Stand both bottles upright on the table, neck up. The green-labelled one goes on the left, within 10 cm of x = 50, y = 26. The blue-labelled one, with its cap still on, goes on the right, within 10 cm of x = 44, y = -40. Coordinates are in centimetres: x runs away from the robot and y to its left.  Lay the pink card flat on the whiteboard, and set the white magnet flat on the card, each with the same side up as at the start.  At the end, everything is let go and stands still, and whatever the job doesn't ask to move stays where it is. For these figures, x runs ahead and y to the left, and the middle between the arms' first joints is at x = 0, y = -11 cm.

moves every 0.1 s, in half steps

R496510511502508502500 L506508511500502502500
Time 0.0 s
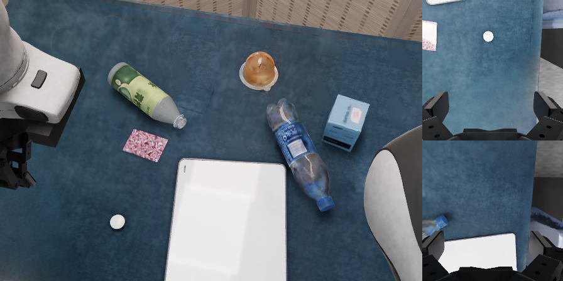C562 R565643293500600496482496402085e541556180 L441641319497600499478498402085e418556204

R491518524503514504500 L513516524503506504500
R483536545508528507500 L524530546503512505500
R476556560508538511500 L534546562504516509500
R472570569507544513500 L540560573502520512500
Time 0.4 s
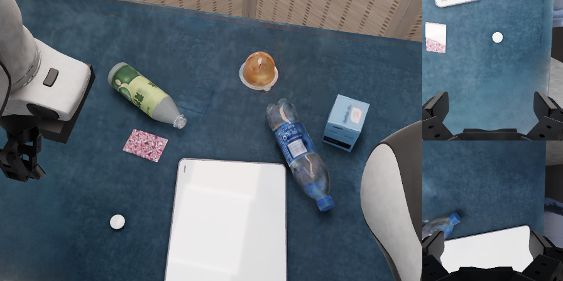C562 R563645299496600502470501405085e542554184 L444644324497600503474502403085e419554208

R468578572507548513500 L542566581501522514500
R469580574507548513500 L542566585499522516500
R471578574507550513500 L541564589499522516500
R470576572507550513500 L543562589501522516500
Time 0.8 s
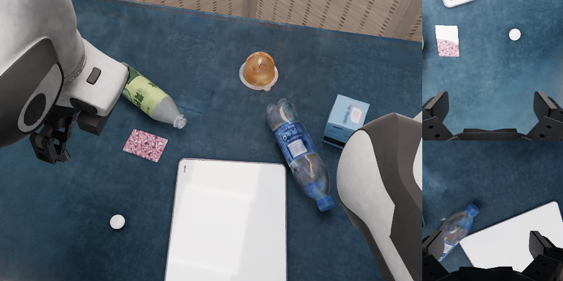C562 R559655311491599509449503414085e543550195 L450652335491599506465503406085e423550222

R470574572507550513500 L543560589501522514500
R470574572507548513500 L543560587503520514500
R470574572507548513500 L543560587503520514500
R468574572507548513500 L545560587503520514500
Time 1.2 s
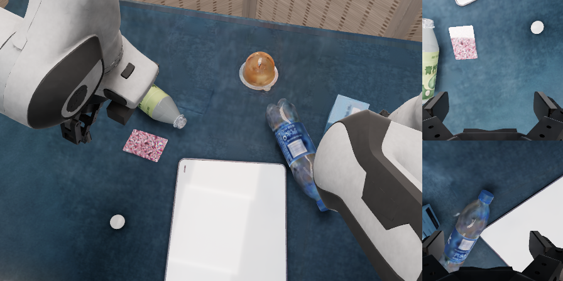C562 R556664321489598517430504429085e545548207 L456659346486599510454502411085e427548238

R467574574509548512500 L545562587505518513500
R464572579509548512500 L547562588505516513500
R462570582509548514500 L547564588504516511500
R462568582507548515500 L547564588504516511500
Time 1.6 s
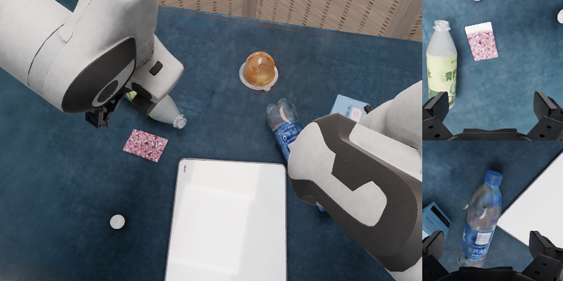C562 R553671330489596525416504445085e546548219 L461665355482597514446502416085e431549250

R464568581507546515500 L545566589504516511500
R469558566504536511500 L545564587504514511500
R474546550504528509500 L543560579504512509500
R479532535502518508500 L538550565504510507500
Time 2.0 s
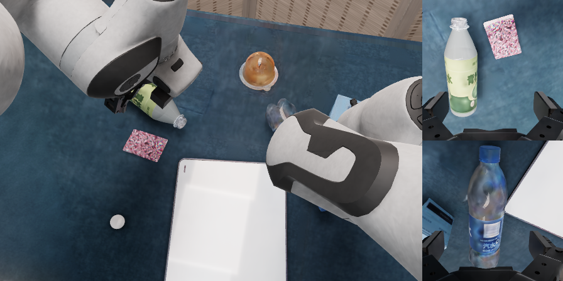C562 R550679339489594531407502462085e547550233 L466673366478596518439501421085e435552264

R484518522501512506500 L534544556504508507500
R487510515501508504500 L528536547505508505500
R488506509500506502500 L525530542505506505500
R487506507 L522528536505504505500
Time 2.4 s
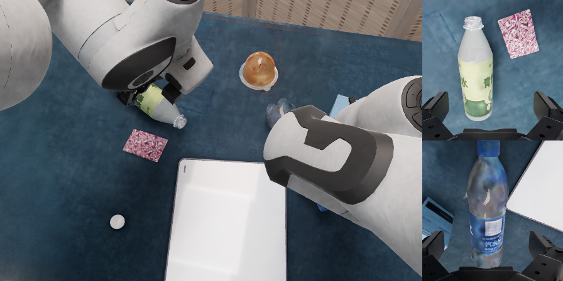C562 R549681341489594532406501465085e547550235 L470677373477595520435500424085e437555272

R487506505 L517524531503504504500
R489508504 L516522527
R489508504 L514522526503502504500
R493508504 L512522526
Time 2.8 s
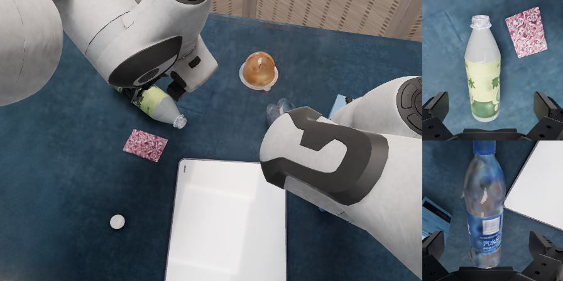C562 R548681341489594532406500467085e547550236 L471679376476595521434500425085e438557275

R496506503 L512524526503502504500
R501502504 L511522522
L508520517
L505516513
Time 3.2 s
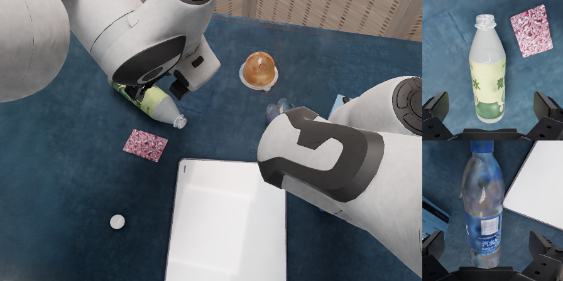C562 R547682342489594532406500467085e547551237 L473680378476595522432500426085e439558277

L504514511
R504498497 L504512511
R504500497 L504512509
R504500497 L504512509
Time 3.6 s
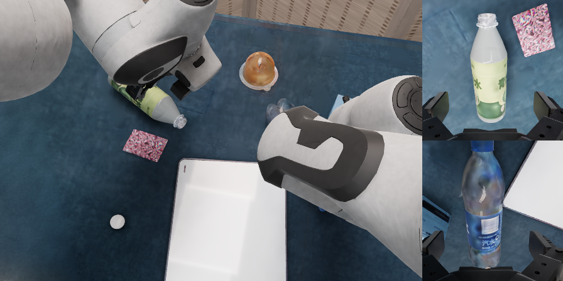C562 R547682342489594532406500467085e547551237 L473681378475594522433500426085e439558278

R504500497 L503510505
R504500497 L501506504
R504500497
R504500497
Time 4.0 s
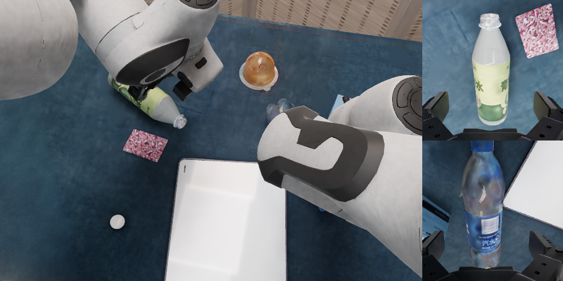C562 R547682342489594532406500467085e547551237 L473682379475594522433500426085e439559279

R504500497 L498496500
R504500497 L500496498
R504500497 L500496498
R504500497 L500498498
L500498498
L500498498
L500498498
L500498498
L500498498
R498512502 L496510501
R498522509 L493522504
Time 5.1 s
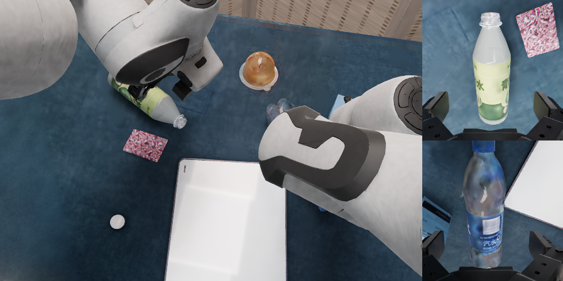C562 R548682342489594532405500467085e548551238 L473682379475594523433500426085e439560280

R496546519 L486546509500498500500
R496566531 L481570514500496500500
R493580542502496502500 L477590517
R486590552 L477600519498494500500
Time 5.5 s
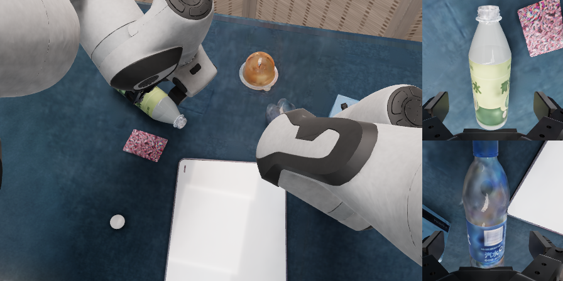C562 R548689343489594531406500467085e548553244 L470689381474594523434500425085e440562283

R485570546 L487576515
R487564546 L492568520
R488556541 L494556522
R488548539 L493552524
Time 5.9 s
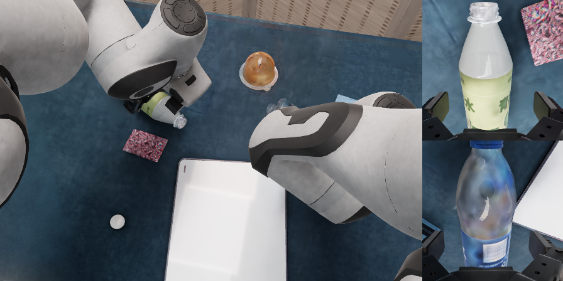C562 R547699346488594531406500466085e550558255 L468699382474594522435499424085e441566289

R489536533 L494540520
R490532529 L495538517
R489528527 L497534515
R489526527 L497532515
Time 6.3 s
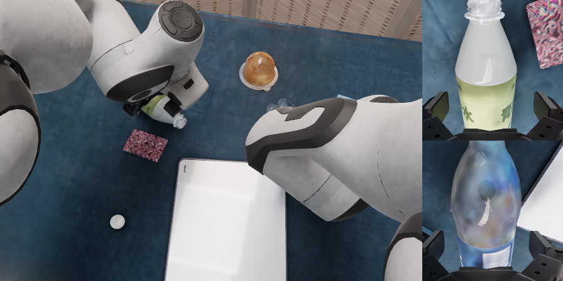C562 R547703348488594531406499466085e551561260 L467704383474594522435499424085e442569292

R491524524 L497530515
R491524524 L497530515
R491522524 L497528515
R491522524 L497528513
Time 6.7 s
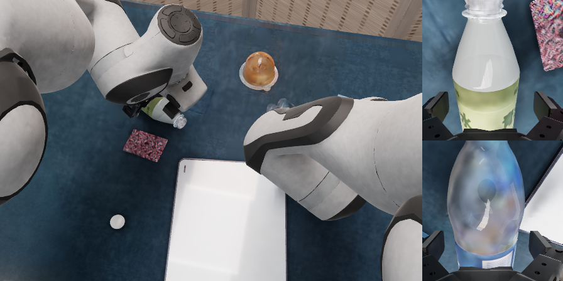C562 R546706349488594531406499466085e552563263 L466706384474594522435499424085e442571294

R490520522 L497528513
R492516520 L498522511
R492510518 L500516510
R494506518 L500512510
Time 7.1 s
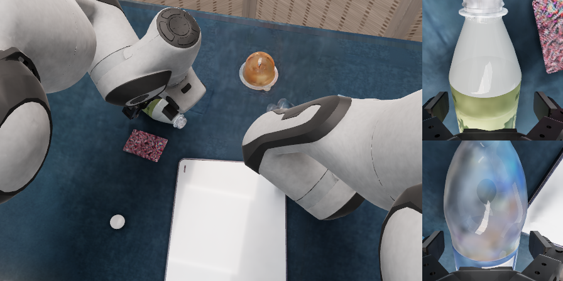C562 R546708350488594531406499466085e552564265 L465708385474594522435499424085e442572295

R494504518 L502510510
R493502516 L502510508
R493504516 L502510508
R495504513 L501508506
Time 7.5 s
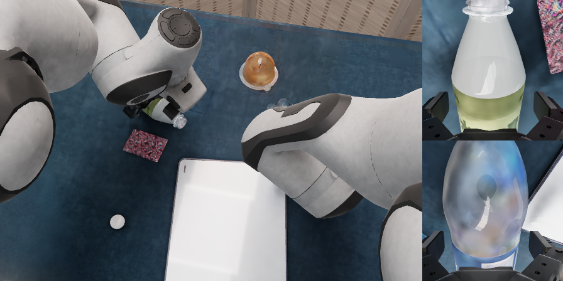C562 R545708351488594532406500466085e553565265 L466709385474594522435499424085e443572295

R496504509 L501504504
R499504506
hold
hold
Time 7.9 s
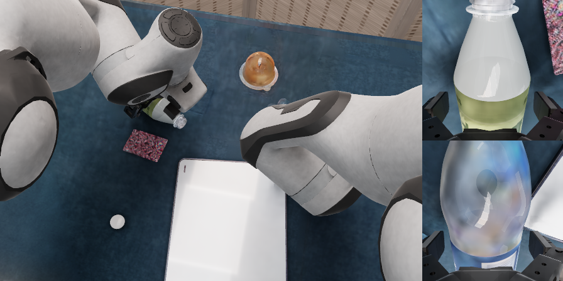C562 R545709352488594532406499466085e553566266 L466710386474594522435499424085e443573296

hold
R500496498 L499498496
R500496498 L499498496
R500496498 L497498496
R500496498 L497498496
R500496498 L499498496
R500496498 L499498496
R500496498
R500496498500500498460 L499498496500500498460
R500496498500500498460 L499498496500500498460
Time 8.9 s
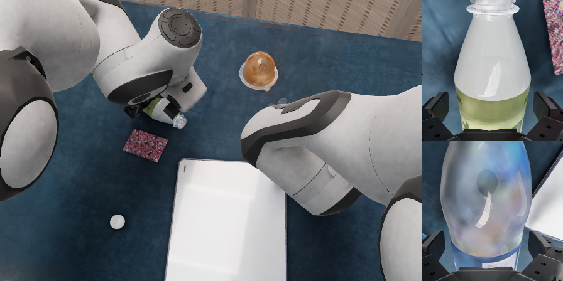C562 R545709353488594532406499466076e553566266 L466710386474594522435500424077e443573296

R500496498500500498460 L499498496500500500460
R500496498500500498460 L497498496500500500460
R501498496500500500460 L497498496500500500460
R501500496498502500460 L497498496500500500460
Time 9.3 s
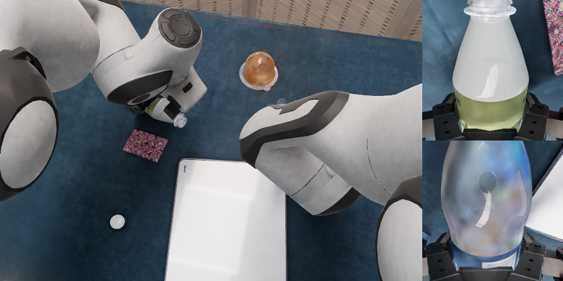C562 R545709353488594532406500465057e553566266 L466710386474594522435500424055e443573296

R501498496498502500460 L497498496500500500460
R501498496 L497498496500500500460
R499498496
R497498496
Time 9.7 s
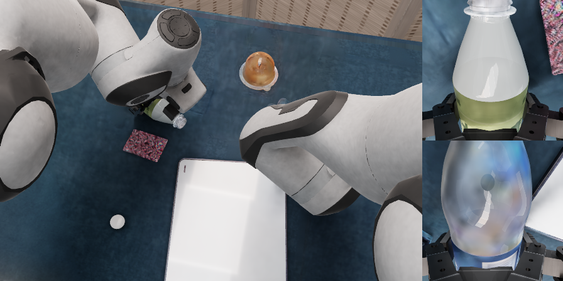C562 R545709353488594532406500466057e552566266 L465710385474594522435500424055e443573296

R497500496
hold
R499490496 L501488504
R500478498 L501476504
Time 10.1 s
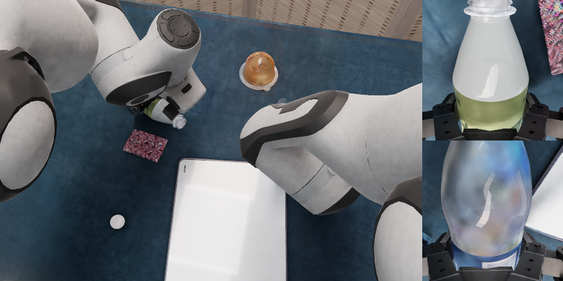C562 R545708353488594532406499466057e552566266 L465710385474594522435500424055e443573296

R500462498 L500460502
R500448498 L500448500
R499450496 L499450496
R501458494 L498458492
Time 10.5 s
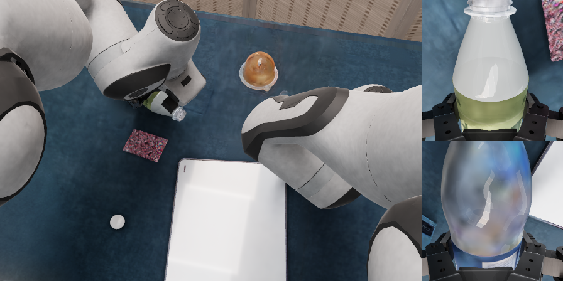C562 R545702353487594532406499467057e549562261 L465703387474593525435502424055e442570293

R502476491 L500476490494500499490
R502492491 L502490489492502500490
R505504493 L502500489492502500490
R503508495 L502504489492502500490
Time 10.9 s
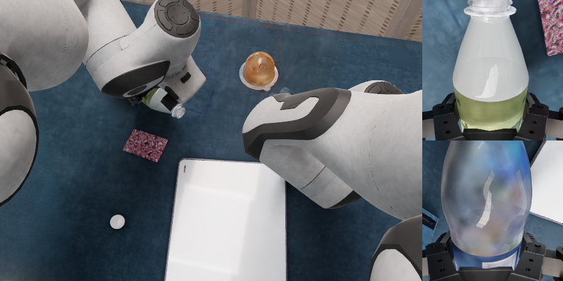C562 R545699353487594532406499467057e549560258 L465700387474593526435503424055e441568291

R504508497 L502504491492502500490
R504506499 L503502493492502500490
R502506500 L501500496492502500490
R502504502
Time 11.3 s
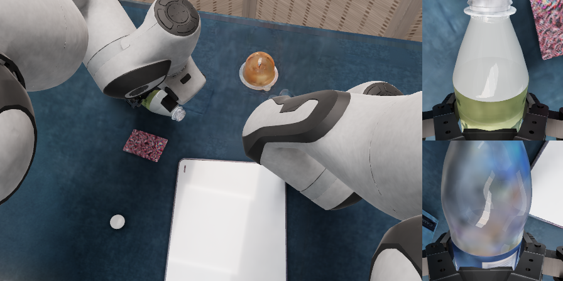C562 R545699352488594532406499466057e549560258 L465701385474594523435500424055e441568291

R502504502 L501498504
R502504502 L501498506
R502504502 L503498505
R502502502 L503500504
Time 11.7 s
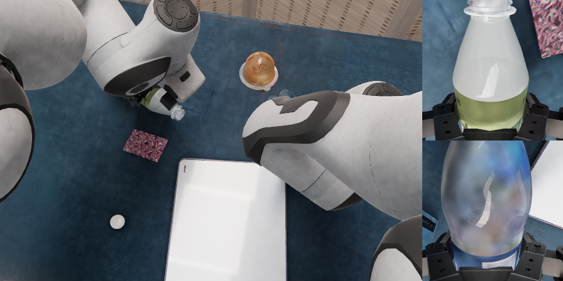C562 R545699352488594531406499466057e549560258 L465701385474594522435500424055e441568291

R503502504
R503502504
R503502504
R501502504
R502488502 L496498501499492494490
R502472502 L490494500496486489490
R505444497495498497490 L479484498492476481490
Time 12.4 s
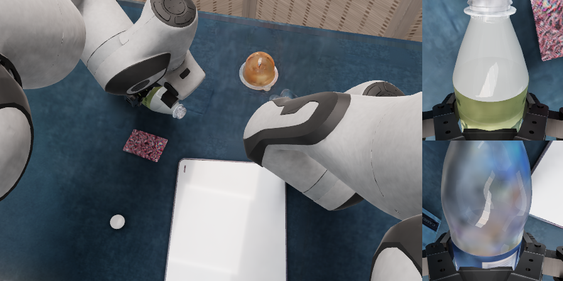C562 R546699352489594531406500466057e549560257 L465700385476595519438500421055e440568291

R505416493491498498490 L471476498489468476490
R506394480483496495490 L465468497486462472490
R506382472476496493490 L463462498486460470490
R516384462465494491490 L462462496487460468490
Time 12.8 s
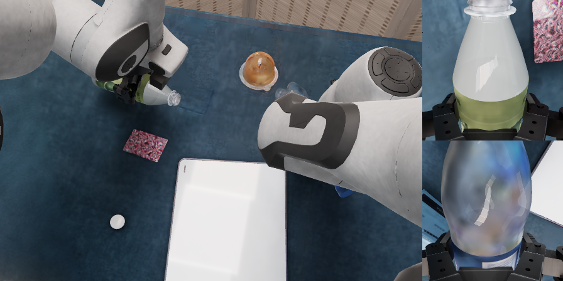C562 R549688350493597522407501464057e547555249 L461697385489599508455502411055e434567291

R524390458459494488490 L464464495489460468490
R530400459454494485490 L466466493489460468490
R535408462453492481490 L465468491489460470490
R533420464453492479490 L467470491491460469490
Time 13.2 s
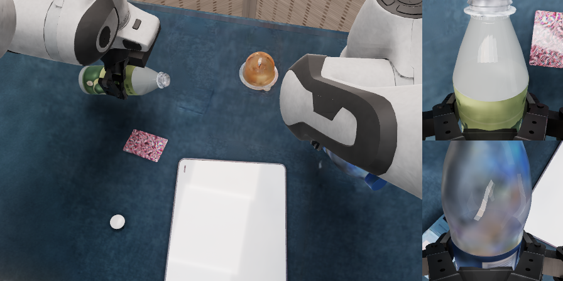C562 R555674343502600499408501461057e548552242 L456692385506600501475502403055e428565290

R531430465451492480490 L467470491493460469490
R529440465451492480490 L465472489495458466490
R530450469451490480490 L462474485497458468490
R531460473450490478490 L460474484499458467490
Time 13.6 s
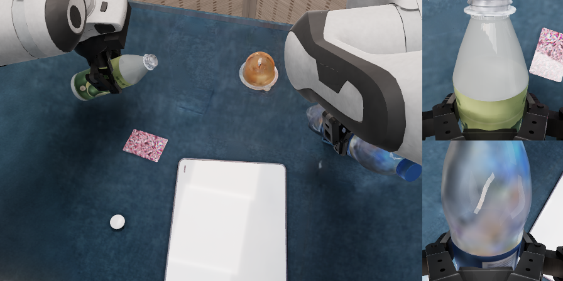C562 R562665336514596475410502457057e548553243 L452688386525597501497502400055e423563288

R532468475448490478490 L459476482502458469490
R532472475448490476490 L460478484504458469490
R530474475448490476490 L460480484506458470490
R530484475448490476490 L458484484508456472490
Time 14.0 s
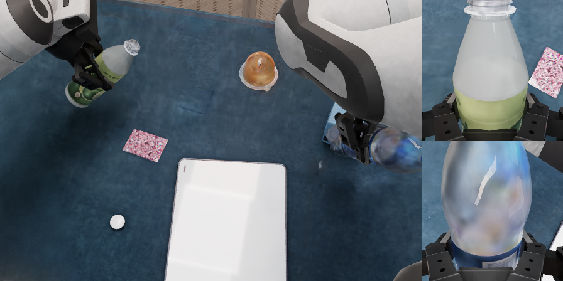C562 R569661330528584453412503453057e547556251 L448685386543590508518501402055e418561284

R529490473448490478490 L456486485511456473490
R529506473448490478490 L454488485513456475490
R531516471448490478490 L454490483513456475490
R531530471446490477490 L453492481513456477490
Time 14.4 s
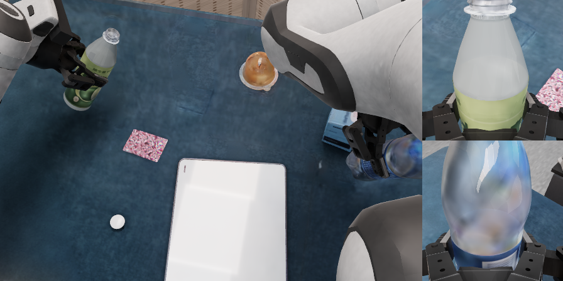C562 R576662324541565436414504449057e545562261 L444682386556579525539502408055e415560281

R531538471446490477490 L451494482513456477490
R527550472446490479490 L451496480514456479490
R525558474449490480490 L451500480516456480490
R515568483460492486490 L451502480517456482490
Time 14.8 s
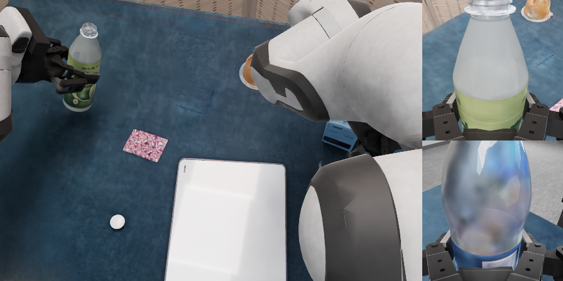C562 R582671318552543426417504444057e542571272 L439680387560566546559502419055e412558278

R505574493472496494490 L450506478517458482490
R494562501484498499490 L450508478517458482490
R489550506490500502490 L452506477519458482490
R488532511 L454506477520460479490
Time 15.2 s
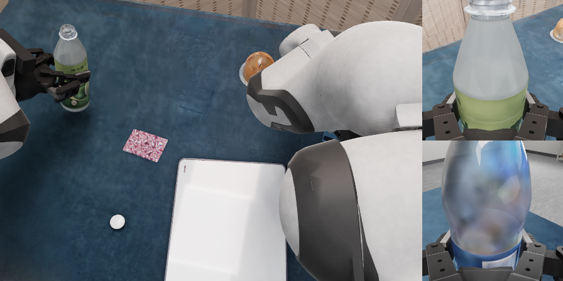C562 R583682317555534424418502442057e541579279 L433680387554552566576503435055e410558277

R488520509 L456508475520460479490
R486508509 L456518475521462481490
R485502507 L458528474519464482490
R485500507 L466530476512474487490
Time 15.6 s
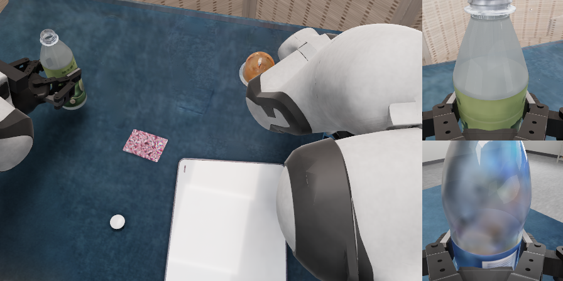C562 R584684317555534424418502442057e541581281 L427680387544537582588502452055e408558276

R485498505 L479538478504484491490
R487500505 L486542482499492496490
R486500503 L491544486
R488500501 L493544487
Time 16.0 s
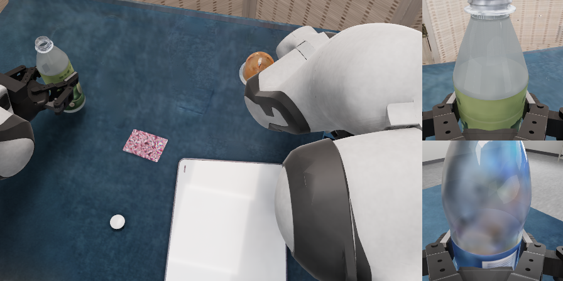C562 R583684318555535424419502442057e540581281 L426682386541534585590501456055e406560277

R489500498497504505490 L495540487
R493500497 L496542489
R495500497 L496542491
L496538491
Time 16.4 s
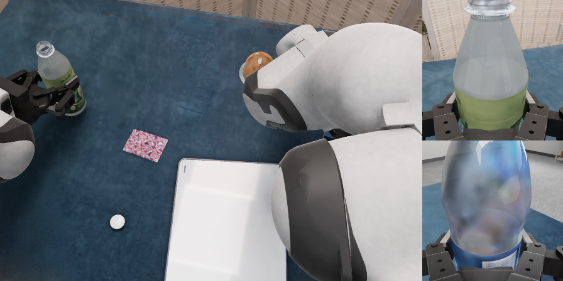C562 R582684318553535423418500443057e540582281 L426684385541533585590501456055e405561279

L494534493
L494530493
L494528493
L496526493
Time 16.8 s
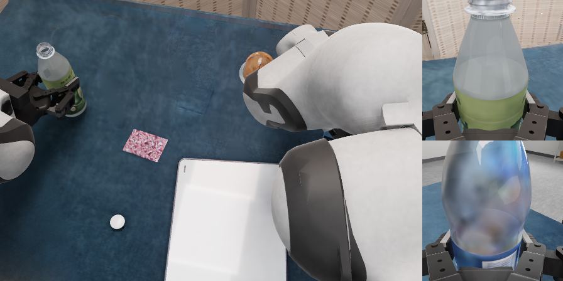C562 R582684318553535423418500443057e540582281 L425685385541533585590501456055e404561279

L496526493
L498524492
L501518494
L504510497
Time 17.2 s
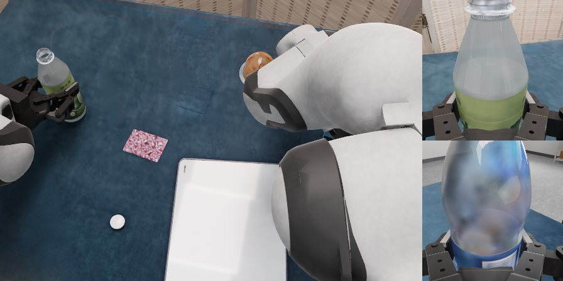C562 R582684318553535423418500443057e540582281 L425688384540535585590500457055e403562280

L504502501
L502496502
hold
hold
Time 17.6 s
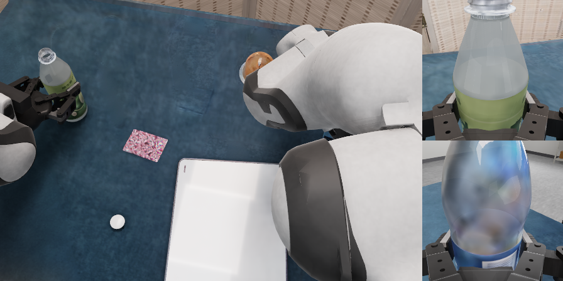C562 R582684318553535423418500443057e540582281 L425689385541535584590500457055e403563281

hold
hold
R502498500500498500528 L500498498500500500530
R502498500500498500528 L500498498500500500530
R502498500500498500528 L500498498500500500530
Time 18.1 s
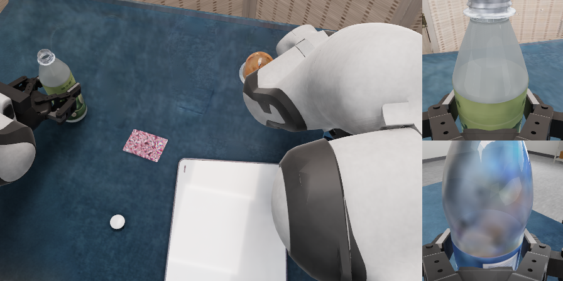C562 R582684318553535423418500443070e540582281 L425689385541535585590500457067e403563281

R502498500500498500521 L500498498500500500524
R502498500500498500508 L500498498500500500513
hold
hold
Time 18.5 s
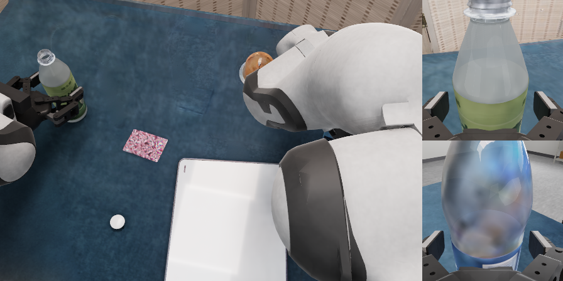C562 R582684318553535423418500443085e540582281 L425689385541535585590500457085e403563281

hold
hold
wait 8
R491494508 L495492485
R484486520 L490486473
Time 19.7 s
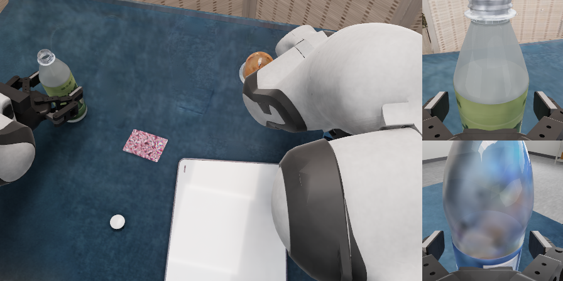C562 R582684318554534423418500442085e540582281 L425688384540535585590500457085e403562280

R471476539 L480474453
R461464557 L472462436
R452458573500504500500 L467454423
R450458582 L468448415502502498500
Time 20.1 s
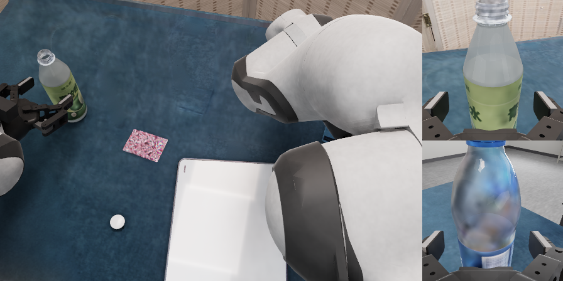C562 R577677324555535424419500441085e538582281 L421685377540536584590501457085e406558274

R457466585509516504500 L486460413497512507500
R464476583516524507500 L507474415493522516500
R481486574523534513500 L528492429488530523488
R497490564528542515500 L541508442488534529488
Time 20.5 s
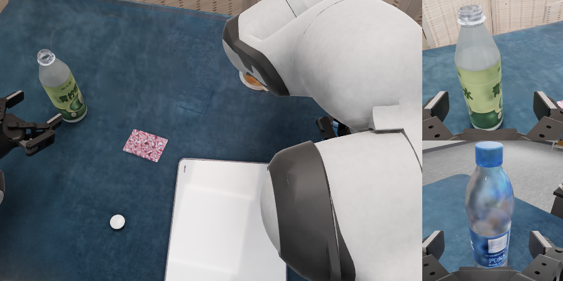C562 R572671334549544424415502447085e539584282 L420682365544543579585508448079e413553266

R510492555530546516500 L548518455484536532488
R515492552532550516500 L558524463484538532500
R512492549534548515500 L560526467485540534500
R508492547534546515500 L559526469485540534500
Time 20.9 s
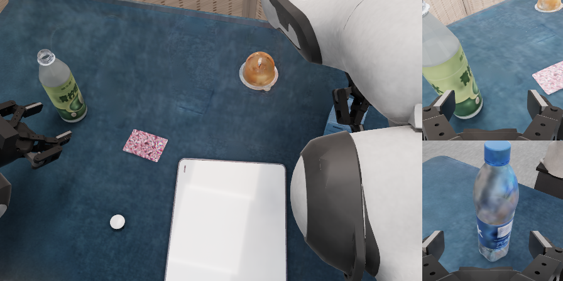C562 R575668340529559424406501465085e545584283 L427686359549556566572517432073e418552263

R500494541529536512500 L556526474485540536500
R497496533522530510500 L555526480485540536500
R491500524513520505500 L554524486485538534500
R488506519509516502500 L558524492485538534500
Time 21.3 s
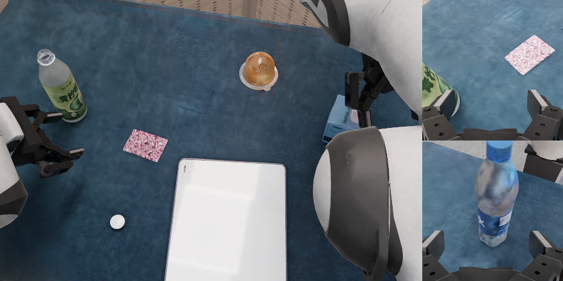C562 R577666344519567428403500475085e549582282 L434690354549570552553523418073e422551263

R487510515506512501500 L556526496485538534500
R488512513504510501500 L559528500485538534500
R488512513504510501500 L560532504484536532500
R488512513504510501500 L561538508482536532500
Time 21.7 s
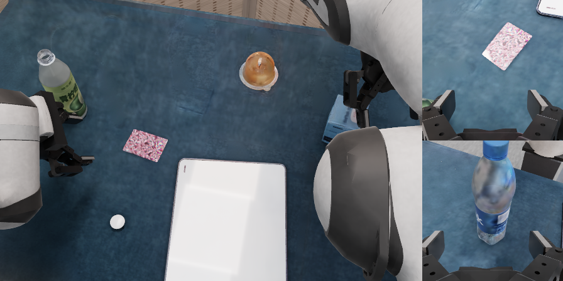C562 R576666344518567428403500476085e549582282 L439692352543581539534526409073e425551263

R492510512502508502500 L562542512482536530500
R498508511 L564546515482536530500
R504508507 L566550521484536530500
R503506505 L564552523484534530500
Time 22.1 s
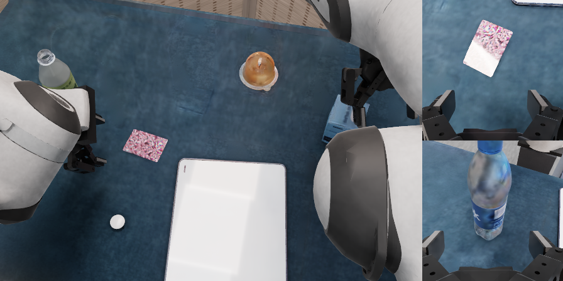C562 R575667345515569429402500479085e549583282 L448696353531592523507521403073e426553268

R502504502 L563552526484534530500
L561552526484534530500
L557552529484532530500
R499494496 L553550528483530526500
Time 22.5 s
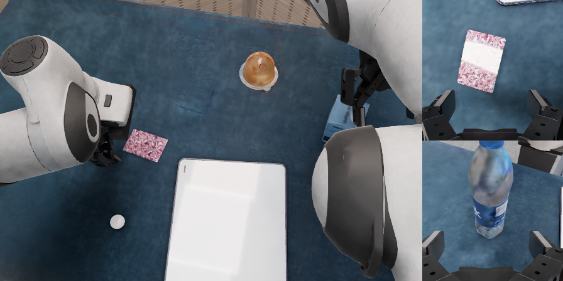C562 R575668346515568429402500479085e549584283 L456700355517598512486515402073e429555274

R499494496 L544546523484524522500
R500496498 L533544522485520517500
L525542519487516515500
L520540516489514515500
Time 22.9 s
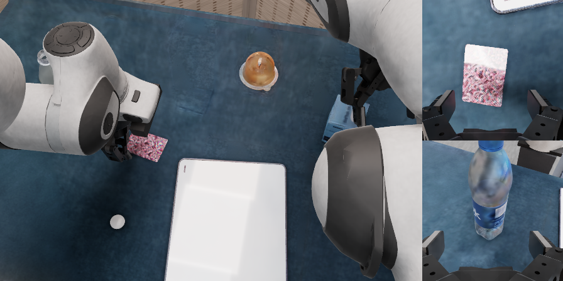C562 R575667346515568428402500480085e549584283 L461702358510599507476509403073e433557277

L517538515489512515500
L517536513488512513500
L517536511488512513500
L517536513488510513500
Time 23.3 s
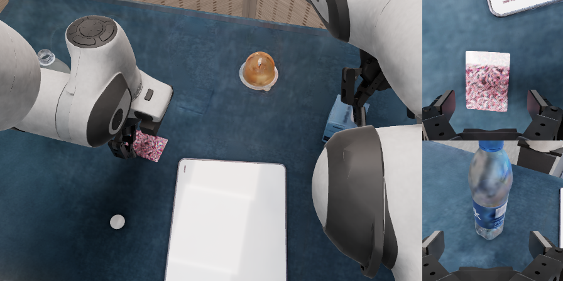C562 R575667346515568428402500480085e549584283 L463703359504600503468505405073e435559280

L510534510492508512500
L508532509493504508500
L503530505493502506500
L499528504493500506500
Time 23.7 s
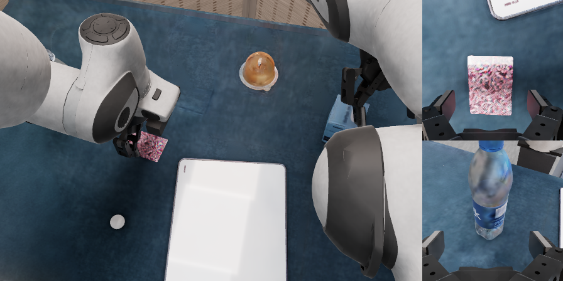C562 R575667346515568428402500480085e549584283 L465704360502600502466503406073e436560282

L497526505495500505500
L499526504495500503500
L501524504
L503520504
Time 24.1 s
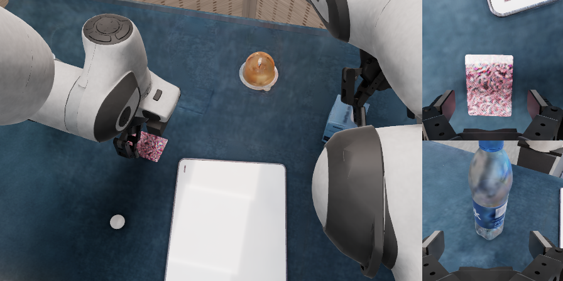C562 R575667346515568428402500480085e549584283 L464707360501600500466501406073e437561283

L502512502
hold
L500496500
L500492498
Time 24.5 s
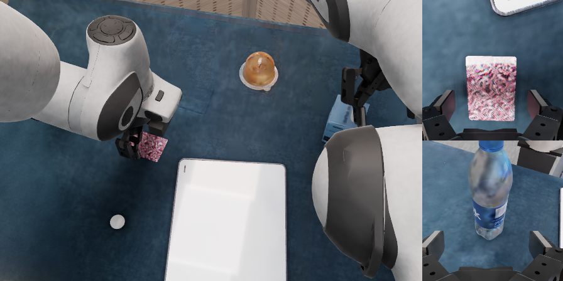C562 R575667346515568428402500480085e549584283 L465708361500600500466500406073e437563285

L500492498
L499492496
L499492496
L499492496
L499492496
L499492496
L499494494
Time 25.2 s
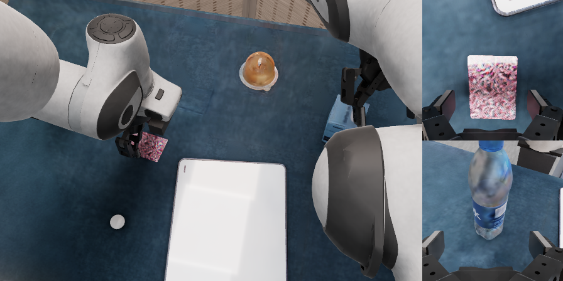C562 R575667346515568428402499479085e549584283 L465708361500600500466500406073e437563285

L499496494
L499500494
L499502494
L499502496
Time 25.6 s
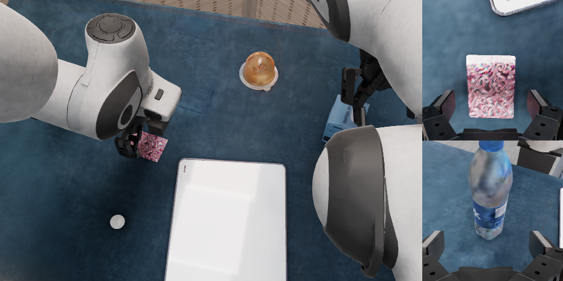C562 R575667346515568428402499479085e549584283 L464707360500600500466500406073e437562284

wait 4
L502508502
L502518502
L503518504
L503524504
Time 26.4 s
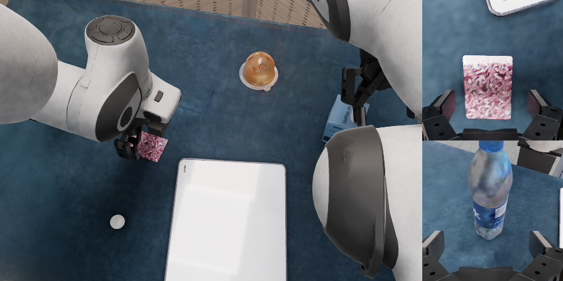C562 R575667346515568428402499479085e549584283 L464708359500600499466499406073e437562284

L504528507
L504528507
L504532509
L504534509
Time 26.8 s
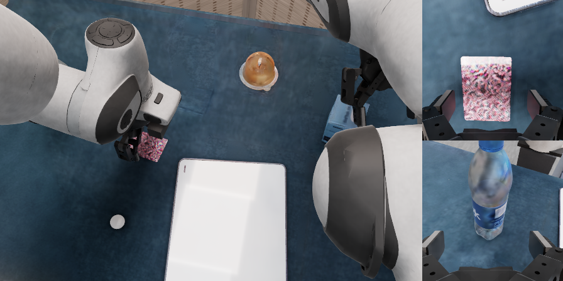C562 R575667345515568428402499479085e549584283 L464709359500600499466500406073e437562285

L504536509
L504538511
L504532511
L504528511
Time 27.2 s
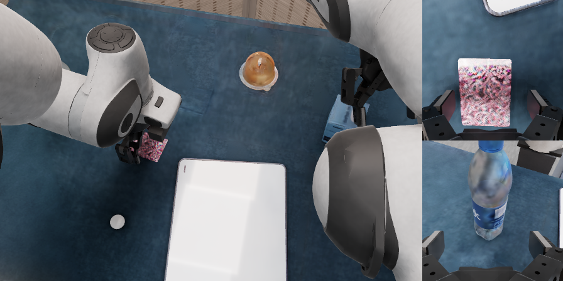C562 R575667345515568428402499479085e549584283 L464711359501600499466500406073e438563286

L503522514
L503520514
L503520514
L503520514
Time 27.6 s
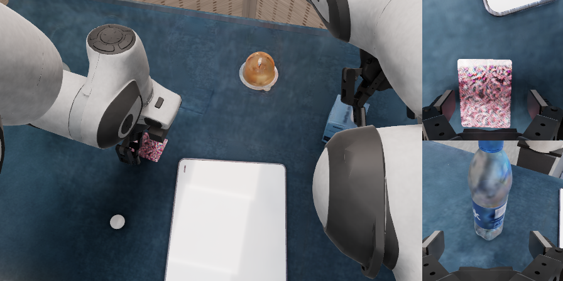C562 R575667345515568428402499479085e549584283 L464712359501600500466500406073e438564287

L503518514
L502514512
L502508510
L500502508
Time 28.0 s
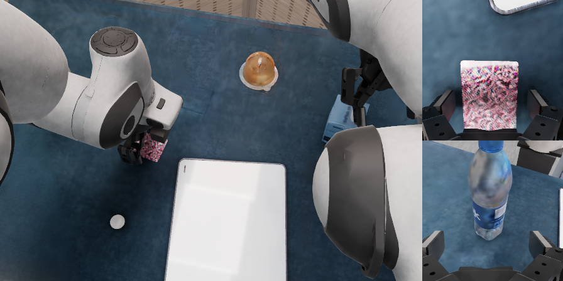C562 R575667345515568428402499479085e549584283 L465714360501600500466500406073e438566289

L499498504
L498496500
L499496496
L499496496
L499496496
L499496496
L499496496
L499496496
L499496496
L499496496500500502490
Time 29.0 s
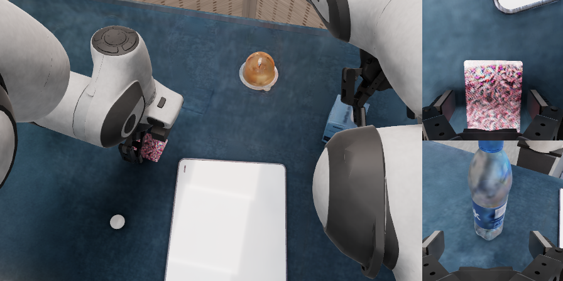C562 R575667345515568428402499479085e549584283 L465714361500600500466500406073e438566289

L499496496500500502490
L499496496500500500483
L497500495498500500493
L497502495498500500494
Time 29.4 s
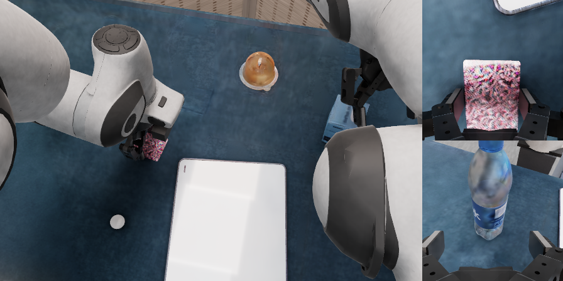C562 R575667345515568428402499479085e549584283 L465713361500600500466500406056e439565289

L497504496
L497504496
L497504496
L497504496
L499504496
L497504496
L497504496
L499504496500500500490
L499504496500500500490
L499504496500500500491
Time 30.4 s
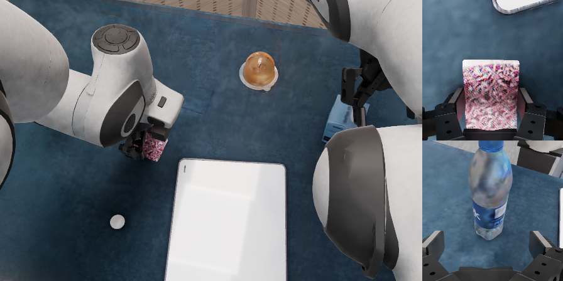C562 R575667345515568428402499479085e549584283 L465713361500600500466500406052e439565288

L500506498500500500495
L500506498500500500495
L500506498500500500495
L500506498
L500506498
L500506498
L500506498
L500494498
L500484498
L500466498
L500448498
L500442498
L501436504
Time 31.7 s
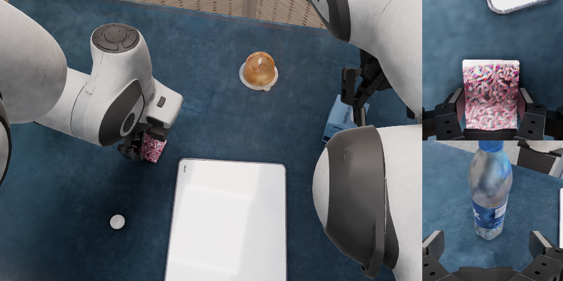C562 R575667345515568428402499479085e549584283 L464712360499600499466499406052e438564287

L504444507
L504452507
L506462507
L506468507
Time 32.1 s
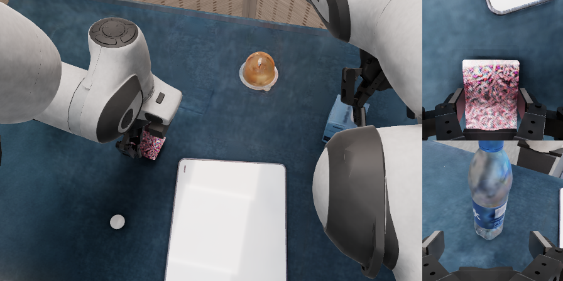C562 R575667345515568428402499479085e549584283 L464709359499600499466499406052e438562285

L506470507
L506468507
L506470507
L505476505
L505486503
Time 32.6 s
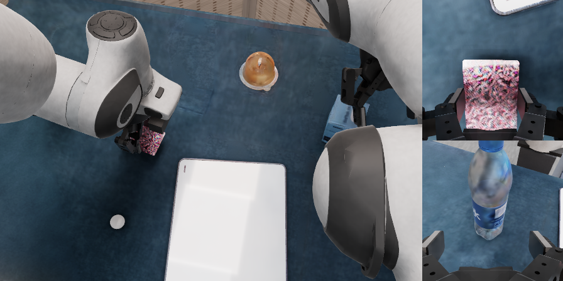C562 R575667345515568428402499479085e549584283 L464705361499600501466500406052e437561283

L504498499
L504506497
L502510498
L500508500
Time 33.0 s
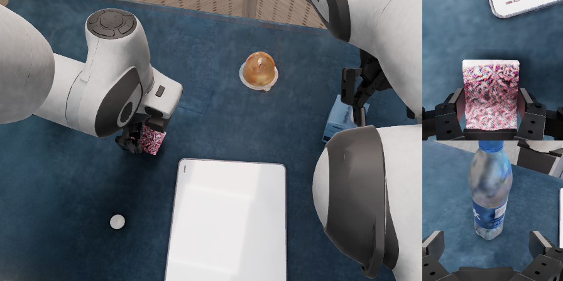C562 R575667345515568428402499479085e549584283 L465704360499600500466500406052e437561282

L500506502
L501506504
L501506504
L501506504
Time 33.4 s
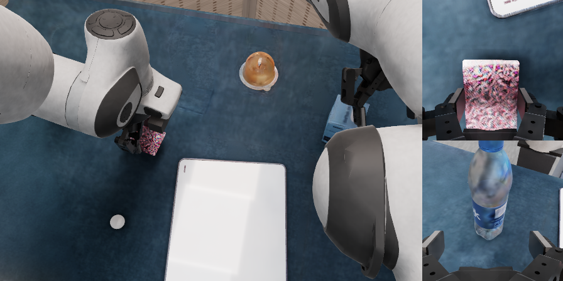C562 R575667345515568428402499479085e549584283 L465704360500600500466500406052e437561282

L501506504
L501506504
L503504504
L503502505
L503500505
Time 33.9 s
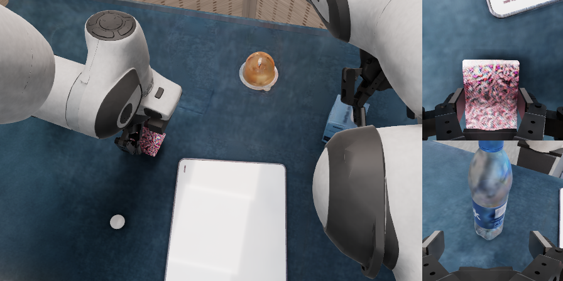C562 R575667345515568428402499479085e549584283 L465705360500600500466500406052e437561283

L501500506
L501500506
L501500504
hold
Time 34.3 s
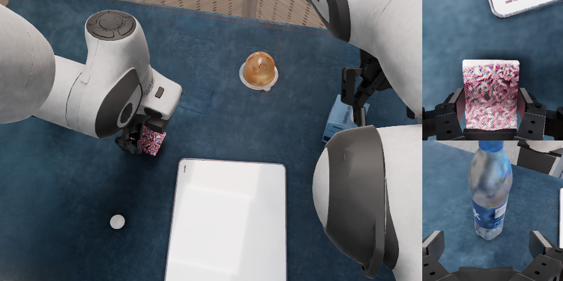C562 R575667345515568428402499479085e549584283 L465705360500600500466500406052e437561283

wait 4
L510496490
L523490481
L544484464
L559478449
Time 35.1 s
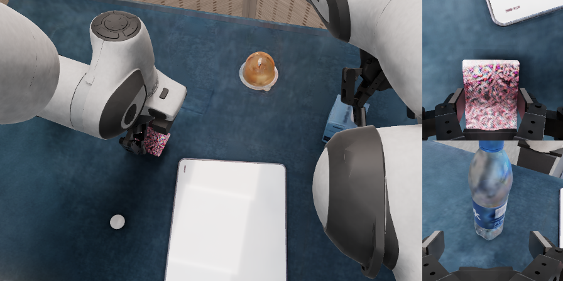C562 R575667345515568428402499479085e549584283 L468705359500600500464500407052e438561282

L570472434
L572468424
L569464418
L564464417
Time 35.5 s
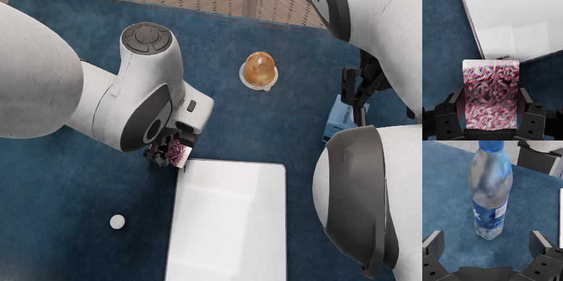C562 R575667345515568428402499479085e549584283 L480704352501600500463500407052e441560279

L562468417500494502490
L560472418500494502490
L559478420500494502490
L559484420501494504490
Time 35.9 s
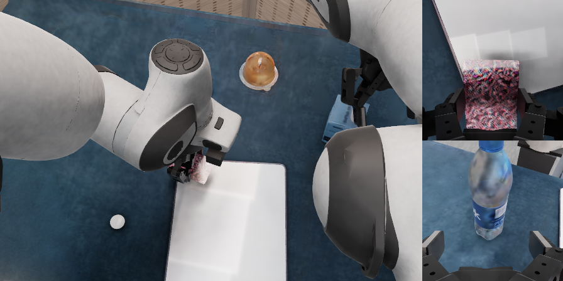C562 R575667345515568428402499479085e549584283 L491702342502600499463500407052e444558275

L559488420501494504490
L556492425501494504490
L537492441503496504490
L525504454503496504490
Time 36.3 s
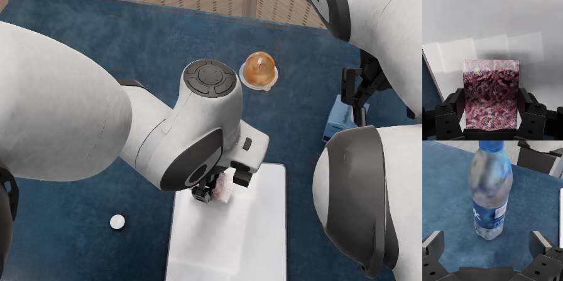C562 R575667345515568428402499479085e549584283 L501702333501600498464499407052e447558273

L513514465505496503490
L508520472505496503490
L507524476505496503490
L502528481503496504490
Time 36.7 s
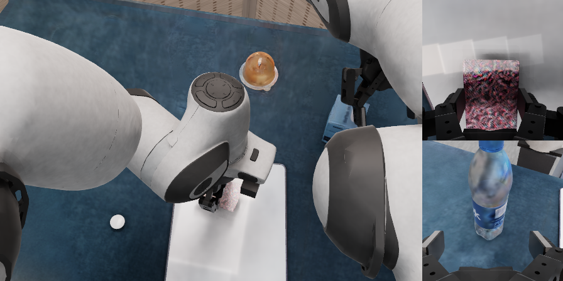C562 R575667345515568428402499479085e549584283 L504705330502600498465499406052e448559273

L499528488503498505490
L496526491503498505490
L495524495505498505490
L495516497505498503490
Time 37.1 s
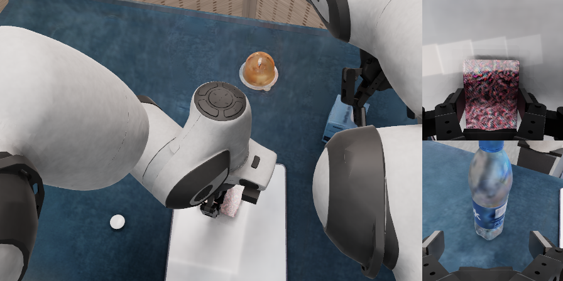C562 R575667345515568428402499479085e549584283 L504708329502600498464499407052e450560275

L496516499505498503490
L496516499505498505490
L494514499503498505490
L496510499503498505490
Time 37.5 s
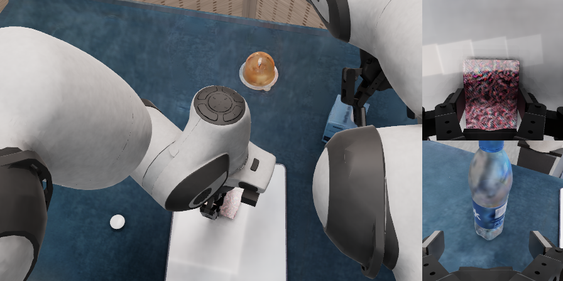C562 R575667345515568428402499479085e549584283 L504710328502600498464499407052e450561276

L496506501505498503490
L496502503505498503490
L496502501505498503490
L496502501505498505490
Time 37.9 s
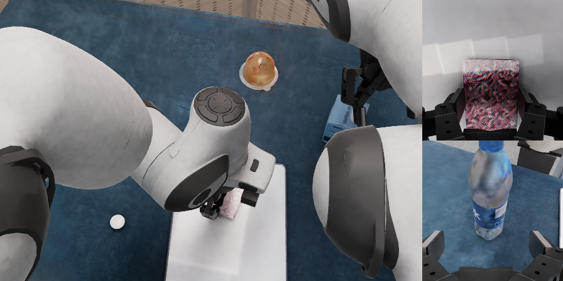C562 R575667345515568428402499479085e549584283 L504711329501600499464499407052e451561277

hold
hold
hold
hold
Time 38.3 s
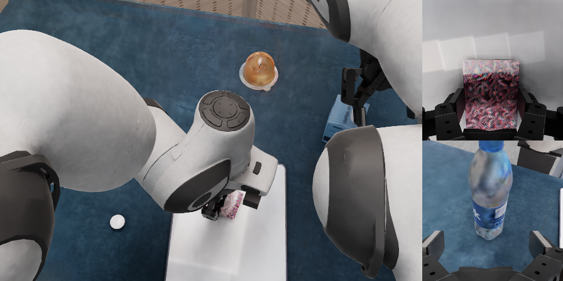C562 R575667345515568428402499479085e549584283 L504711329500600500465500406052e451561276

hold
hold
hold
hold
hold
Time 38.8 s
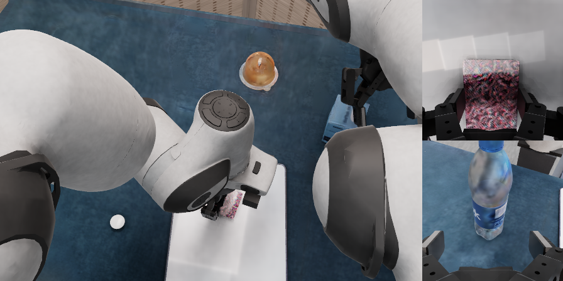C562 R575667345515568428402499479085e549584283 L504711329500600500465500406052e451561276

L500498498498500498521
L500498498498500500521
L500498498498500498521
L500498498498500498513
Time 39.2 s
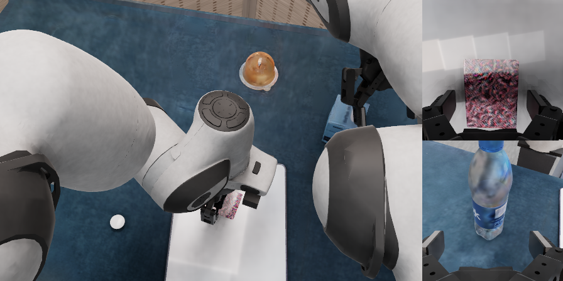C562 R575667345515568428402499479085e549584283 L504711329500600500465500406072e451561276

hold
hold
hold
hold
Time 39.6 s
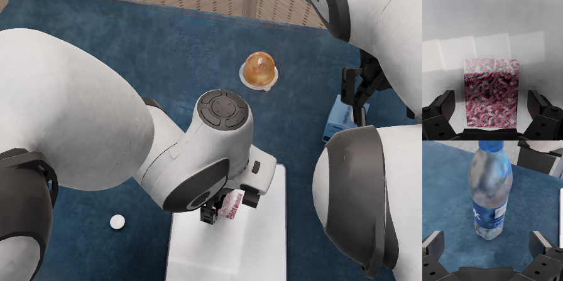C562 R575667345515568428402499479085e549584283 L504711329500600500466500406073e451561277

hold
hold
hold
hold
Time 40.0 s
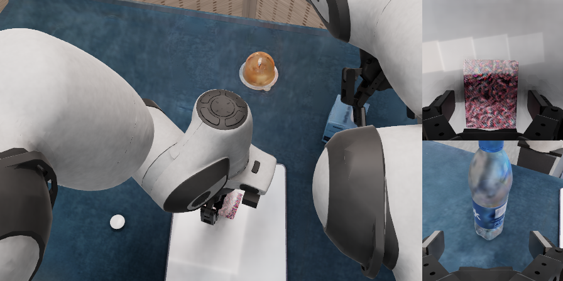C562 R575667345515568428402499479085e549584283 L504711329501600500466500406073e451561277

hold
hold
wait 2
L498484500
L498470500
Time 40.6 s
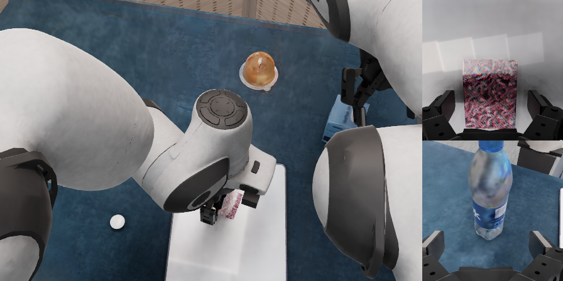C562 R575667345515568428402500479085e549584283 L504711328500600499465499406073e451561276

L494442499502500502478
L489418498502500502478
L466412493502500502478
L442418488502500500492
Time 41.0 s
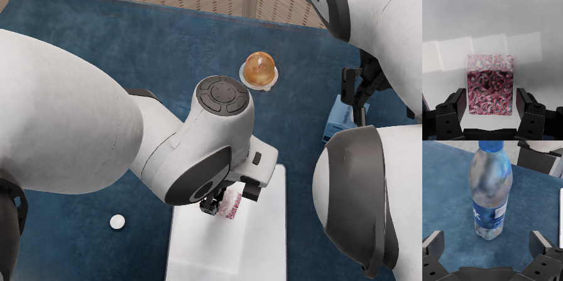C562 R575667345515568428402500479085e549584283 L503703329500600499465499406051e447557271

L418442479
L402462474
L398478470
L400486470
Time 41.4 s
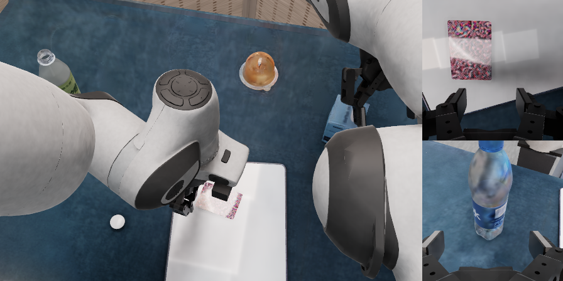C562 R575667345515568428402499479085e549584283 L490698326500600497465497406051e441553263

L403492476
L406494479506502499500
L406498481508502498500
L406500481508502498500
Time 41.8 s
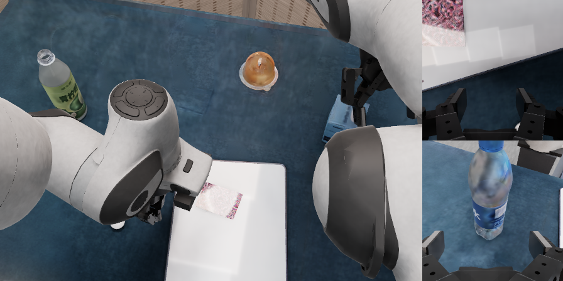C562 R575667345515568428402500479085e549584283 L476699322499600497464497407051e436551258

L410502480506500499500
L419504482505500497500
L436502487505500497500
L449500492505500497500
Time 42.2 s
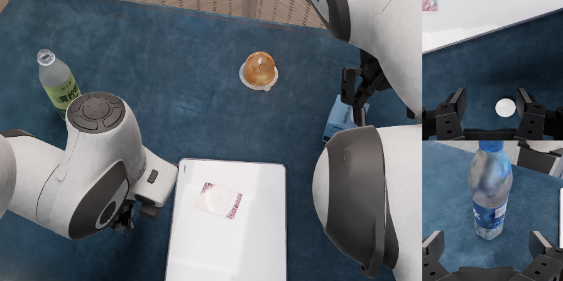C562 R575667345515568428402500479085e549584283 L464701319499600497464497407051e433550255

L460500494506500499500
L467498497506500499500
L471498498508500498500
L473496500508500498500
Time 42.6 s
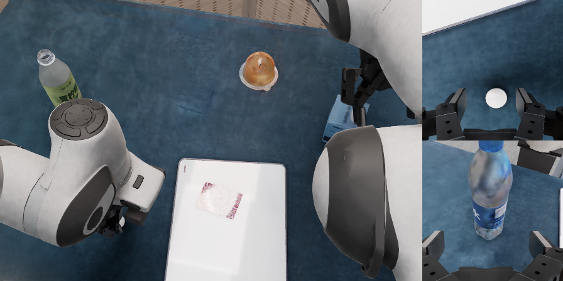C562 R575667345515568428402500479085e549584283 L459702317499600497464497407051e432549255

L478496501506500499500
L478494503506500499500
L478494503506500499500
L478494503506500499500
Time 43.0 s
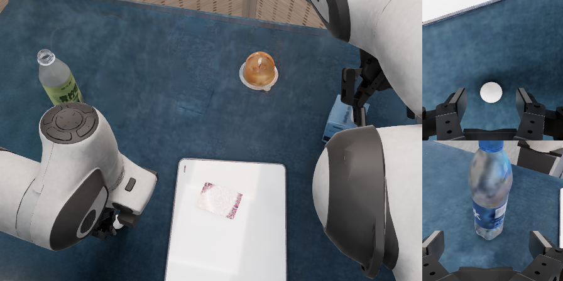C562 R575667345515568428402500479085e549584283 L456703317500600497464497407051e432549255

L482494504506500499500
L489492504506500499500
L493490506506500499500
L497490507506500499500
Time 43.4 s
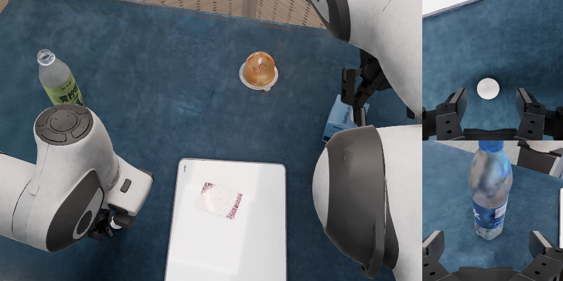C562 R575667345515568428402500479085e549584283 L455703317500600497464497407051e432549255

L497490507506502499500
L497490507506500499500
L497492505
L498494500
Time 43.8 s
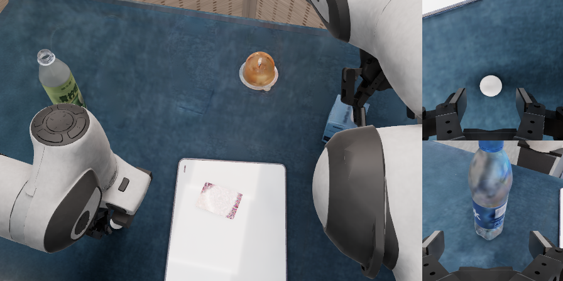C562 R575667345515568428402500479085e549584283 L454702317500600499465499406051e431549254

L500496498
hold
hold
hold
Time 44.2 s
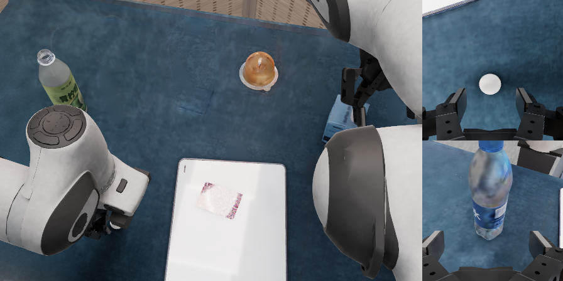C562 R575667345515568428402500479085e549584283 L454702317500600500465500406051e431549253

hold
hold
hold
hold
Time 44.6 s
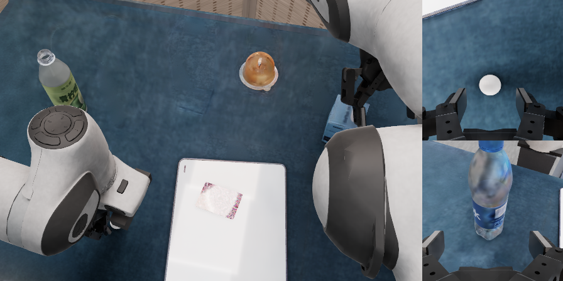C562 R575667345515568428402500479085e549584283 L454702317500600500464500407051e431549253

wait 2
L502512502
L502520502
L502530502
L502538500
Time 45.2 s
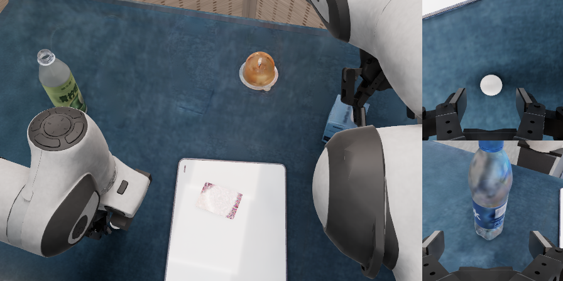C562 R575667345515568428402500479085e549584283 L454703317500600501463501407051e431549254

L502538500
L502538500
L502536502
L503534504
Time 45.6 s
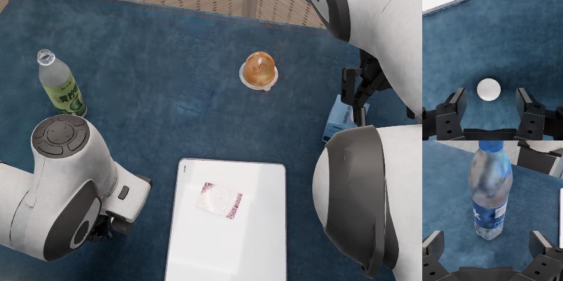C562 R575667345515568428402500479085e549584283 L454706317500600501463501407051e432550258

L503528505
L503526505
L504528507
L504524509
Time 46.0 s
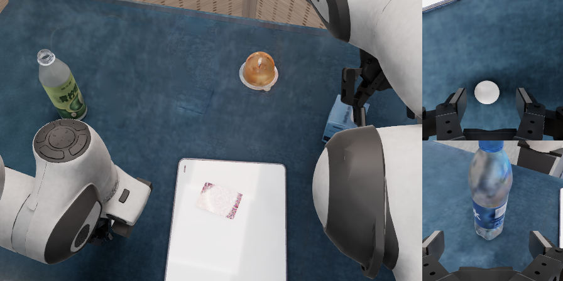C562 R575667345515568428402500479085e549584283 L454708316500600501463501407051e433551261

L504520509
L504516509
L506514509
L506512509
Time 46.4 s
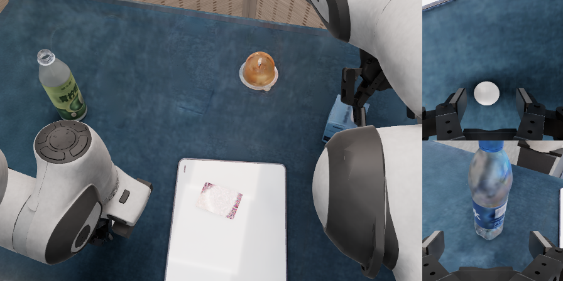C562 R575667345515568428402500479085e549584283 L454709316500600500463500407051e434551262

L506512509
L504512507
L503510505
L503508504
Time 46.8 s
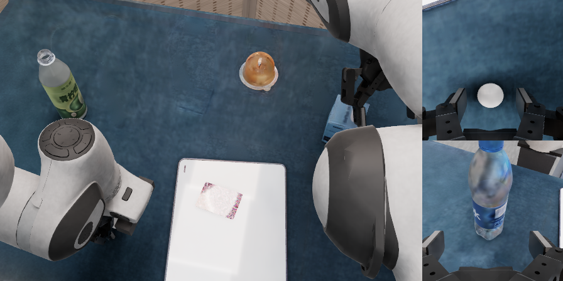C562 R575667345515568428402500479085e549584283 L454710317500600500464500407051e434552264

hold
hold
L500496498
L500494498
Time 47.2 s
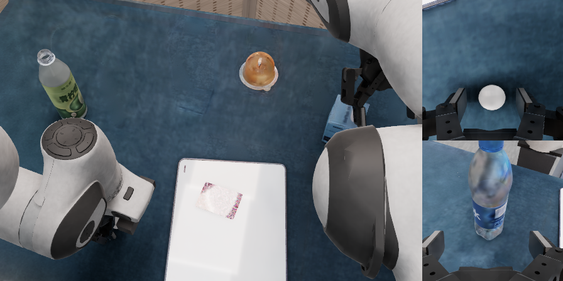C562 R575667345515568428402500479085e549584283 L455711318500600499464499407051e435553266

L500494498
L500494498
L500494498
L500494498
L500494498
L500494498
L500494498502502500460
L500494498502502500460
L499496496502500500460
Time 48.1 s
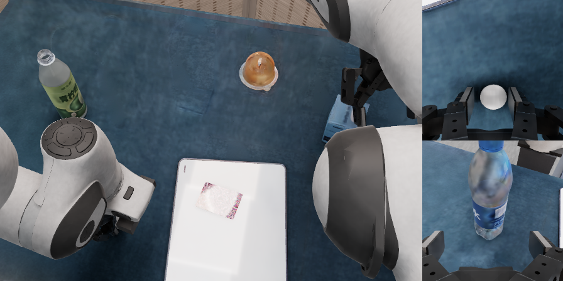C562 R575667345515568428402500479085e549584283 L455711318500600500464500407031e435552265

L497498495500500500464
L497500495500500500473
L497500496500500500473
L500500498500500500473
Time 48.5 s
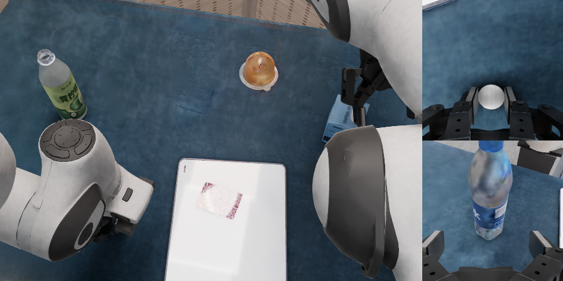C562 R575667345515568428402500479085e549584283 L455711317500600500464500407027e434552264

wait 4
L500490502
L500478502
L500462502
L498448498
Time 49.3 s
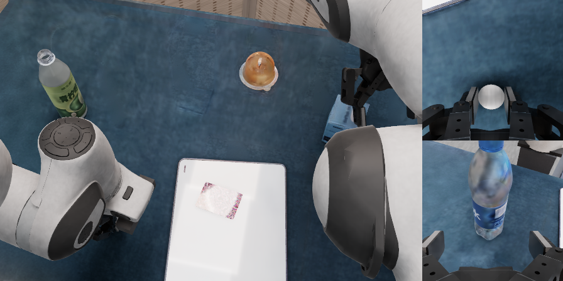C562 R575667345515568428402500479085e549584283 L455708318500600501464501407027e434551262

L495448497
L495454495
L496470493
L496486491
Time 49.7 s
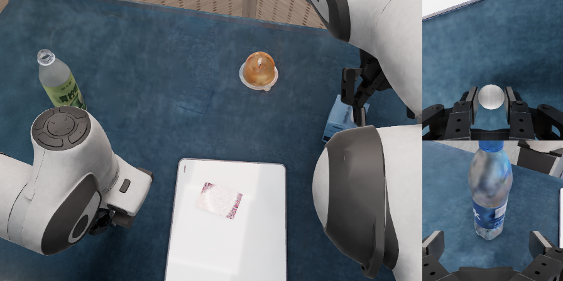C562 R575667345515568428402500479085e549584283 L455702319500600502463502407027e431549254

L498496490
L498502492
L499502494
L499502496
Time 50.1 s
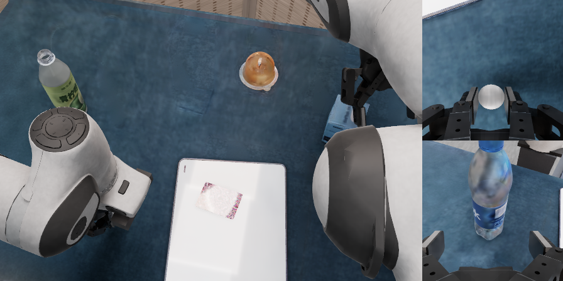C562 R575667345515568428402500479085e549584283 L454702318500600501464501407027e431549253

hold
hold
hold
L501498504
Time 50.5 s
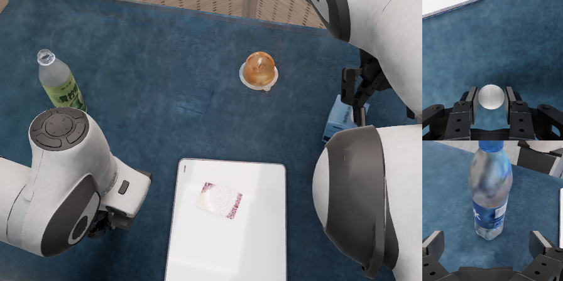C562 R575667345515568428402500479085e549584283 L454702317500600500465500406027e431549253

L501498504
L501498504
hold
hold
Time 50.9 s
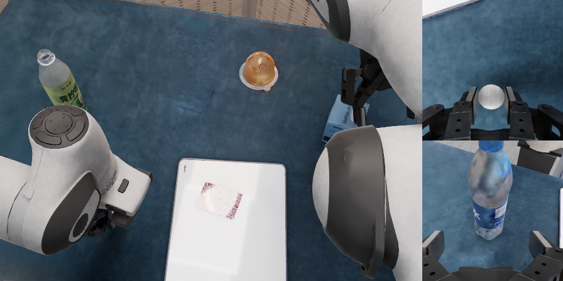C562 R575667345515568428402500479085e549584283 L455702317500600500464500407027e431549253

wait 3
L515498503
L528494506
L554486513
L575482517
L592482519
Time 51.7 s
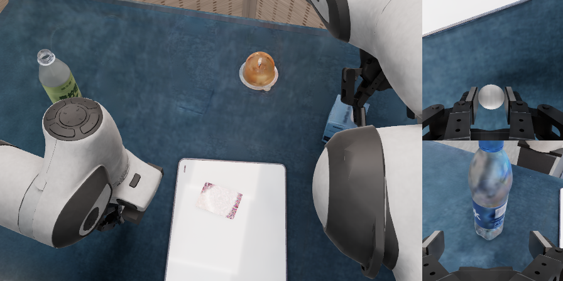C562 R575667345515568428402500479085e549584283 L461699319500600500462500408027e432549252

L602484517
L604490517
L604498517
L602508519498494500490
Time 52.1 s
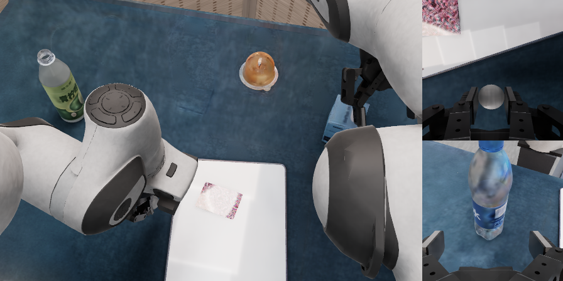C562 R575667345515568428402500479085e549584283 L475695322501600501462502408027e434549252

L603516521496494501490
L603524523496496503490
L601528526496496503490
L602534528
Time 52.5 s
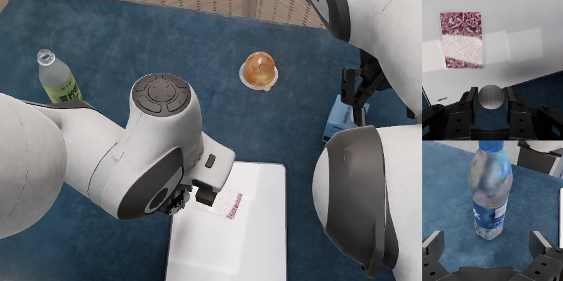C562 R575667345515568428402500479085e549584283 L489694325502600500462501407027e438551258

L596536527
L572534522
L557544517
L542550514
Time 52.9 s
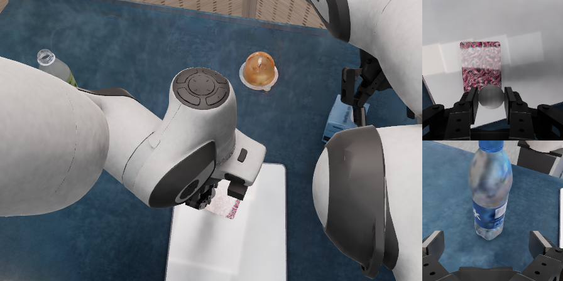C562 R575667345515568428402500479085e549584283 L499696327502600499462500407027e443554265

L533554511501496504490
L531552512
L523550512
L519548510
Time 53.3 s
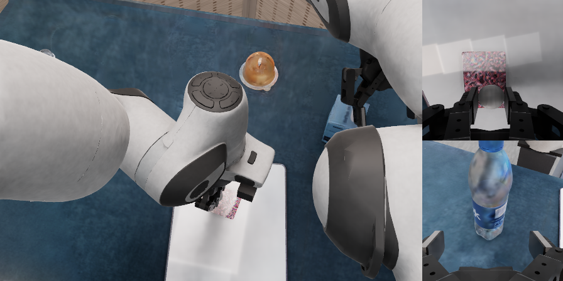C562 R575667345515568428402500479085e549584283 L502700327501600498463499407027e445556269

L512544510
L508544511505496503490
L506536511505496503490
L506536511505498503490
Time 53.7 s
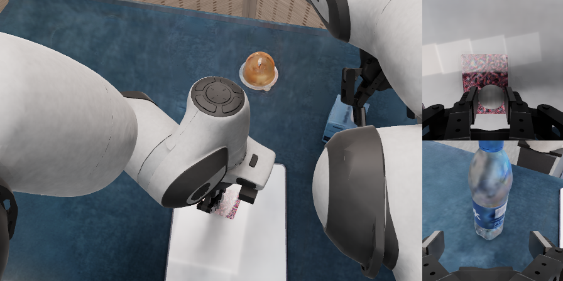C562 R575667345515568428402500479085e549584283 L503704327501600498463498407027e447557272

L508538509
L508534509504498501490
L508532509504496501490
L506528509504496501490
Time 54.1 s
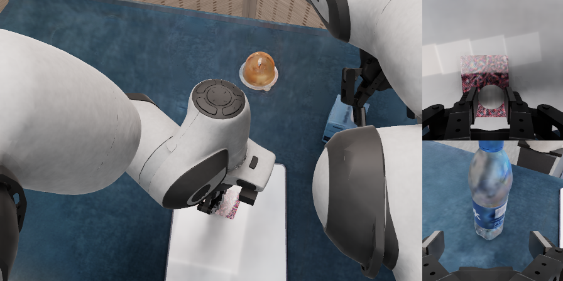C562 R575667345515568428402500479085e549584283 L503705327501600498463498407027e448558273

L506524509504496501490
L506522509506496501490
L506522509506496501490
L505520505
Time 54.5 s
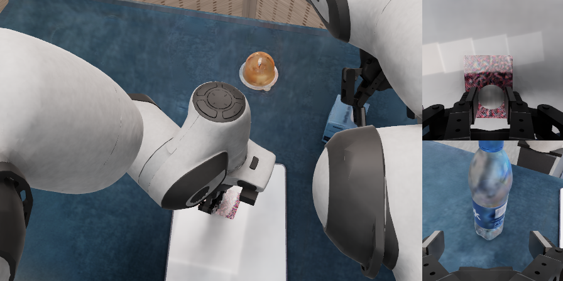C562 R575667345515568428402500479085e549584283 L503707328501600499463500407027e448559274

L504516501
L502508502
hold
L499496504
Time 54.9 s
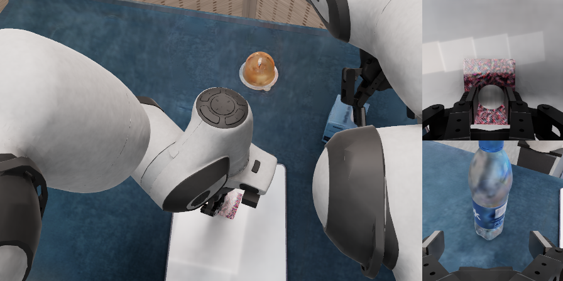C562 R575667345515568428402500479085e549584283 L504709328500600500464500407027e450560275

L498496502
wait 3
L498498498
L498498498
L498498498
L500498498
L498498498500502502524
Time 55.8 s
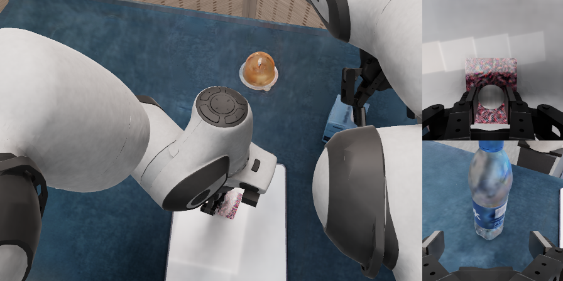C562 R575667345515568428402500479085e549584283 L504709329500600500464500407027e450560275

L498498498500502500524
L500498498498500500524
L500498498498500500518
L500498498498500500506
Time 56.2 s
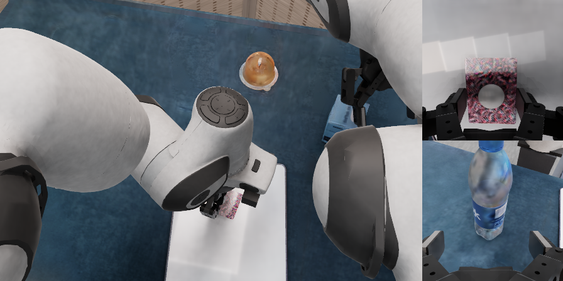C562 R575667345515568428402500479085e549584283 L504709329500600500464501407051e450560275

L500498498
L500498498
L500498498
hold
hold
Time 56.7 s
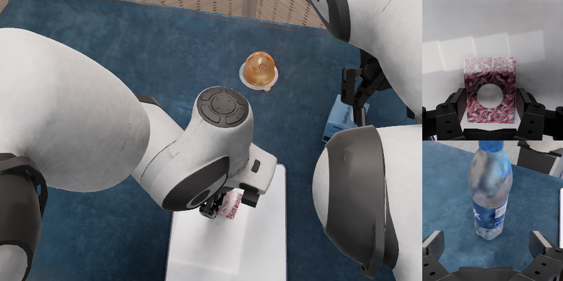C562 R575667345515568428402500479085e549584283 L504709329500600500464500407051e450560275

hold
hold
L500482498
L500468498
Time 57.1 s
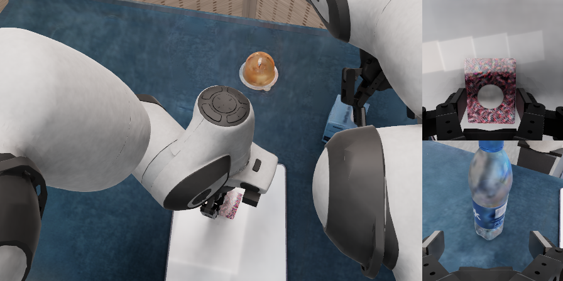C562 R575667345515568428402500479085e549584283 L504708329500600500464500407051e449560274

L498440498
L498416500
L496404501
L494398499
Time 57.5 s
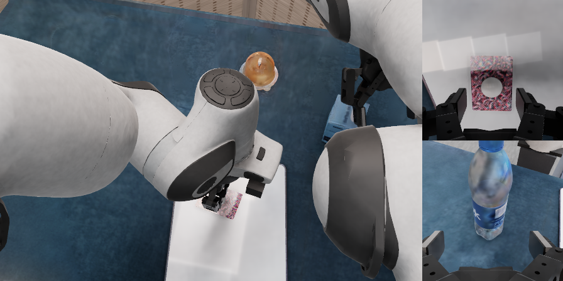C562 R575667345515568428402500479085e549584283 L505700329500600499465499406051e447556270

L493418497
L493440497
L493470495
L493492495
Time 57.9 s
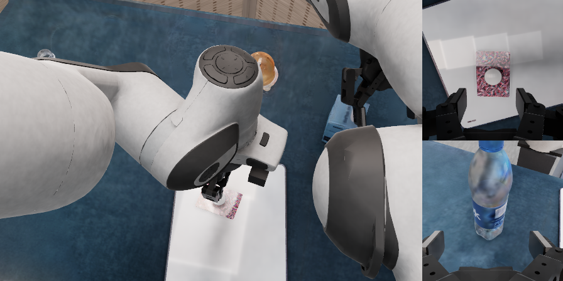C562 R575667345515568428402500479085e549584283 L505688329500600500465500406051e442552261

L493504495
L493506495
L493506495
L495506497
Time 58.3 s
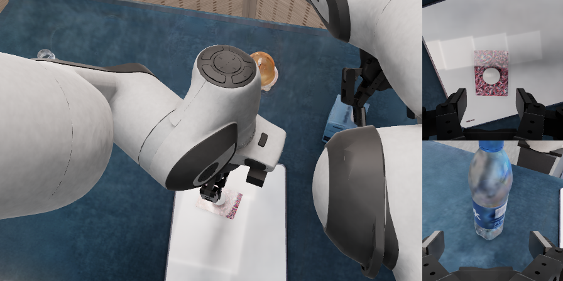C562 R575667345515568428402500479085e549584283 L504688329500600499464499407051e442552261

L498504498
hold
hold
hold
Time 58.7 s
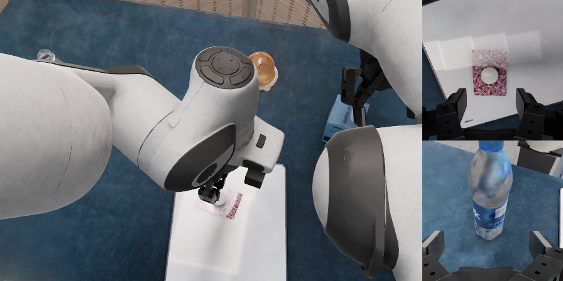C562 R575667345515568428402500479085e549584283 L503688328500600499464499407051e442552261

hold
hold
hold
hold
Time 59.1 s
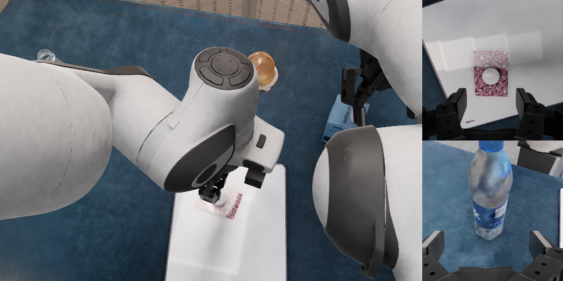C562 R575667345515568428402500479085e549584283 L504688329500600500464500407051e442552261

hold
hold
hold
hold
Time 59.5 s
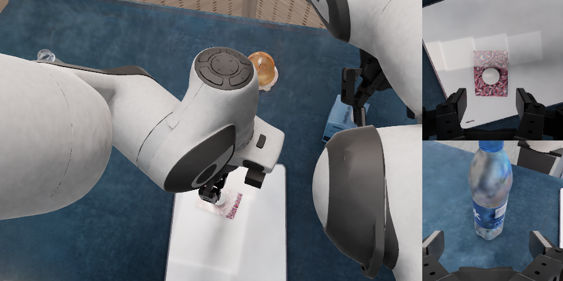C562 R575667345515568428402500479085e549584283 L504688329500600500464500407051e442552261

hold
hold
hold
hold
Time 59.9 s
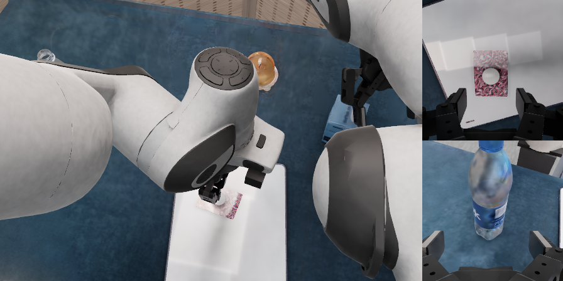C562 R575667345515568428402500479085e549584283 L504688329500600500464500407051e442552261

hold
hold
hold
hold
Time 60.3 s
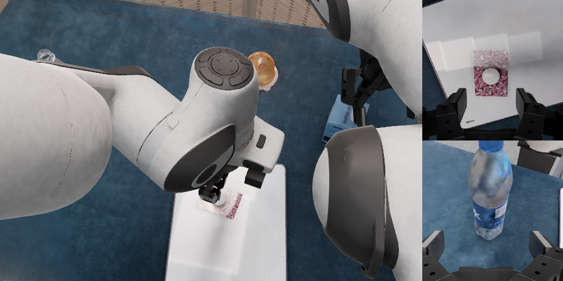C562 R575667345515568428402500479085e549584283 L504688329500600500464500407051e442552261

done
